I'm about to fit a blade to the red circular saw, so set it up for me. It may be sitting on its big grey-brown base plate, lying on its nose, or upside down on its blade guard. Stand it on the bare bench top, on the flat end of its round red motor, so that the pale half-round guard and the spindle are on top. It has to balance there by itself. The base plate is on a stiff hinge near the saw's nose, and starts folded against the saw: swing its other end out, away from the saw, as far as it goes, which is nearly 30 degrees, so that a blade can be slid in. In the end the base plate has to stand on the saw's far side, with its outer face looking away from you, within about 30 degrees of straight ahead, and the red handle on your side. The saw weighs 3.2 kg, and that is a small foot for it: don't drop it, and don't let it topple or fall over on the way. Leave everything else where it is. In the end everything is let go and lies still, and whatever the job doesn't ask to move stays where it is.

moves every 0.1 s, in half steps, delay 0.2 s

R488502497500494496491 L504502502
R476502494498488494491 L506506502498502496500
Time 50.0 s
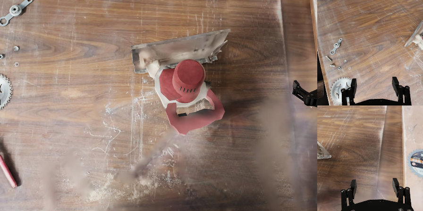C576 R596714322482559579598505518071e580706201 L407684308536559572590497457071e399679191

R471504490497486492494 L510508501
R484502493500490494500 L506504502
R480504493498490494500 L506504502498500496500e491484493
R473504492497488492500 L508506501e489482493
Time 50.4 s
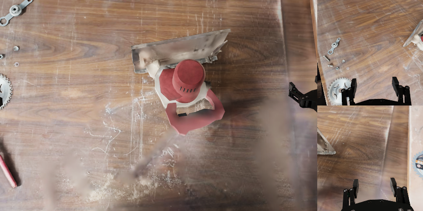C576 R592715321479560577597501525063e582705200 L408685308538559571590496456071e399679191

R469504492497486490500 L506510500496502498500
R471504490497484490500 L510508501
R475502492499486492500 L508506501498502496500
R477504491499488492500e508498497 L508506501
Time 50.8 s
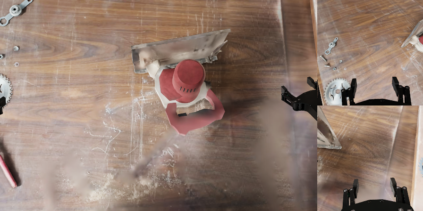C576 R587715319476562574594497534063e585705199 L410686308539560570589493456071e398677191

R471504492497486492500 L508506501498502496500
R469502492497486492500 L508506503e492490499
R471502492497486492500 L508506503498502496500e492488499
R475502492499486492500 L506510500
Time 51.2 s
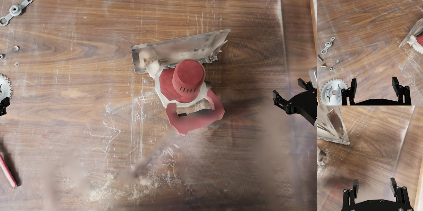C576 R582716318472565571590492542063e587704198 L412687309542559569589490455071e398677191

R475504492499486492500 L506508502498502496500
R473504492497486492500 L508508501498502494500
R471504492497486492500 L510506501
R471502492499486490500 L510506503498502496500
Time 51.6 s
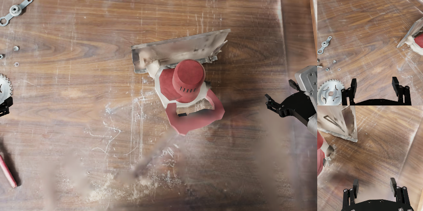C576 R575717316469567567585488552063e591702198 L413689309544559567588487454071e397676191

R476500494499488492500e530486502 L508506501e492486499
R476500494498486494500e532484506 L506506502498500496500e490484497
R475502492497484490500 L506508500
R472500494499484490500 L508508501498502496500
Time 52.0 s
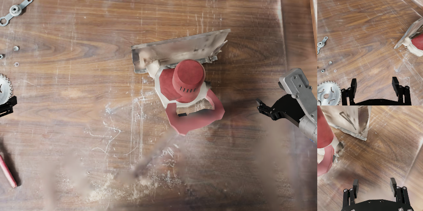C576 R570718314466570563579484560063e595700198 L415690309546559567587484454071e396675192

R472500494499484492500 L510508501498502496500
R478500495500488494500 L506504504498502498500
R478500495500488494500 L508504503498502496500
R474500494499484492500e533480514 L508506501
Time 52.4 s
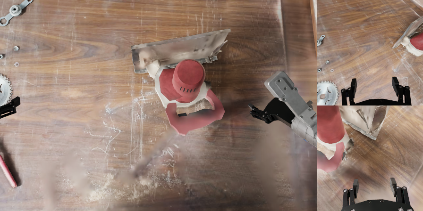C576 R565718313464572559572481567063e600698200 L416691310548559565587482453071e396675192

R472500494499482490500e539476517 L508508501498502496500e492486499
R476500494499484490500 L510506501e490482499
R482498495500490494500 L504508500496502498500
R482498495500486496500 L506508500
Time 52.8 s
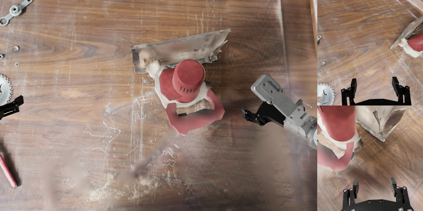C576 R560719311462575554563479574063e604695202 L418692310550558564585479453071e395674192

R476500494500480494500 L506508502498500496500
R474502494499480492500e534474526 L510506501
R482502495500484494500e534474522 L506504502498502496500
R486502497499482492500 L508504501e492486503
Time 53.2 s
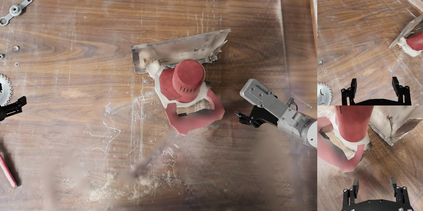C576 R554719309458577548552477582063e608692206 L419694310551558563585477452071e394672193

R478502495497478492500 L506506504498502496500e490486501
R476500494498476494500 L508510499
R478500495500474494500e528468534 L508508501498500496500
R476502494500470494500e533462540 L510506501498502496500
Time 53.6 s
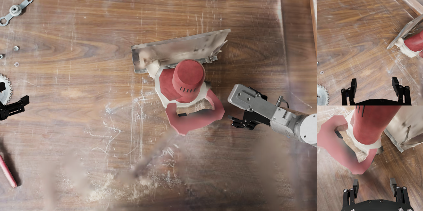C576 R549720308455579540538476589063e613688211 L421695311554558561584474452071e393671193

R490500499500478494500 L506506502
R488498499500480496500 L506504502498500498500
R482502495498476496500 L506504502498500496500
R484502497498478496500e518468537 L506504502e492486501
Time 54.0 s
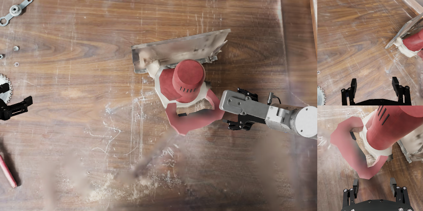C576 R545720306451581532522476595063e617683217 L422696311555558560583472451071e392671194

R486498501500480496500e520462537 L506504502500502498500e490484501
R494498502502480494500 L504508500498502498500
R488498499500480496500 L506506500
R486500499500484496500 L504504502
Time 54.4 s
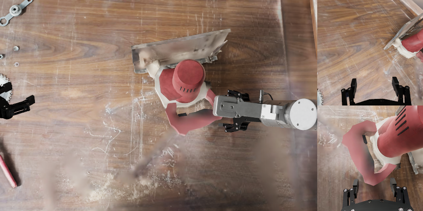C576 R542721305448583522506477597063e619679223 L423696311556557560582470451071e392669194

R486500499500486498500e510472529 L504502502500502498500
R488500499500486498500e514464529 L504502502
R500498504502488496500 L504502502
R494496502500488498500 L504500502498500498500
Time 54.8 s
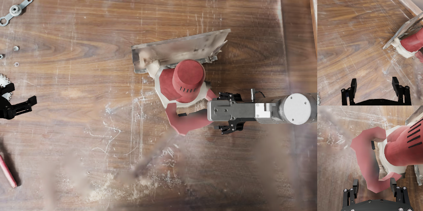C576 R538722303447584515493479597063e619676228 L424697312558557559581469451071e391669195

R492500499498488498500 L504500502e494488502
R490500501500488498500e506474524 L502502502e494488500
R494500500500494498500e511468519 L500504498
R502496506502494496500 L502502498
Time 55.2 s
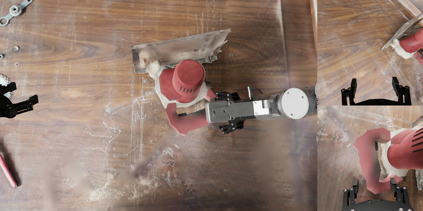C576 R536722302447584509483480596063e620673232 L425698312558557558581467451071e391668195

R496498502502492498500 L504502500500502498500
R490500499500490498500 L504502500
R490502497498488498500e501478522 L502504502
R490500499500488500500e504472524 L502502502500500498500
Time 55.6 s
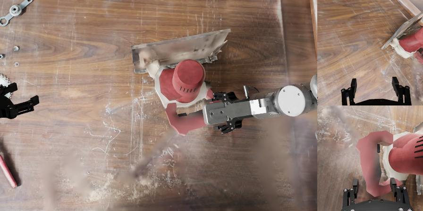C576 R536722302448585507479479596063e620669235 L425698312559556558580467451071e390668195

R496496504502490498500 L502502502
R496498504500492498500 L502500502
R496498502
R498500502e503486508 Le496492502
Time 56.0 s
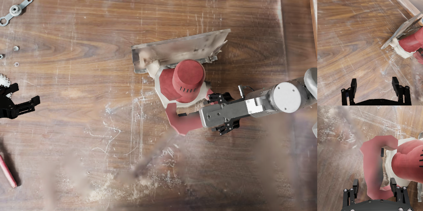C576 R534722302448586502471480594063e620666239 L425699312559556558580466451071e390668195

Re504486506 Le496492502
R504498504
hold
hold
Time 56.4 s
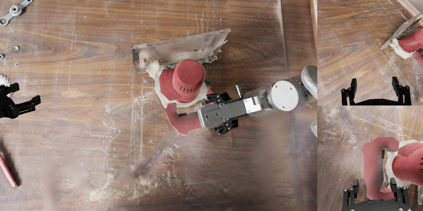C576 R533722302448586501470481593063e620665240 L426699312560556558580466451071e390667195

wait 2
R494510500 L504504500498502498500
R486520501 L508506501496502496500
R480526499 L512508503496502494500
R480528497500500500500e495498512 L510508503498502494500
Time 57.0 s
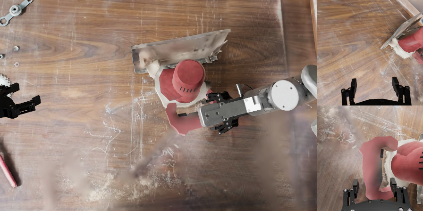C576 R533723302448586502470480593063e620665241 L426699312561556557579464450071e390667196

R484522497e497492510 L508506501
R488518501 L510506501498502496500
R486520503 L512506503496502496500
R482526499 L510508503498502496500
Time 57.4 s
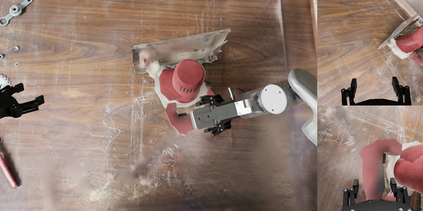C576 R530728302448586502470480593063e618666242 L428701312563555555577461450071e389667197

R482528497 L510508503498502494500
R486522497 L508506501
R492512497500500500460 L504502502
R496504498500500498460e500492504
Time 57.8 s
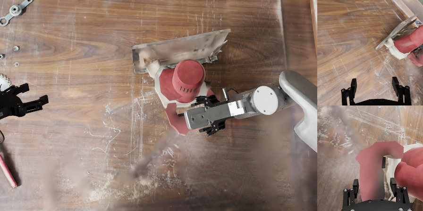C576 R527732303449586502470480593063e617667243 L430702313565554553576458450071e389667199

R498502496500500498460e502490506
R498498502502500500460
R498498502502500500460
R498498502500500500460
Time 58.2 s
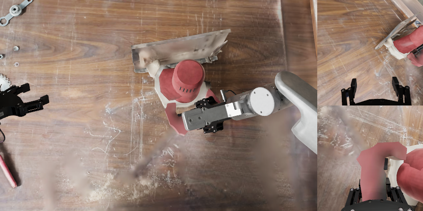C576 R527733302449586502470481593042e617667244 L430702313565554553576458450071e389667199

R500498502 L504502500498502498500
R502498500502496500490 L508504501
R508498499502492498490 L508506503498502496500
R514498499502488496490 L510508501
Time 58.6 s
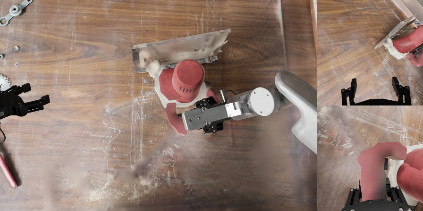C576 R527733302449586502470480593042e617666244 L431703313566554552575457450071e389667200

R522498499504484494490 L508508501498500496500
R526496498503480492490 L510506501498502494500
R530496500503476490490e503470516 L510508503496502494500
R530494504505474490490e503466518 L510508503496502494500
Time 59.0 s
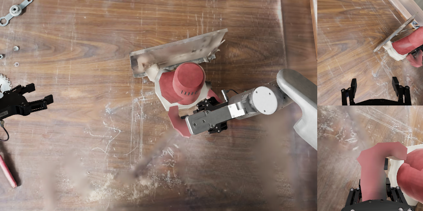C576 R530733301452588497458480589041e617664246 L433704314569552551573453450071e389667201

R520494507506484494490 L506504502
R521494509506486496490 L506504500
R527492508508478493490 L508506501498500496500
R521492509506484494490e503470514 L508504501
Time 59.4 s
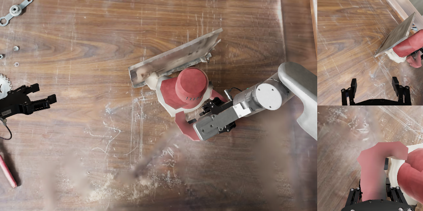C576 R535734301457590493445480581041e617660248 L434705314570552549571450450071e388667203

R519492513506484494490e501466516 L506506502498500496500
R527490516508476493490 L508506501498502496500
R519490515508484495490 L506506502
R515490517508484495490 L506504502498500496500
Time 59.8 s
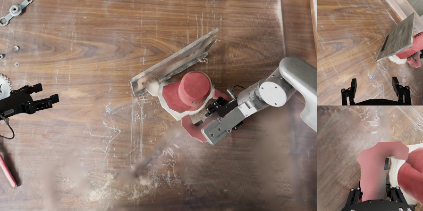C576 R539734301462592490434481573041e617656250 L436706314572550548570448451071e388667204

R519490519510478493490e497470516 L508506501498500494500
R513490515508484495490e499466516 L506506502
R517490517508484495490 L508506501498502496500
R521490521510478495490 L510506501498502496500
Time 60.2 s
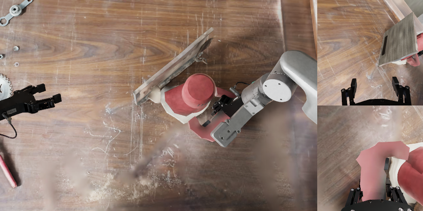C576 R543734303468594489424481562041e617653252 L437707315573549547568445451071e388668205

R513490519508484495490 L506504502
R511490521508484497490e495472514 L506504502498500496500
R516492525512476497490e493468516 L508506501496500494500
R513490521510484495490 L506504500
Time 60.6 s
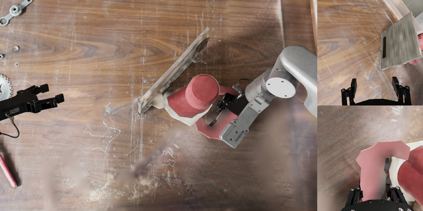C576 R547734305471595489417481552041e616650254 L438708315575548546566443451071e389668206

R512490525510484495490 L508504501498502496500
R514492529512476495490 L510508501498502494500
R508492524508484497490 L508506501
R508492524510484497490e493478512 L508504501498500496500
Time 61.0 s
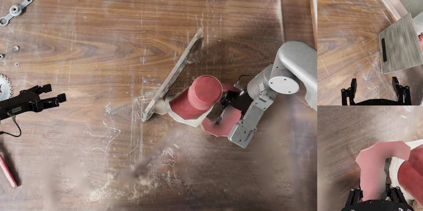C576 R550734308475596490409481538041e615646256 L440709315576547544564441452071e389669208

R510492529512476497490e491476513 L510506501496500494500
R510492525510484497490 L506506500496500494500
R508492528510484497490 L508504499496500494500
R508494534512476499490 L510506501495500492500
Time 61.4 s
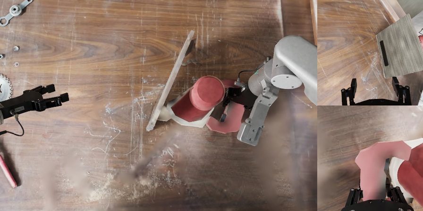C576 R551734311478597492405480523041e613644258 L441710316578546543562438453071e389670209

R506492528510484499490 L508506501496500494500
R502492530510484499490 L508506501496500494500
R500492536514476499490 L510506501495502492500
R498494528510486499490 L508506499496502494500
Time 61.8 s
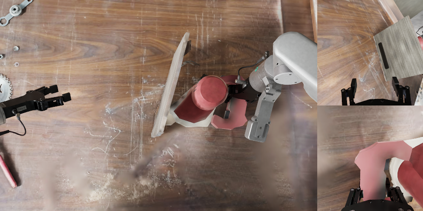C576 R553734315480598494402480509041e612644259 L442711316580544542560434455071e390671210

R496494526510486501490 L508504501496500496500
R494492534514476501490 L510506501495500492500
R494492524508484501490 L508506499496500494500
R492494527508486501490 L508506501496500494500
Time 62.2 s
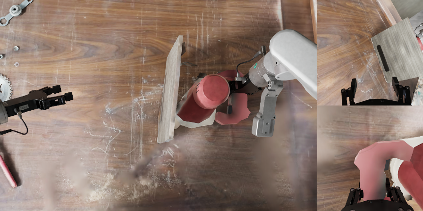C576 R553734319481598498402481492040e611645260 L444712316582542540557431456071e391673212

R488494535512478503490e489496511 L510506501495500492500
R490492525510486503490e491488509 L508504499496500494500
R487490523508484503490 L508504499496500494500
R482490529512476503490 L510506501493500492500
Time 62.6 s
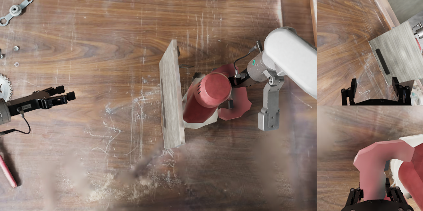C576 R552734324480598501404481478040e609646262 L445713316583539539554427458071e391674213

R483492523508486503490 L510506501496500494500
R479492523508486505490e489486511 L510504501495500492500e499498510
R474492528511478507490e485478515 L512506501493500488500e499498512
R477488520508484505490 L504506500494500494500
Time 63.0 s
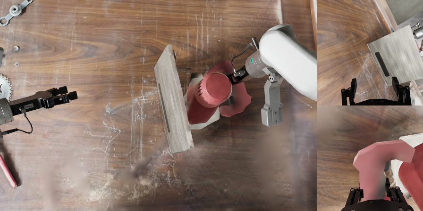C576 R550734328478597504409481463040e607645263 L447714317585536538550423461071e392675215

R475488520508484505490 L506504502494500494500
R470490524511478507490 L510506501491500491500
R473490520508486505490e483472515 L510504499495500492500
R471490516509486507490e483464515 L510504499495500492500
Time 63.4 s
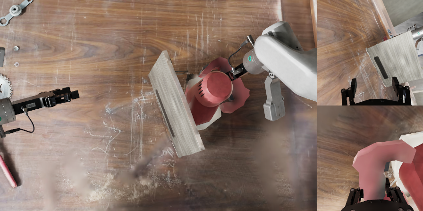C576 R548734331475597505416481449040e605643265 L448715317587533536546418465071e392676216

R465486516509476507490 L510506501493500490500
R471488514506484506490 L508506501493500492500e499498510
R467488512507484508490 L510504501493500492500e497496510
R459488515509478511490 L508508501491500493500
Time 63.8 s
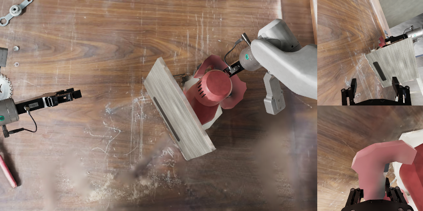C576 R545734333472596506422481440040e602639267 L450716317589530535542415468071e394677218

R467488510507484508490 L506506500494500494500
R464490508505484508490e481484511 L510504499495500492500
R458490509507478512490e477484514 L512504501493500488500
R464488506505484508490 L510504501493500492500
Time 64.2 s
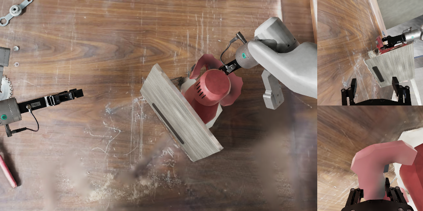C576 R541734335468594507431481430040e599638269 L451717317590527534537412472071e394677220

R464488502505484508490 L510504501493500492500e497494510
R456490503505478512490 L512504501493500490500e499496514
R462490502503484510490 L504508500496500496500
R462492500503484510490 L508504501493500492500
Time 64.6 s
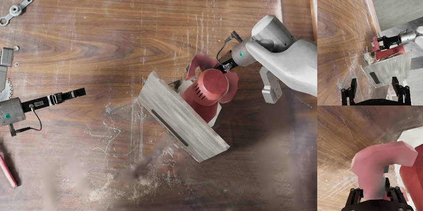C576 R537734336463593506442481421040e596636271 L453718318592523533531408476071e395678221

R454492499505478512490 L512506499491500489500
R462492497503486508490 L510504499495500492500
R461492493503484510490 L510504501495500492500e499496512
R455492491503478512490 L512504501491500491500e501496516
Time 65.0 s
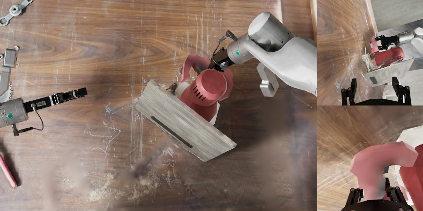C576 R533733337460591504451482415040e594637272 L454719318592520533527406480071e395679223

R463494492501484510490 L506508500494502494500
R463494492501484508490 L506504502495502492500
R459494491501480508490 L512506501491500491500
R463494490500484506490 L510506499494500494500
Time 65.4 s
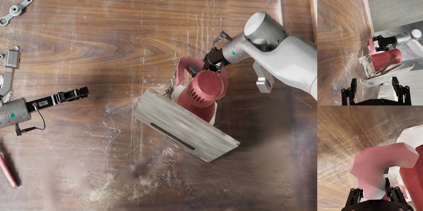C576 R529733336455589501462481410040e591637273 L455719318594515532521404484071e396679225

R463494488498484506490 L510506499495500492500
R459494487498480506490 L512506501493500490500e501498514
R465494486498484506490 L512506499493500492500e497492512
R467494486498484504490 L506506500494502496500
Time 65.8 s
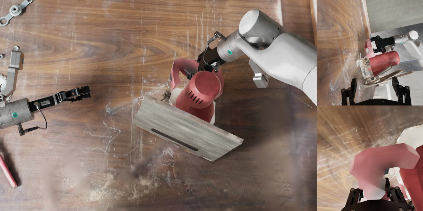C576 R525733335454589497471482406040e588638274 L457720319594511532516402488071e397680226

R465496484498482504490 L506506502494500494500
R465496484498484504490 L510504501495500492500
R467496484498484504490 L510504499493500492500
R469496482498484504490 L508506499493500492500
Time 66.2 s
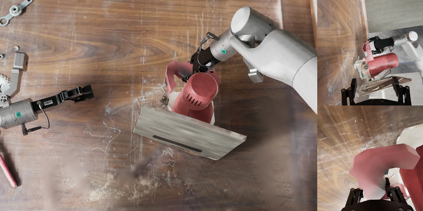C576 R521733334454588492483482403040e583638276 L458721319595508531511401492071e398680228

R469496482496486504490 L510504499495500492500e501496512
R473496484496488502490 L510504499496502494500e497492514
R473496482496488502490 L504504500496502498500
R473496482498488504490 L504502502496500496500
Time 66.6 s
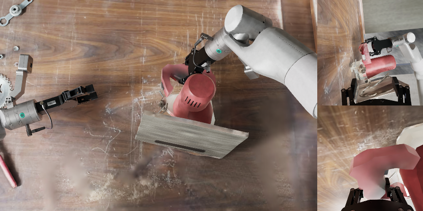C576 R518733333455588488491482402040e580639277 L460722319595505531506400496071e398681230

R475496482496488504490 L506504500
R477498481496490502490 L508504499498500496500
R477498483496490502490 L508502499496500494500
R479498483496490502490 L508502499496502494500e499494512
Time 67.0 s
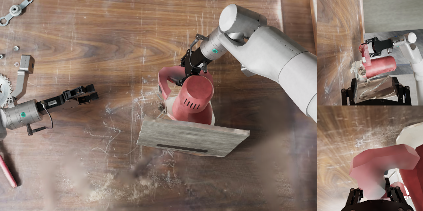C576 R516733332456588485497482402040e577639277 L460723319595504531505400498071e399680231

R479498483498490502490 L506502500e497490512
R479498481498490502490 L504502500498500498500
R479498481496490502490 L504500500498500496500
R479498481496490502490 L506504498496500496500
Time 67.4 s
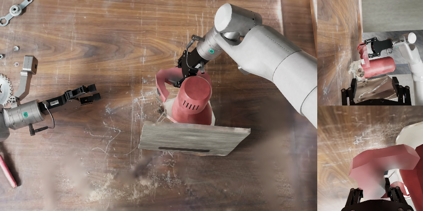C576 R514733331456588483503482402041e575639278 L461723320595501531501400500071e399680233

R479498481496490502490 L508506497496500496500
R479498481496490502490 L508504499496500494500
R481498483496492502490 L506504498e499494510
R485498485496496504490 L504502498e497492510
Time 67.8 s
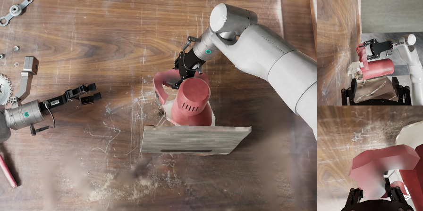C576 R513733330458588480507482402041e573640278 L462723320595500532499400502071e399680233

R487498487
R487498487
R487498487
R487498487
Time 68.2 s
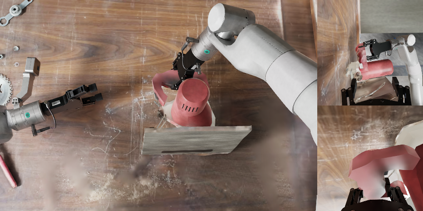C576 R512733329458588480509482402041e573640278 L462724319595499532498400503071e399680234

R487498487
R487498489
R487498489
R489498489
R489498489
R489498489
R489498489
R489498489
R493500492
R498500496
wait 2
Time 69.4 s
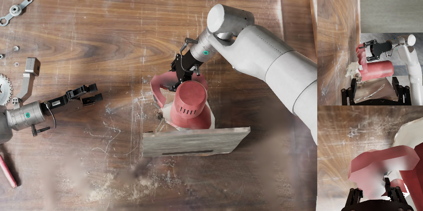C576 R511732328457587478510481402042e573640278 L462724319595499531498400503071e399680234

R498500498500500500522
R498500498500500500522
R500502500500498498519
R509504509504500496505
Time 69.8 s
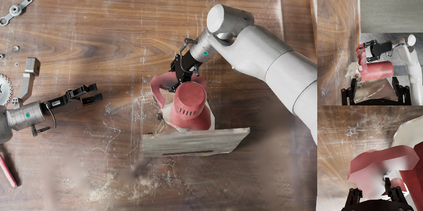C576 R509732326456586476511479403058e573640278 L462724319595499531498400503071e399680234

R509506511
R513506513
R513504513
R527488518
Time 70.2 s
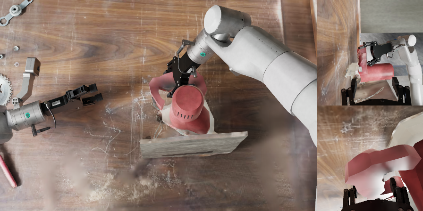C576 R509732326456586476511479403062e572640278 L462724319595499531498400503071e399680234

R542472523
R558452532506502498500
R566442534506502498500
R548464529506502496500
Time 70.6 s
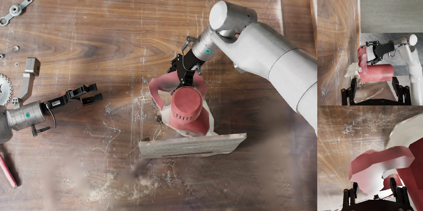C576 R513727327456586475512478403062e575637278 L462724319595499531498400503071e399680234

R523490521506502496500
R513504513
R513504513
R513504513
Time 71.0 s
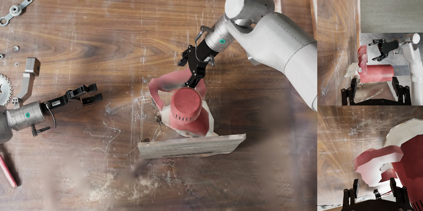C576 R518722329456586476511479403062e578634277 L462724319595499531498400503071e399680234

R513504513
R513504513
R509502511
R505500508
R502500504
hold
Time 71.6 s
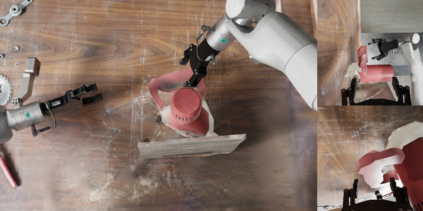C576 R519722330456587477511480403062e578634277 L462724319595499531498400503071e399680234

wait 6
R506498504498516500500 L504500500500500500491
R513494509498534502500 L508502499500502500491
R515490509496540504500 L510500499500502500494
R515488509494538506500 L510500499
R512490507494538506500 L510500499
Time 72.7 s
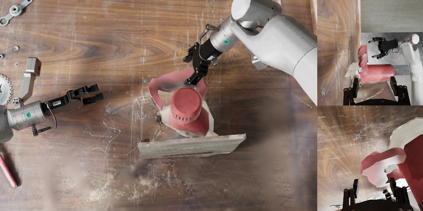C576 R521722332453587486491479403062e584633275 L463724319595499531498400503062e399680234

R514490507494538506500 L510502499
R512490505493538509500 L510502499
R512490507491538509500 L508500499e496494506
R512494503489536509500 L508500499e496492506
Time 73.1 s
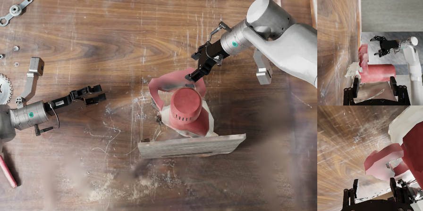C576 R524720334448585495468475408062e592632272 L465724319595500530498400503062e400680234

R510496503487536511500 L508502497
R510496501487536511500 L508502499
R510498501487536511500 L508502499
R510496501485534511500 L508502499
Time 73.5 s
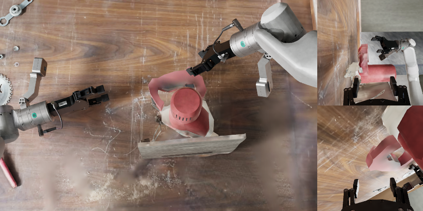C576 R526718336442581505444465425062e600634268 L466724319595499530498400503062e399679235

R510498501483534511500 L510502499
R508498501483534511500 L510502499
R510498499483534513500 L510502499
R510498499481532513500 L510502497
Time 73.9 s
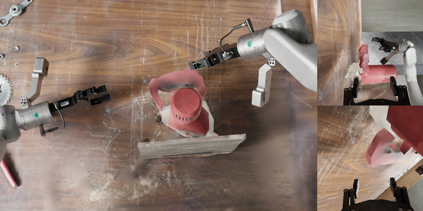C576 R528717337438578512430453446062e606637265 L468725319595499530498400503062e400680235

R510500499481532513500 L510502499502502498500
R506498500481532513500 L510502499e501496510
R508498499479532513500 L510502501e499494508
R508498501479530513500 L508502499
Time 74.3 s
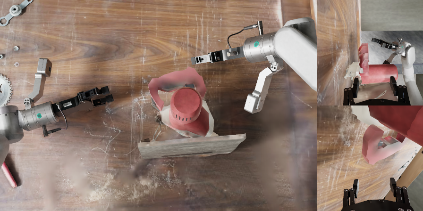C576 R530717338435574517425440471062e610640262 L470725319596498530497400503062e400680235

R508500499479530513500 L508500499
R508500499477530514500 L508500499
R508500499477528514500 L508502499
R506500500477528514500 L508502499
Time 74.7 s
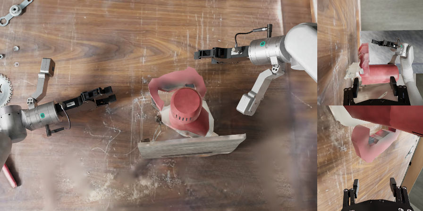C576 R532716338432571520427432495062e612641259 L471726319596499529498400502062e400680236

R506500500477528516500 L510502499
R506502498477528516500e513518485 L510502497
R508504495475528514500e511518485 L510502497
R506502494473526516500 L510502499
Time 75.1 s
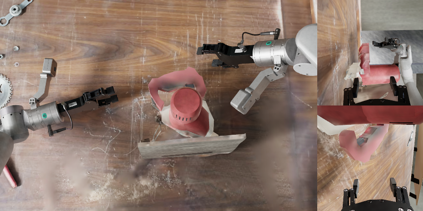C576 R533715338429567523436426522062e614642258 L472726318596499529498400502062e401680236

R506502496473526516500 L510502499
R506502500475526516500 L510500499
R506502498475524514500 L510500499500502500500
R504502496473524514500 L510500501
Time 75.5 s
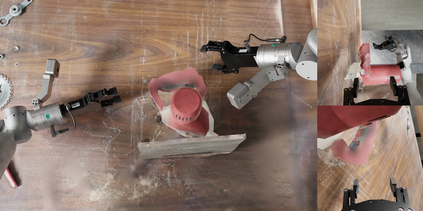C576 R534715338427563525454427550062e616645255 L474727318596499529498400503062e401681236

R504502496473524516500 L510500501
R504504494471524516500 L510502499
R504504494471524516500 L510502497
R502504496473522516500 L510502499
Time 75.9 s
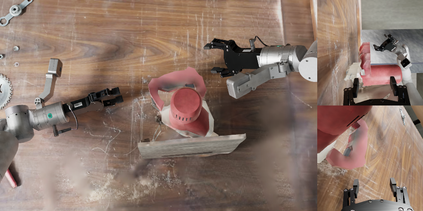C576 R535715337425561525469434569062e617646254 L476727318596499528498400503062e402681237

R504506494471522516500 L510502497
R504506494471522516500e505522488 L510502499
R506506496471522516500e505522486 L510502499e501496508
R504508494469522518500 L510502499e501496508
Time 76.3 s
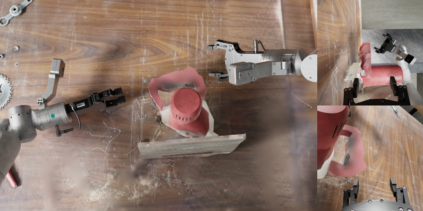C576 R535716336422557525491450586062e618648252 L478727318596499528498400503062e402681237

R506508494469520516500 L508502497
R506508494469520516500 L508502499
R504506496469520516500 L508502499
R506508494469520516500 L510502499
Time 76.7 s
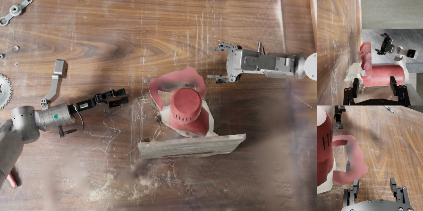C576 R535716335419552525510470595062e619651250 L479728318596499528498400502062e402681238

R506508494471520516500 L510502499
R506510494469520516500 L510502497500502498500
R501510492469518518500 L510502497
R501510492469518518500e501526488 L510502499
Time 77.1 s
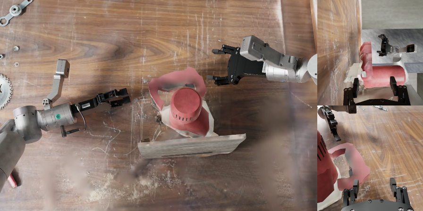C576 R536717334416548525526495596062e619653249 L481728317596498528498400502062e403682238

R503512492467518518500e501526488 L510502499
R503512492467516518500 L512502499
R503514492467516516500 L512500499
R501510492469516518500 L510502499
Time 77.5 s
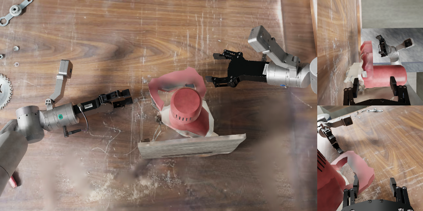C576 R536719332413543525536520591062e619657247 L482728317596499527498400502062e403682238

R499512490469514520500 L510502499
R501514490467514518500 L510504497
R499514490467514518500 L510502497
R499512490467514520500 L510502497
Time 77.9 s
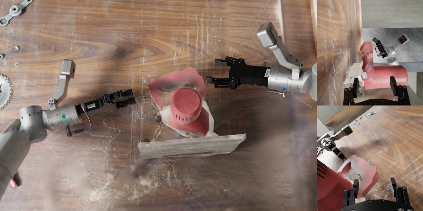C576 R536720331411538525541543581062e619659246 L484729317596499527498400502062e404683238

R499514488467514520500 L510502499
R499516488467512520500e493530488 L510502499500502500500
R499516490467510520500e491532489 L510502499
R497516488467512522500 L510502499
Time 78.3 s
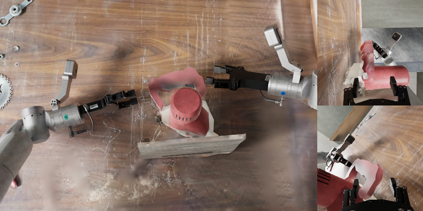C576 R536722329408531526540566564062e618663245 L485729317596499527498400502062e404683238

R497516488467512522500 L510502499
R499518488469510520500 L510502499
R499516490473508518500 L510502499
R499512492479506513500 L508500499
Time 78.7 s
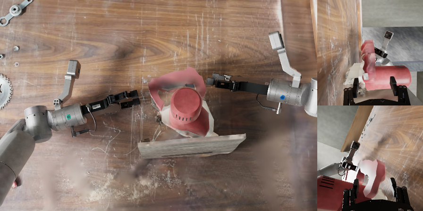C576 R536725327406522527532586541062e617668243 L487729317597499526498400502062e405684239

R498510494483504513500 L506500498
R498508494483504513500 L506502498
R498510494481504513500 L506502498
R500508496485504511500 L506502500
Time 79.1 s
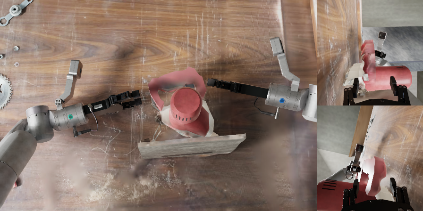C576 R536726326405517527525592529062e615670243 L488729317597499526498400502062e405684239

R500508496487504511500 L506502500
R500508494485504513500 L506502500
R500510494483504513500 L506502500
R498510494483504511500 L506502500
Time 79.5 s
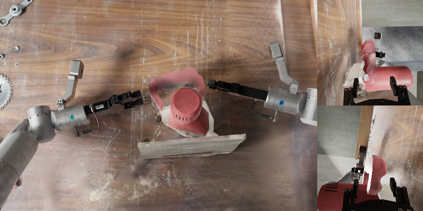C576 R536728324405511528516597517062e614673243 L489730317597499526498400502062e406684239

R498510494485504511500 L506502498
R500510494485504513500 L506502498
R500510494485504513500 L506502498
R498510494485504513500 L508502497
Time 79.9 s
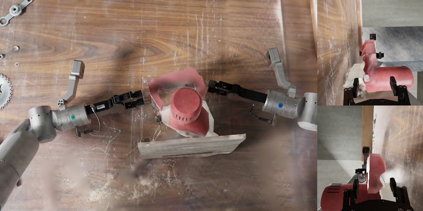C576 R536729323405507529509599507062e612675242 L490730317597499526498400502062e406684239

R498506496491502509500 L506502498
R500506498
hold
hold
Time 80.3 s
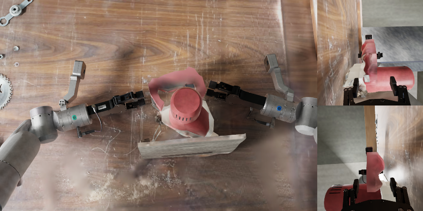C576 R536730323405503531502600499062e611677242 L490730317597499526498400502062e406685239

hold
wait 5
R488500503 L510500503
R478500505 L520500507
R474500506 L522498507500502498500
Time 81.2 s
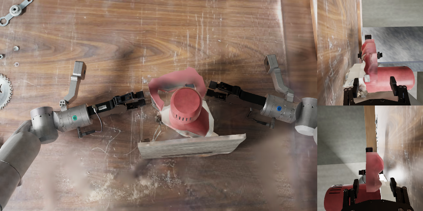C576 R536731323405503531502600498062e610677242 L491730317596499526498400502062e406685239

R476498504498500500500 L521496509
R478498503 L517498509
R480498503 L516500507
R482500503 L512500505
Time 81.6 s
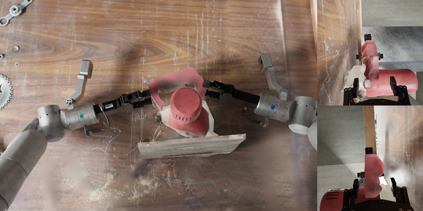C576 R531731324405504531503600497062e609678243 L496730318597498525497400503062e409686240

R484498505 L512498505
R486498505 L511498507
R488498505 L511496507
R490498505 L508496505
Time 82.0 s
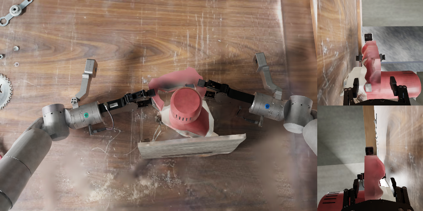C576 R528731324405503530503600497062e608679244 L499731318597498525497400503062e410687241

R490498505 L508498505
R488498505 L508496505
R488498507 L509496507
R490498507 L507496508
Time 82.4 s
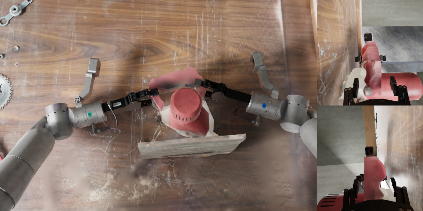C576 R526731324405503530503600497062e607679244 L500731319597498525497400503062e411688241

R490498507 L508496505
R492498507 L508498505
R490498507 L510498505
R490498507 L510498503
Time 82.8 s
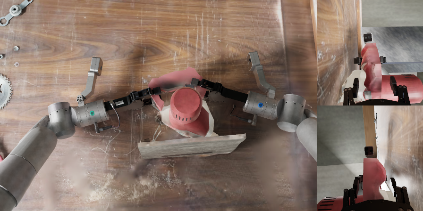C576 R524732325405503530503600497062e606680245 L502731319597498526497400503062e412688242

R490496507 L510498503
R494496506500500502460 L506496504502500500460
R498496506500500502460 L502496502502502500460
R500496504500500500460 L500496502500502500460
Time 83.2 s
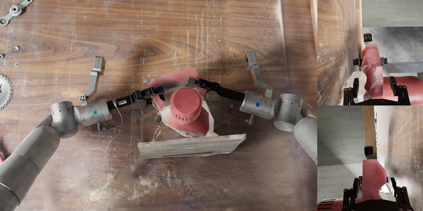C576 R522732326405503530502600497051e605680245 L504731320597498526497400503051e413689243

R500496502500500500466 L500494502500500500465
R500496502500500500466 L500494502502500500465
R500496502500500500466 L500494502502500500465
R500496502 L500494502
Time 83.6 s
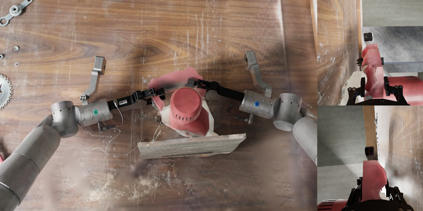C576 R522732326405503531502600497036e605680246 L504731320597499525498400503036e413689243

R500496502 L500494502
R500496502 L500494502
R500496502 L500494502
L500494502
L500494502
L500496502
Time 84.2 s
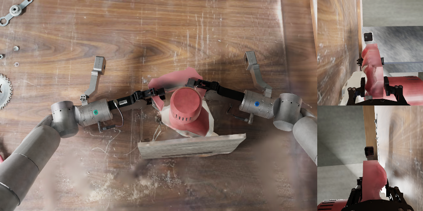C576 R522732326405503531502600496036e605680246 L504731320597499525498400502036e413689243

L500496502
L500496502
L500496502
L500496502
L500496502
L500496502
L500496502
R500496502502500500490 L500494502
R500494502506500500490 L500492502504500500490
R500486502512500501490 L500484502510500499490
R500478502514500503490 L500476502516500499490
R500472502518500503490 L500470504520500501490
R500468502522502505490 L500466504522500501490
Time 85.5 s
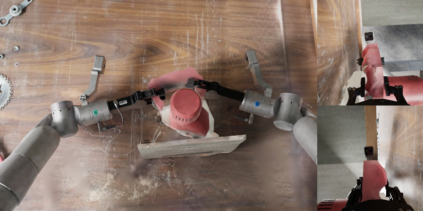C576 R522730326405502530502600501035e605680246 L504730320597499525499400498036e413688243

R500466504522502505490 L500464506522500501490
R500466506522502505490 L499462508522500501490
R500472506518500503490 L499468510518500501490
R500472506518502503490 L499468510520500501490
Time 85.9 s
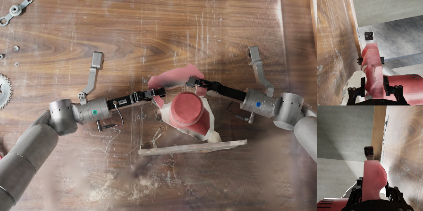C576 R522725326405496531500599516034e606679245 L504725320597497524501401484036e411687242

R503468508520502505490 L499462512522500501490
R502470506518502505490 L501464512520500499490
R503470508520504503490 L499464512522502499490
R501466508522504503490 L499460514524502498490
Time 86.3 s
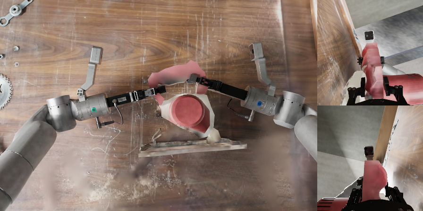C576 R522719327405489530498595530034e606679245 L504720321597496522503405470036e410685243

R503470508520504503490 L499462514522502499490
R503470508522504503490e497510490 L501464512524504498490
R503468508526506502490e497512490 L501462514526504498490
R505472508522508503490 L501464514524504498490e511502511
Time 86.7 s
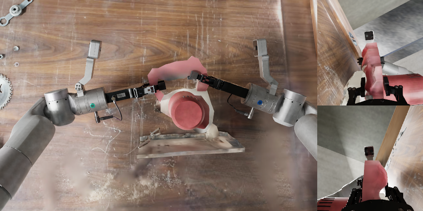C576 R522713328406484529498589545034e606679245 L504715322598494519503411455036e410684245

R504474506522506501490 L501464512524508498490e513500517
R504472506526504498490 L503462514526508496490
R505476508522504499490 L503466514524506496490
R505476508522502495490 L503466514524510500490
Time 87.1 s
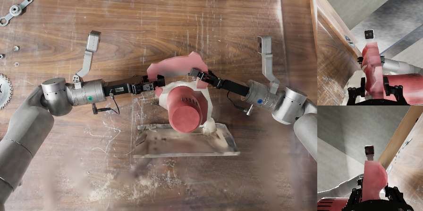C576 R522708328407478530499582558033e606680244 L504711324599492513501418442036e412684248

R505472508526502492490 L503462514528514502490
R505480510520502495490 L505466514522510501490
R505482510519498491490 L505470512522512503490
R505482510525496484490 L505470510528516506490
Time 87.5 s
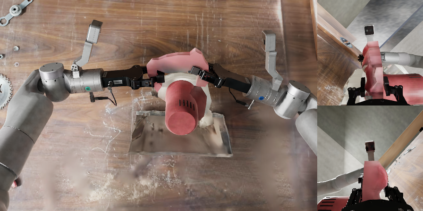C576 R522703328406477526502571570034e607678245 L503707326600494504499429430036e414681254

R507482512529494480490e501486512 L507468514531516510490
R509486511527494478490e503484514 L507470510531516510490
R507490514525494478490 L507476508529514510490
R507494512525492476490 L508478503529514512490
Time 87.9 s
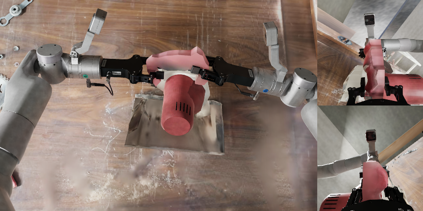C576 R522699328403483516504557582033e607675248 L503705328600502494496443418037e417677260

R507498510524494474490 L508484499527512512490
R507500508522496474490 L508486497527512512490
R506502506523496476490 L508490493525510512490e487466513
R506506504523496476490 L506492494525508512490e481466509
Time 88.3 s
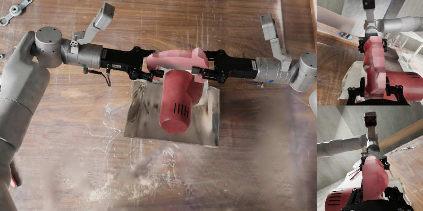C576 R522698328400497507505541591033e608671251 L503704329598515487494459409038e417672264

R504510500523498478490 L505496490527508512490
R504512498523500480490 L505498492527506510490
R504514498521500483490 L505500490526504506490
R504516496521500485490 L505502490526504504490
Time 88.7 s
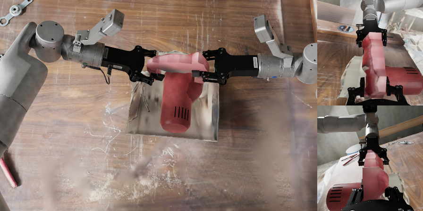C576 R522699326401512503506524597033e611666251 L503705327595529486493476403038e414667265

R504520494521502489490 L505504488524502502490
R506522494521504491490 L505506486524502500490
R506522494521504491490 L505508486522502501490
R505520492522504493490 L503512488522500501465
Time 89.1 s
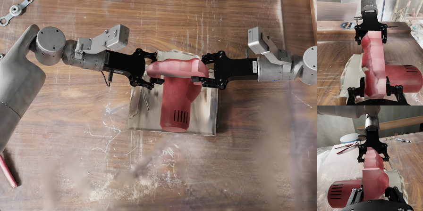C576 R522702324402521504506507600033e614664249 L503707326593536490492493401037e410666263

R505512492520502495490 L503504486520500501466
R505506490518502495490 L501496486518500499467e479488485
R505500492518502497490 L499490488520500497468
R506494494518502499490 L497486490520500497469
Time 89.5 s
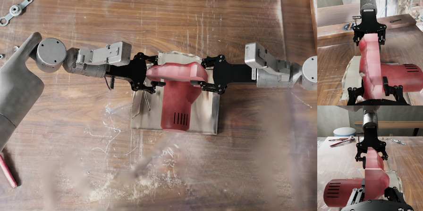C576 R522703322403524509507490599030e617663246 L504708324593538497492511401032e405665259

R504490504520502499490 L498482498520500497470
R505484510522500499490 L498480504522500497471
R505480522524500500490 L499476514526498496472
R506476528528502500490 L499472520528496494472
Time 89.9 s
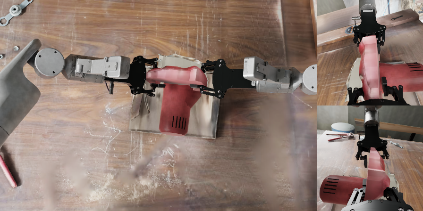C576 R522702320404524511505477597028e619662244 L504706323593538501492524403029e402664257

R504472536532502500490 L500470526530496494490
R505472540532500500490 L500470530532496494490
R506478532520502501490e490510507 L499478522520496495490
R504480532522502503490e490512505 L499480522520496497490
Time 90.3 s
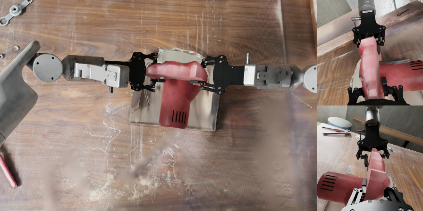C576 R522699323404523513503461592029e619662245 L504703326593536509493540409029e401663255

R504478534528500502490 L500478526530496496490
R504480530522502503490 L498482524522496495490e499512492
R503480522524502502490 L499484516524496494490e499514488
R505480520534502502490 L501482516534496496490
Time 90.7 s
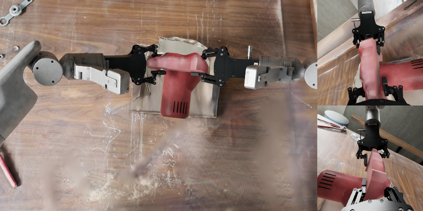C576 R522697327404522515500446584031e617663246 L504700330593533516495555417031e400663254

R504482504532502502490 L500486498530498496490
R503488488524504502490 L497492480524500496490
R503492478520502503490 L496496472520500497490
R505494484516502503490 L499498478516500497490
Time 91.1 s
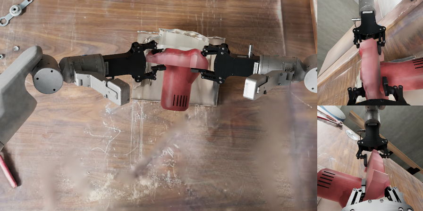C576 R522695326404519518500430571033e618664245 L504698330593527523497571430032e399665251

R503498484512502503490 L498502476512500497490
R503500482510504503490 L496506472510500497490
R502502476508504501490 L496508468508500497490
R502506474508502501490 L496510466508500499490
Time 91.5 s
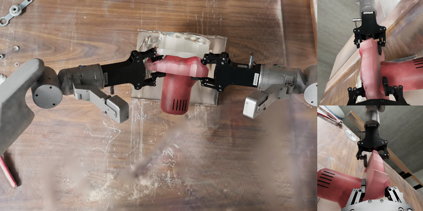C576 R522694322403516520500423564033e620664241 L504697326594524526498577437033e396664248

R502508472508500501490e508512471 L496512466508500499490
R502508472508502501490e508514471 L496514466506500500490
R502510470508502501490 L494516466506500500490
R500514470506502500490 L494518466506500500490e490506473
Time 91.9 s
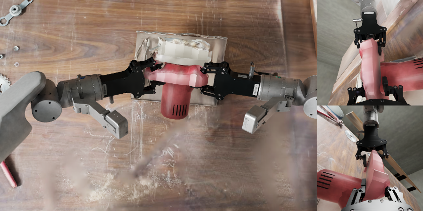C576 R521694317403514522501418558033e623665235 L503697320594521528499582443032e393664243

R500516470506500500490 L494522464506500502490e490506473
R500516468506500500490 L494522464506500502490
R500518468506500500490 L494524464504502502490
R500520466506500500490 L494526464504502502490
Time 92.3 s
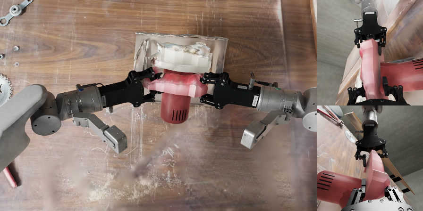C576 R521695312403513523502415553032e624665231 L503697316594518530499586449032e391664239

R500520466506500500490 L494526464504500502490
R500522466504500498490 L494528464504500502490
R500520472502500498490 L494526470
R500522472504500498490 L494528470502500502490
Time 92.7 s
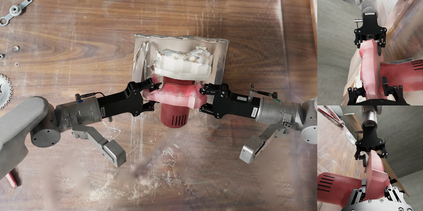C576 R520695306403511524502412547031e626665227 L502698310594516530499589454031e390663236

R500524470506500498490 L492530468504500502490
R500524466506500500490 L492530466504498502490
R500526466506500500490 L494532464504498502490
R500526466506500498490 L494532466504500502490
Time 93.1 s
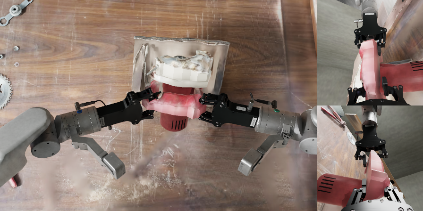C576 R520697301403510524502409542031e627665224 L502699305594514531500591459030e388662233

R500526466506500498490 L492530466504500502490
R500526466506500498490 L492530466504500502490
R500522474 L492526474
R500522476504502500490 L492526476502498502490
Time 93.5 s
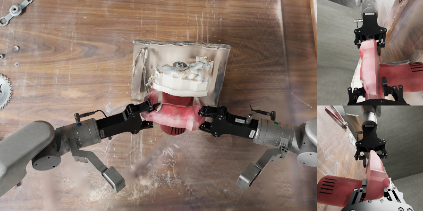C576 R519699296403508525501407536030e628664221 L502701300594512531500594465029e387661230

R500524474508502499490 L492528474508498501490
R502526472506500500490 L492530472508498501490
R502526470506500500490 L492530470506498502490
R500526470508500497490e499510478 L492530470506500502490
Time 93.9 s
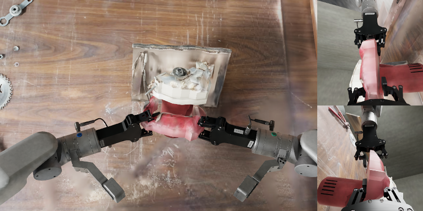C576 R519702290404507525501405530029e629664217 L501704295594509532501596472028e387661228

R500526470506500498490e499510478 L492530470506500502490
R500526470506502500490 L492528472506498502490
R501520478 L493524480
R501522478502500502490 L493524480502500502490e499506484
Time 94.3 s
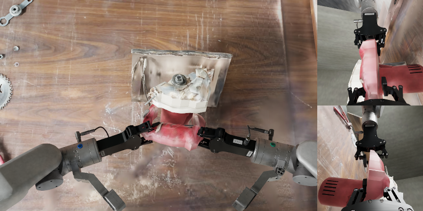C576 R519705286404506526500403523028e629665215 L501706290594507533501598478029e386661226

R500526474506500500490 L490528477506500502490e501508482
R498528470506500500490 L490530475508498501490
R500528470506500500490 L492530474506498502490
R500528472504500502490 L492528476504500502490
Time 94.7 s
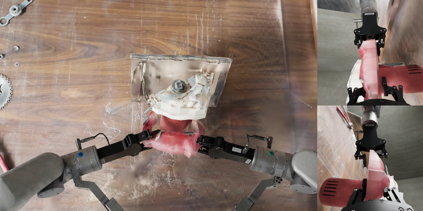C576 R519707283404505526500402517029e629666213 L501709287594505533501599483029e387663224

R500526472502500502490 L492528476504500502490
R498526474502500500490 L493526478504498502490
R498524476 L493524480502498500490
R498522476500498500490 L493524482502500500490
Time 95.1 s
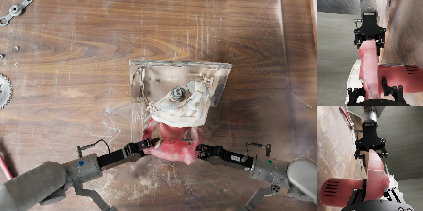C576 R519711279404503527500401511029e629667211 L501712283594503534500599490030e387664223

R499522478502498500490 L493522484502500502490
R499522478502500500490 L493522484502500502490
R499520478 L491522485
R499520480500498500490 L493520486502500500490
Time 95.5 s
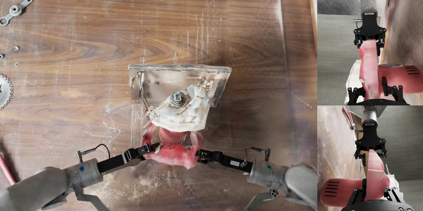C576 R519713277404502527500400507029e628667210 L501714281594502534501600493030e387665222

R499518480 L493520486
R499518480500500500490 L493518486500498502490
R499518480 L493518486500498502490
R499516480498498502490 L493518486
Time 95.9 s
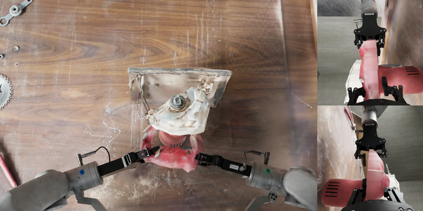C576 R518714275404502527500400504030e628668210 L500716279594501534501600496030e388666222

R499516480500498502490 L493518486502500500490
R499518480 L491520487
R497520478498498500490 L491520485
R497520478500498498490 L491522485500500502490
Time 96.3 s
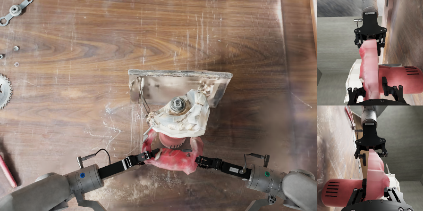C576 R519715274404500528501400502030e628668209 L500716278594499534501600499030e388666221

R496522476 L493524482
R498522476498498498490 L493524482500500502490
R499520478 L493522484
R499518482 L493520488
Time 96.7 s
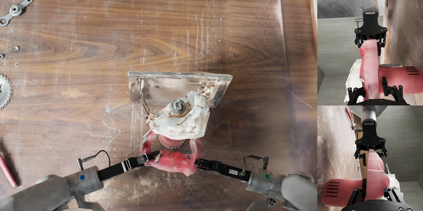C576 R518716273404499528500400499030e628669209 L500717277594498534502600501030e388667221

R499518482 L493520488
R499518482 L493520488
R499518482 L493520488
R499518482 L493520488
R499518482 L493520488
R499516484 L493518490
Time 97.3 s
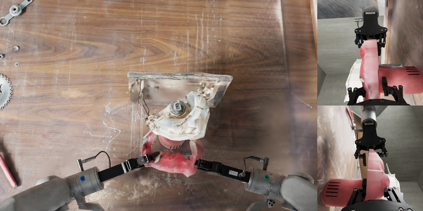C576 R518716272404499528501400499030e628669209 L500717277594497534502600502030e388667221

R499516484 L493518492
R499516486 L493518492
R497516486 L493518492
R497516486 L493518492
R499516486 L493518492
R499514486 L493518492
R499514486 L493516492
R499514486 L493516492
R499514486 L493516492
R499514486 L493516492
R499514488 L494516494
R499514488 L494516494
R499514488 L494514494
R499514488 L494514494
R499512488 L494514494
R499512488 L494514494
R499514488 L494514494
R499514488 L494514494
R499512488 L494514494
R499512488 L494514494
R495512486500498496490 L491516493500500500490
R493512486504498494490 L491516491504500496490
R491510487505500492490 L489516491507500491490
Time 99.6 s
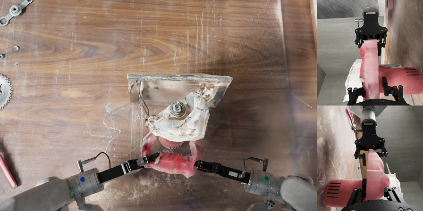C576 R518717272404499528501400499030e628669209 L500718276594497534503600502030e388668221

R489508487507500489490 L489514491509500489490
R493504490504500494490 L494510494506500494533
R498502496 L498504498500500500533
L498500498500500500528
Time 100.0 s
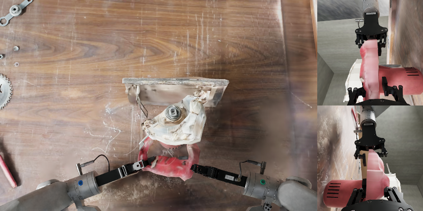C576 R516718270404503528495400495030e628668208 L498720274594490534509599507032e390671221

L500492498502500498509
L502494498
L502494498
L502494498
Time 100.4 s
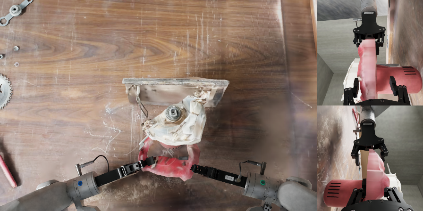C576 R516718270404504528495400495030e628668208 L498721274594491534508599507062e390671221

L502492498
L492494495
L479496489
L473498488
L473498492502502500500
L474498494504504502500
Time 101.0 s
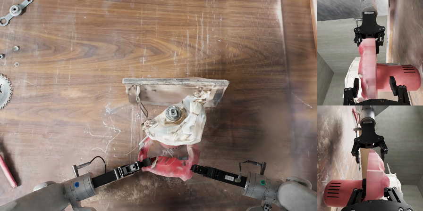C576 R516718270404504528495400495030e628668208 L495721273593490534508599507062e389670220

L472498496506504502500
L472496498506504502500
L474494508512506505500
L477490518516508507500
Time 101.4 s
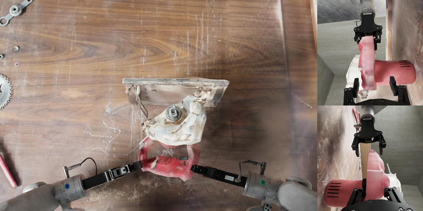C576 R516718270404504528495400495030e628668208 L489722272594491532506599510062e388667220

L481488521516506507500
L481488519518508507500
L481488521520508507500
L481488523516506507500
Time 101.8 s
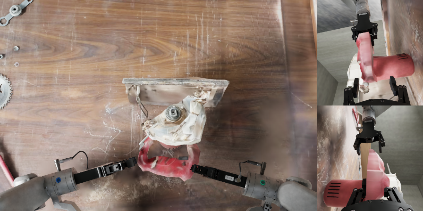C576 R516718270404504528495400495030e628668208 L485722274596494527501598519062e387665221

L487488523519508509500
L490488527521510509500
L492486531521510509500
L497488518514506505500
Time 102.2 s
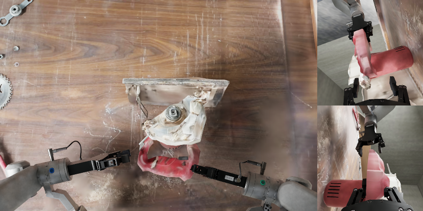C576 R516718270404504528495400495030e628668208 L482722278598498521495595531062e387663223

L497486518514506503500
L495488522518510507500
L494484530521510509500
L497486518514506503500
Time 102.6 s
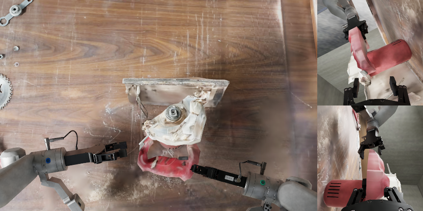C576 R516718270404504528495400495030e628668208 L480721283599503515491590543062e387663225

L497488518514508503500
L497490522519510509500
L494484530521510509500
L497486516512506503500
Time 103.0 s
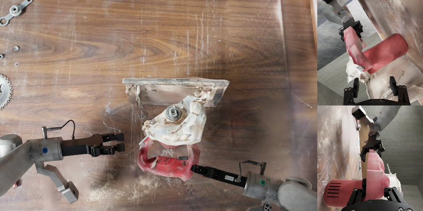C576 R516718270404504528495400495030e628668208 L478721287599507511488585552062e387663227

L499488518512506505500
L497490520519510509500
L494484528523510509500
L499486518514506503500
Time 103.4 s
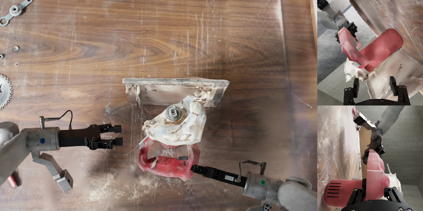C576 R516718270404504528495400495030e628668208 L477720291599513507486578561062e388663229

L499488518512508503500
L495490520517512509500
L494486528521510511500
L499486518514506503500
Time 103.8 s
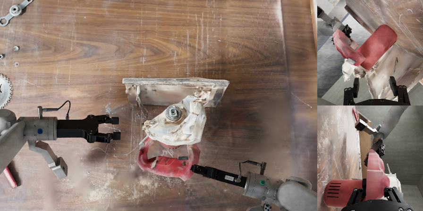C576 R516718270404504528495400495030e628668208 L475720295598518503485570570062e388663232

L501488516514508503500
L497490520519510509500
L498486526521510509500
L498486526523510511500
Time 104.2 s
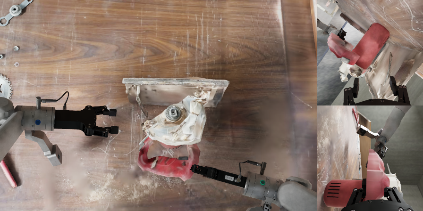C576 R516718270404504528495400495030e628668208 L474719299597525500484561578062e389663234

L500488528525512510500
L500488524521510509500
L504490524523508511500
L506492526529510514500
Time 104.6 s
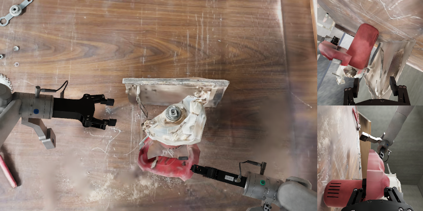C576 R516718270404504528495400495030e628668208 L473718305594534499485545588062e390662238

L509488517521508509500
L511488517521508509500
L509496521527510514500
L511492513518508507500
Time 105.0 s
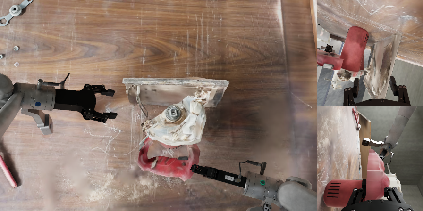C576 R516718270404504528495400495030e628668208 L473719310590543501485529595062e391661240

L515492511518506507500
L517498517527508514500
L519496521533510516500
L519498521533508516500
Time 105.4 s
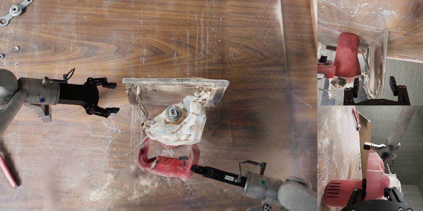C576 R516718270404504528495400495030e628668208 L474719314587549505486514598062e391661241

L525502508517506509500e501486514
L528506498504504502500e505490518
L526512498
L528510498
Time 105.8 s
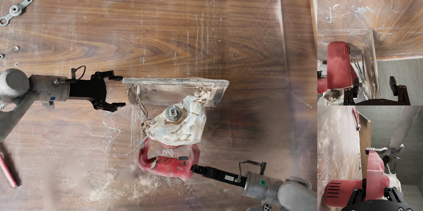C576 R516718270404504528495400495030e628668208 L478721318582556512489496599062e391659243

L526512498
L526514498
L528516496e509496521
L526514494e509492521
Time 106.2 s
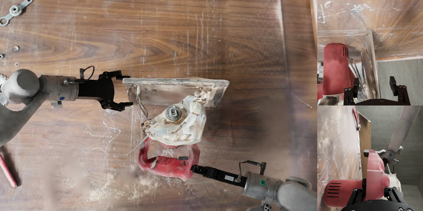C576 R516718270404504528495400495030e628668208 L483723319582555512489495599062e393660245

L516504497500504500460
L508498497500504498460
L504496496500502500460
L504496496500502500469
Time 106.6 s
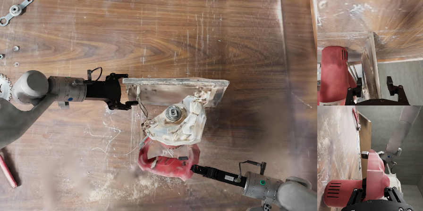C576 R516718270404504528495400495030e628668208 L485725319582556511490496599041e394660248

L502496500500502500476
L502496500500502500475
L502494500502500500476
R502500496500496500490 L502494502
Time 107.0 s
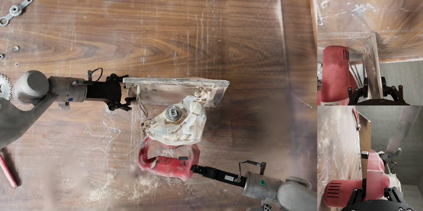C576 R516718270404504528495400495030e628668208 L486726318582556510490496599025e394660248

R506500496500494500490 L500496504
R511500491500486500490 L495496508
R515500489500480500490 L489496513
R520500495500476500490 L485496519e501484512
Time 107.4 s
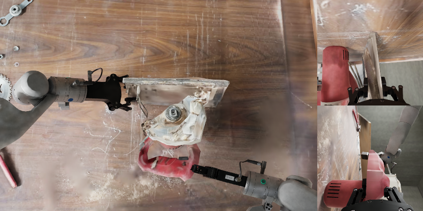C576 R517718270403504524495400494030e628668209 L485726318583556510491496599025e394659248

R520500501500474500490 L481496523e501480514
R514500503500480500490 L481496521
R512500505500482500490 L481494521
R512500505500482500490 L479494521502496502490
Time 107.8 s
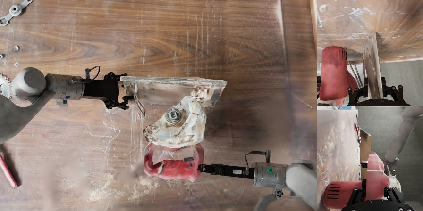C576 R521718269401504510496400494030e627669213 L484726319583555509492497600025e394658249

R512500507500484500490 L479496521
R510500505500486500490 L481496521
R508500505500488500490 L481494521
R508500505500488500490 L481494519e498484506
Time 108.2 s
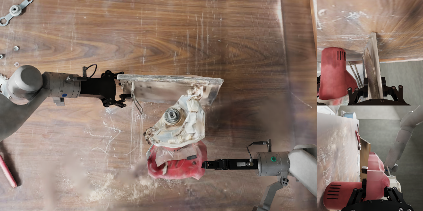C576 R523718270400504498496400493030e626671217 L482726321583555509491497600025e395657250

R508500505500488502490 L481494519e496482506
R508500505500488500490 L479494519502494502490
R508500505500490500490 L479496519502494502490
R508500505500492500490 L481494519
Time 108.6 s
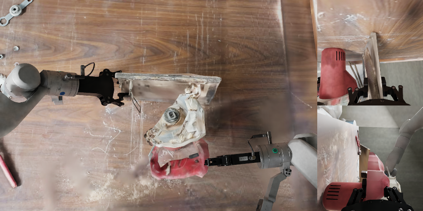C576 R525718272401503489498400493030e624672222 L481726321583555509491497600025e395656251

R508500505500492500490 L479494519
R509500507500490500490 L477494520
R509500507500490500490 L477494520
R509500507500490500490 L477494520
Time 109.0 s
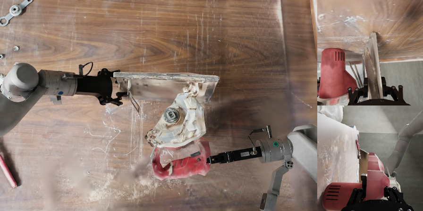C576 R526718272402503482498400492030e622673225 L480726322583555509491497600025e394656251

R509500507500490500490 L477494520502494502490e498484504
R509500507500490500490e494486534 L477494520502494502490e496484504
R506500506500494498490e500482528 L477494522504496502490
R506502504 L479494521504496502490
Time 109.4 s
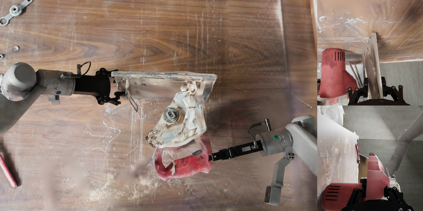C576 R527718273403502476500400492030e620674229 L479726322583555509491498600025e394655251

R506502504 L481494521504494502490
R506502502 L483494521504494502490
R506502502 L483492521504494502490
R506502502 L483492521504494502490
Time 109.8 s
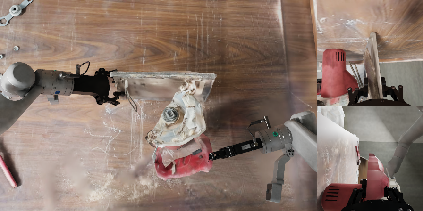C576 R527718274403503474499400492030e620672232 L478726322583555509491498600025e394654252

R506502502 L483494521504494502490
R506502502 L483494521504494502490
R506502502 L483494521504494502490
R506502502 L483492521504494502490
R506502502 L483492521504494502490
R506502502 L483494521504494502490
R506502502 L483494521504494502490
R506502502 L483492521504494502490
R504500500 L491496513502498500490
R500498500498500500490 L498500504500500500490
R500498498 L500500502
R500500498498500500535 L500500502500500500526
R500500500500500500535 L500500502500500500526
R500498502500500500530e502492506 L500500502500500500522
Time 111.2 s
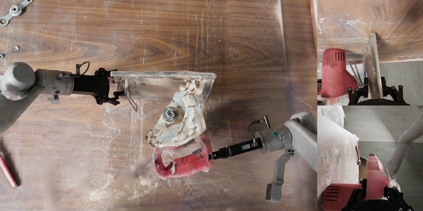C576 R527718273403503474499400494034e620672233 L478726323583555509491498600027e395654252

R502492506502500502511 L504498496500502498506
R503490510 L504498496
R503492510 L506496496
R505494510 L506496496
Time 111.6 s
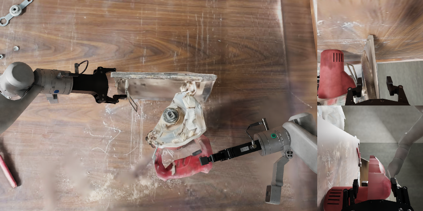C576 R526719272404503473498400494064e620671233 L477726323583555510490497599049e395654252

R505494510 L506496494
R515492513502508502500 L495490492
R525492516502512502500 L486484493
R525494512502510502500 L484484495
R525492514502512502500 L486480497
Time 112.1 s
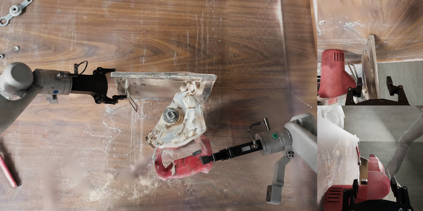C576 R529719273403503476499400494064e621671232 L476726323583555509490498599049e394654251

R527488516502514502500 L484478495
R531492516502514502500 L480478497
R529492514502512502500 L482480495
R527492514502512502500 L484480495
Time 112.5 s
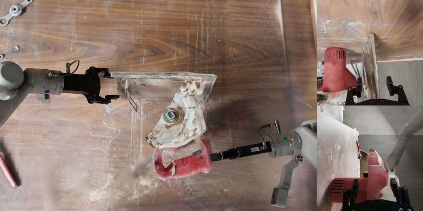C576 R532719274402503483498400494064e623669229 L472723322583555509490498599049e393653249

R525492514502510502500 L486482497
R515494511502506502500 L494486498
R513488511502506502500 L496486496
R515486513502508502500 L494484496
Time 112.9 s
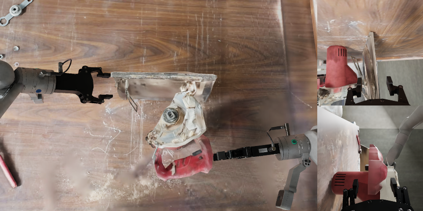C576 R537719275401502489498400494064e625667226 L469721322583555509490498599049e391651248

R517486511502508502500 L492482497
R515488511502506502500 L494484496
R513488511504506502500 L496484496
R511486511504506502500 L496486496
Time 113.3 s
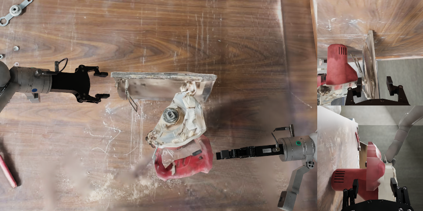C576 R539718276400502492499400495064e626666224 L467719322583554510490498599049e390650247

R513488509 L496486496
R513488511502504500500 L496486496
R513488511502506502500 L496486496e498486500
R511488511502506502500 L496486496e498486502
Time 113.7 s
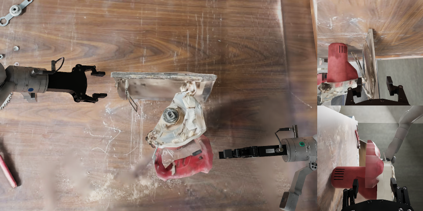C576 R540717277400502494498400494064e627665223 L466717322583554510490498599049e390649246

R511488509 L496488496
R511486511504506502500 L498488496
R511486511504506502500 L498490494
R513488509 L496490494
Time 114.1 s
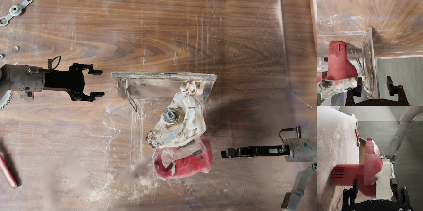C576 R542716277400502497499400494064e628664222 L464715322583554510490497599049e389648246

R513488511502504502500 L496488494
R509488511 L498490496
R507490510 L502492496
R507490510 L502494498
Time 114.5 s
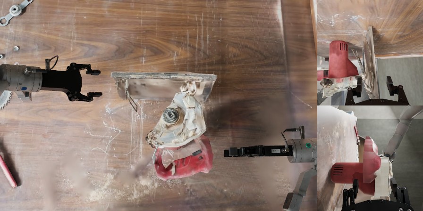C576 R543716277400501499499400494064e628663221 L463714322583554510490498599049e389647245

R505490510 L502494498
R505492510 L502494498
R505492510 L504494496
R505492508 L504494496
R505492508 L502494498
R505490510 L502494498
R505490510 L502494498
R505490510 L504496498
R505490510 L504496498
R505490510 L502494496
R504492506 L504494496
R502496504 L504496498
R500498504 L502496498
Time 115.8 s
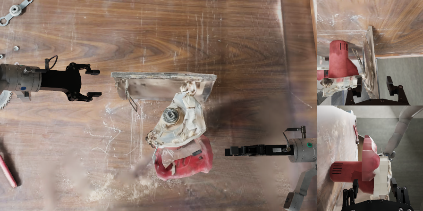C576 R543715278400501499499400494064e629663221 L463714322583554510490498599049e389647245

L502494498
L504494496
L504494496
L504496498
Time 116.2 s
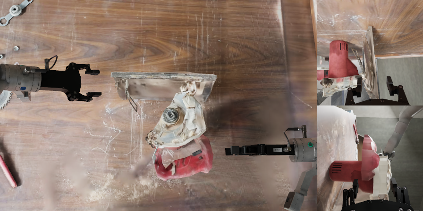C576 R544715278400501500499400494064e629663221 L463714322583554510490498599049e389647245

L504496498
L504494498
L504494496
L504496496
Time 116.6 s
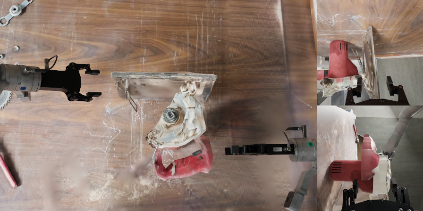C576 R544715279400501500499400493064e629663221 L463714322583554510490498599049e389647245

L504496498
L504496498
L504494496
L504494496
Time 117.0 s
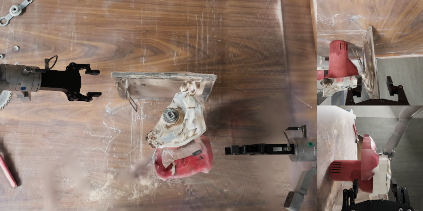C576 R544714279400501500499400493064e629663221 L463714322583554510490498599049e389647245

L504496496
L504496498
L504496498
L504496498
L504496496
L504494496
done
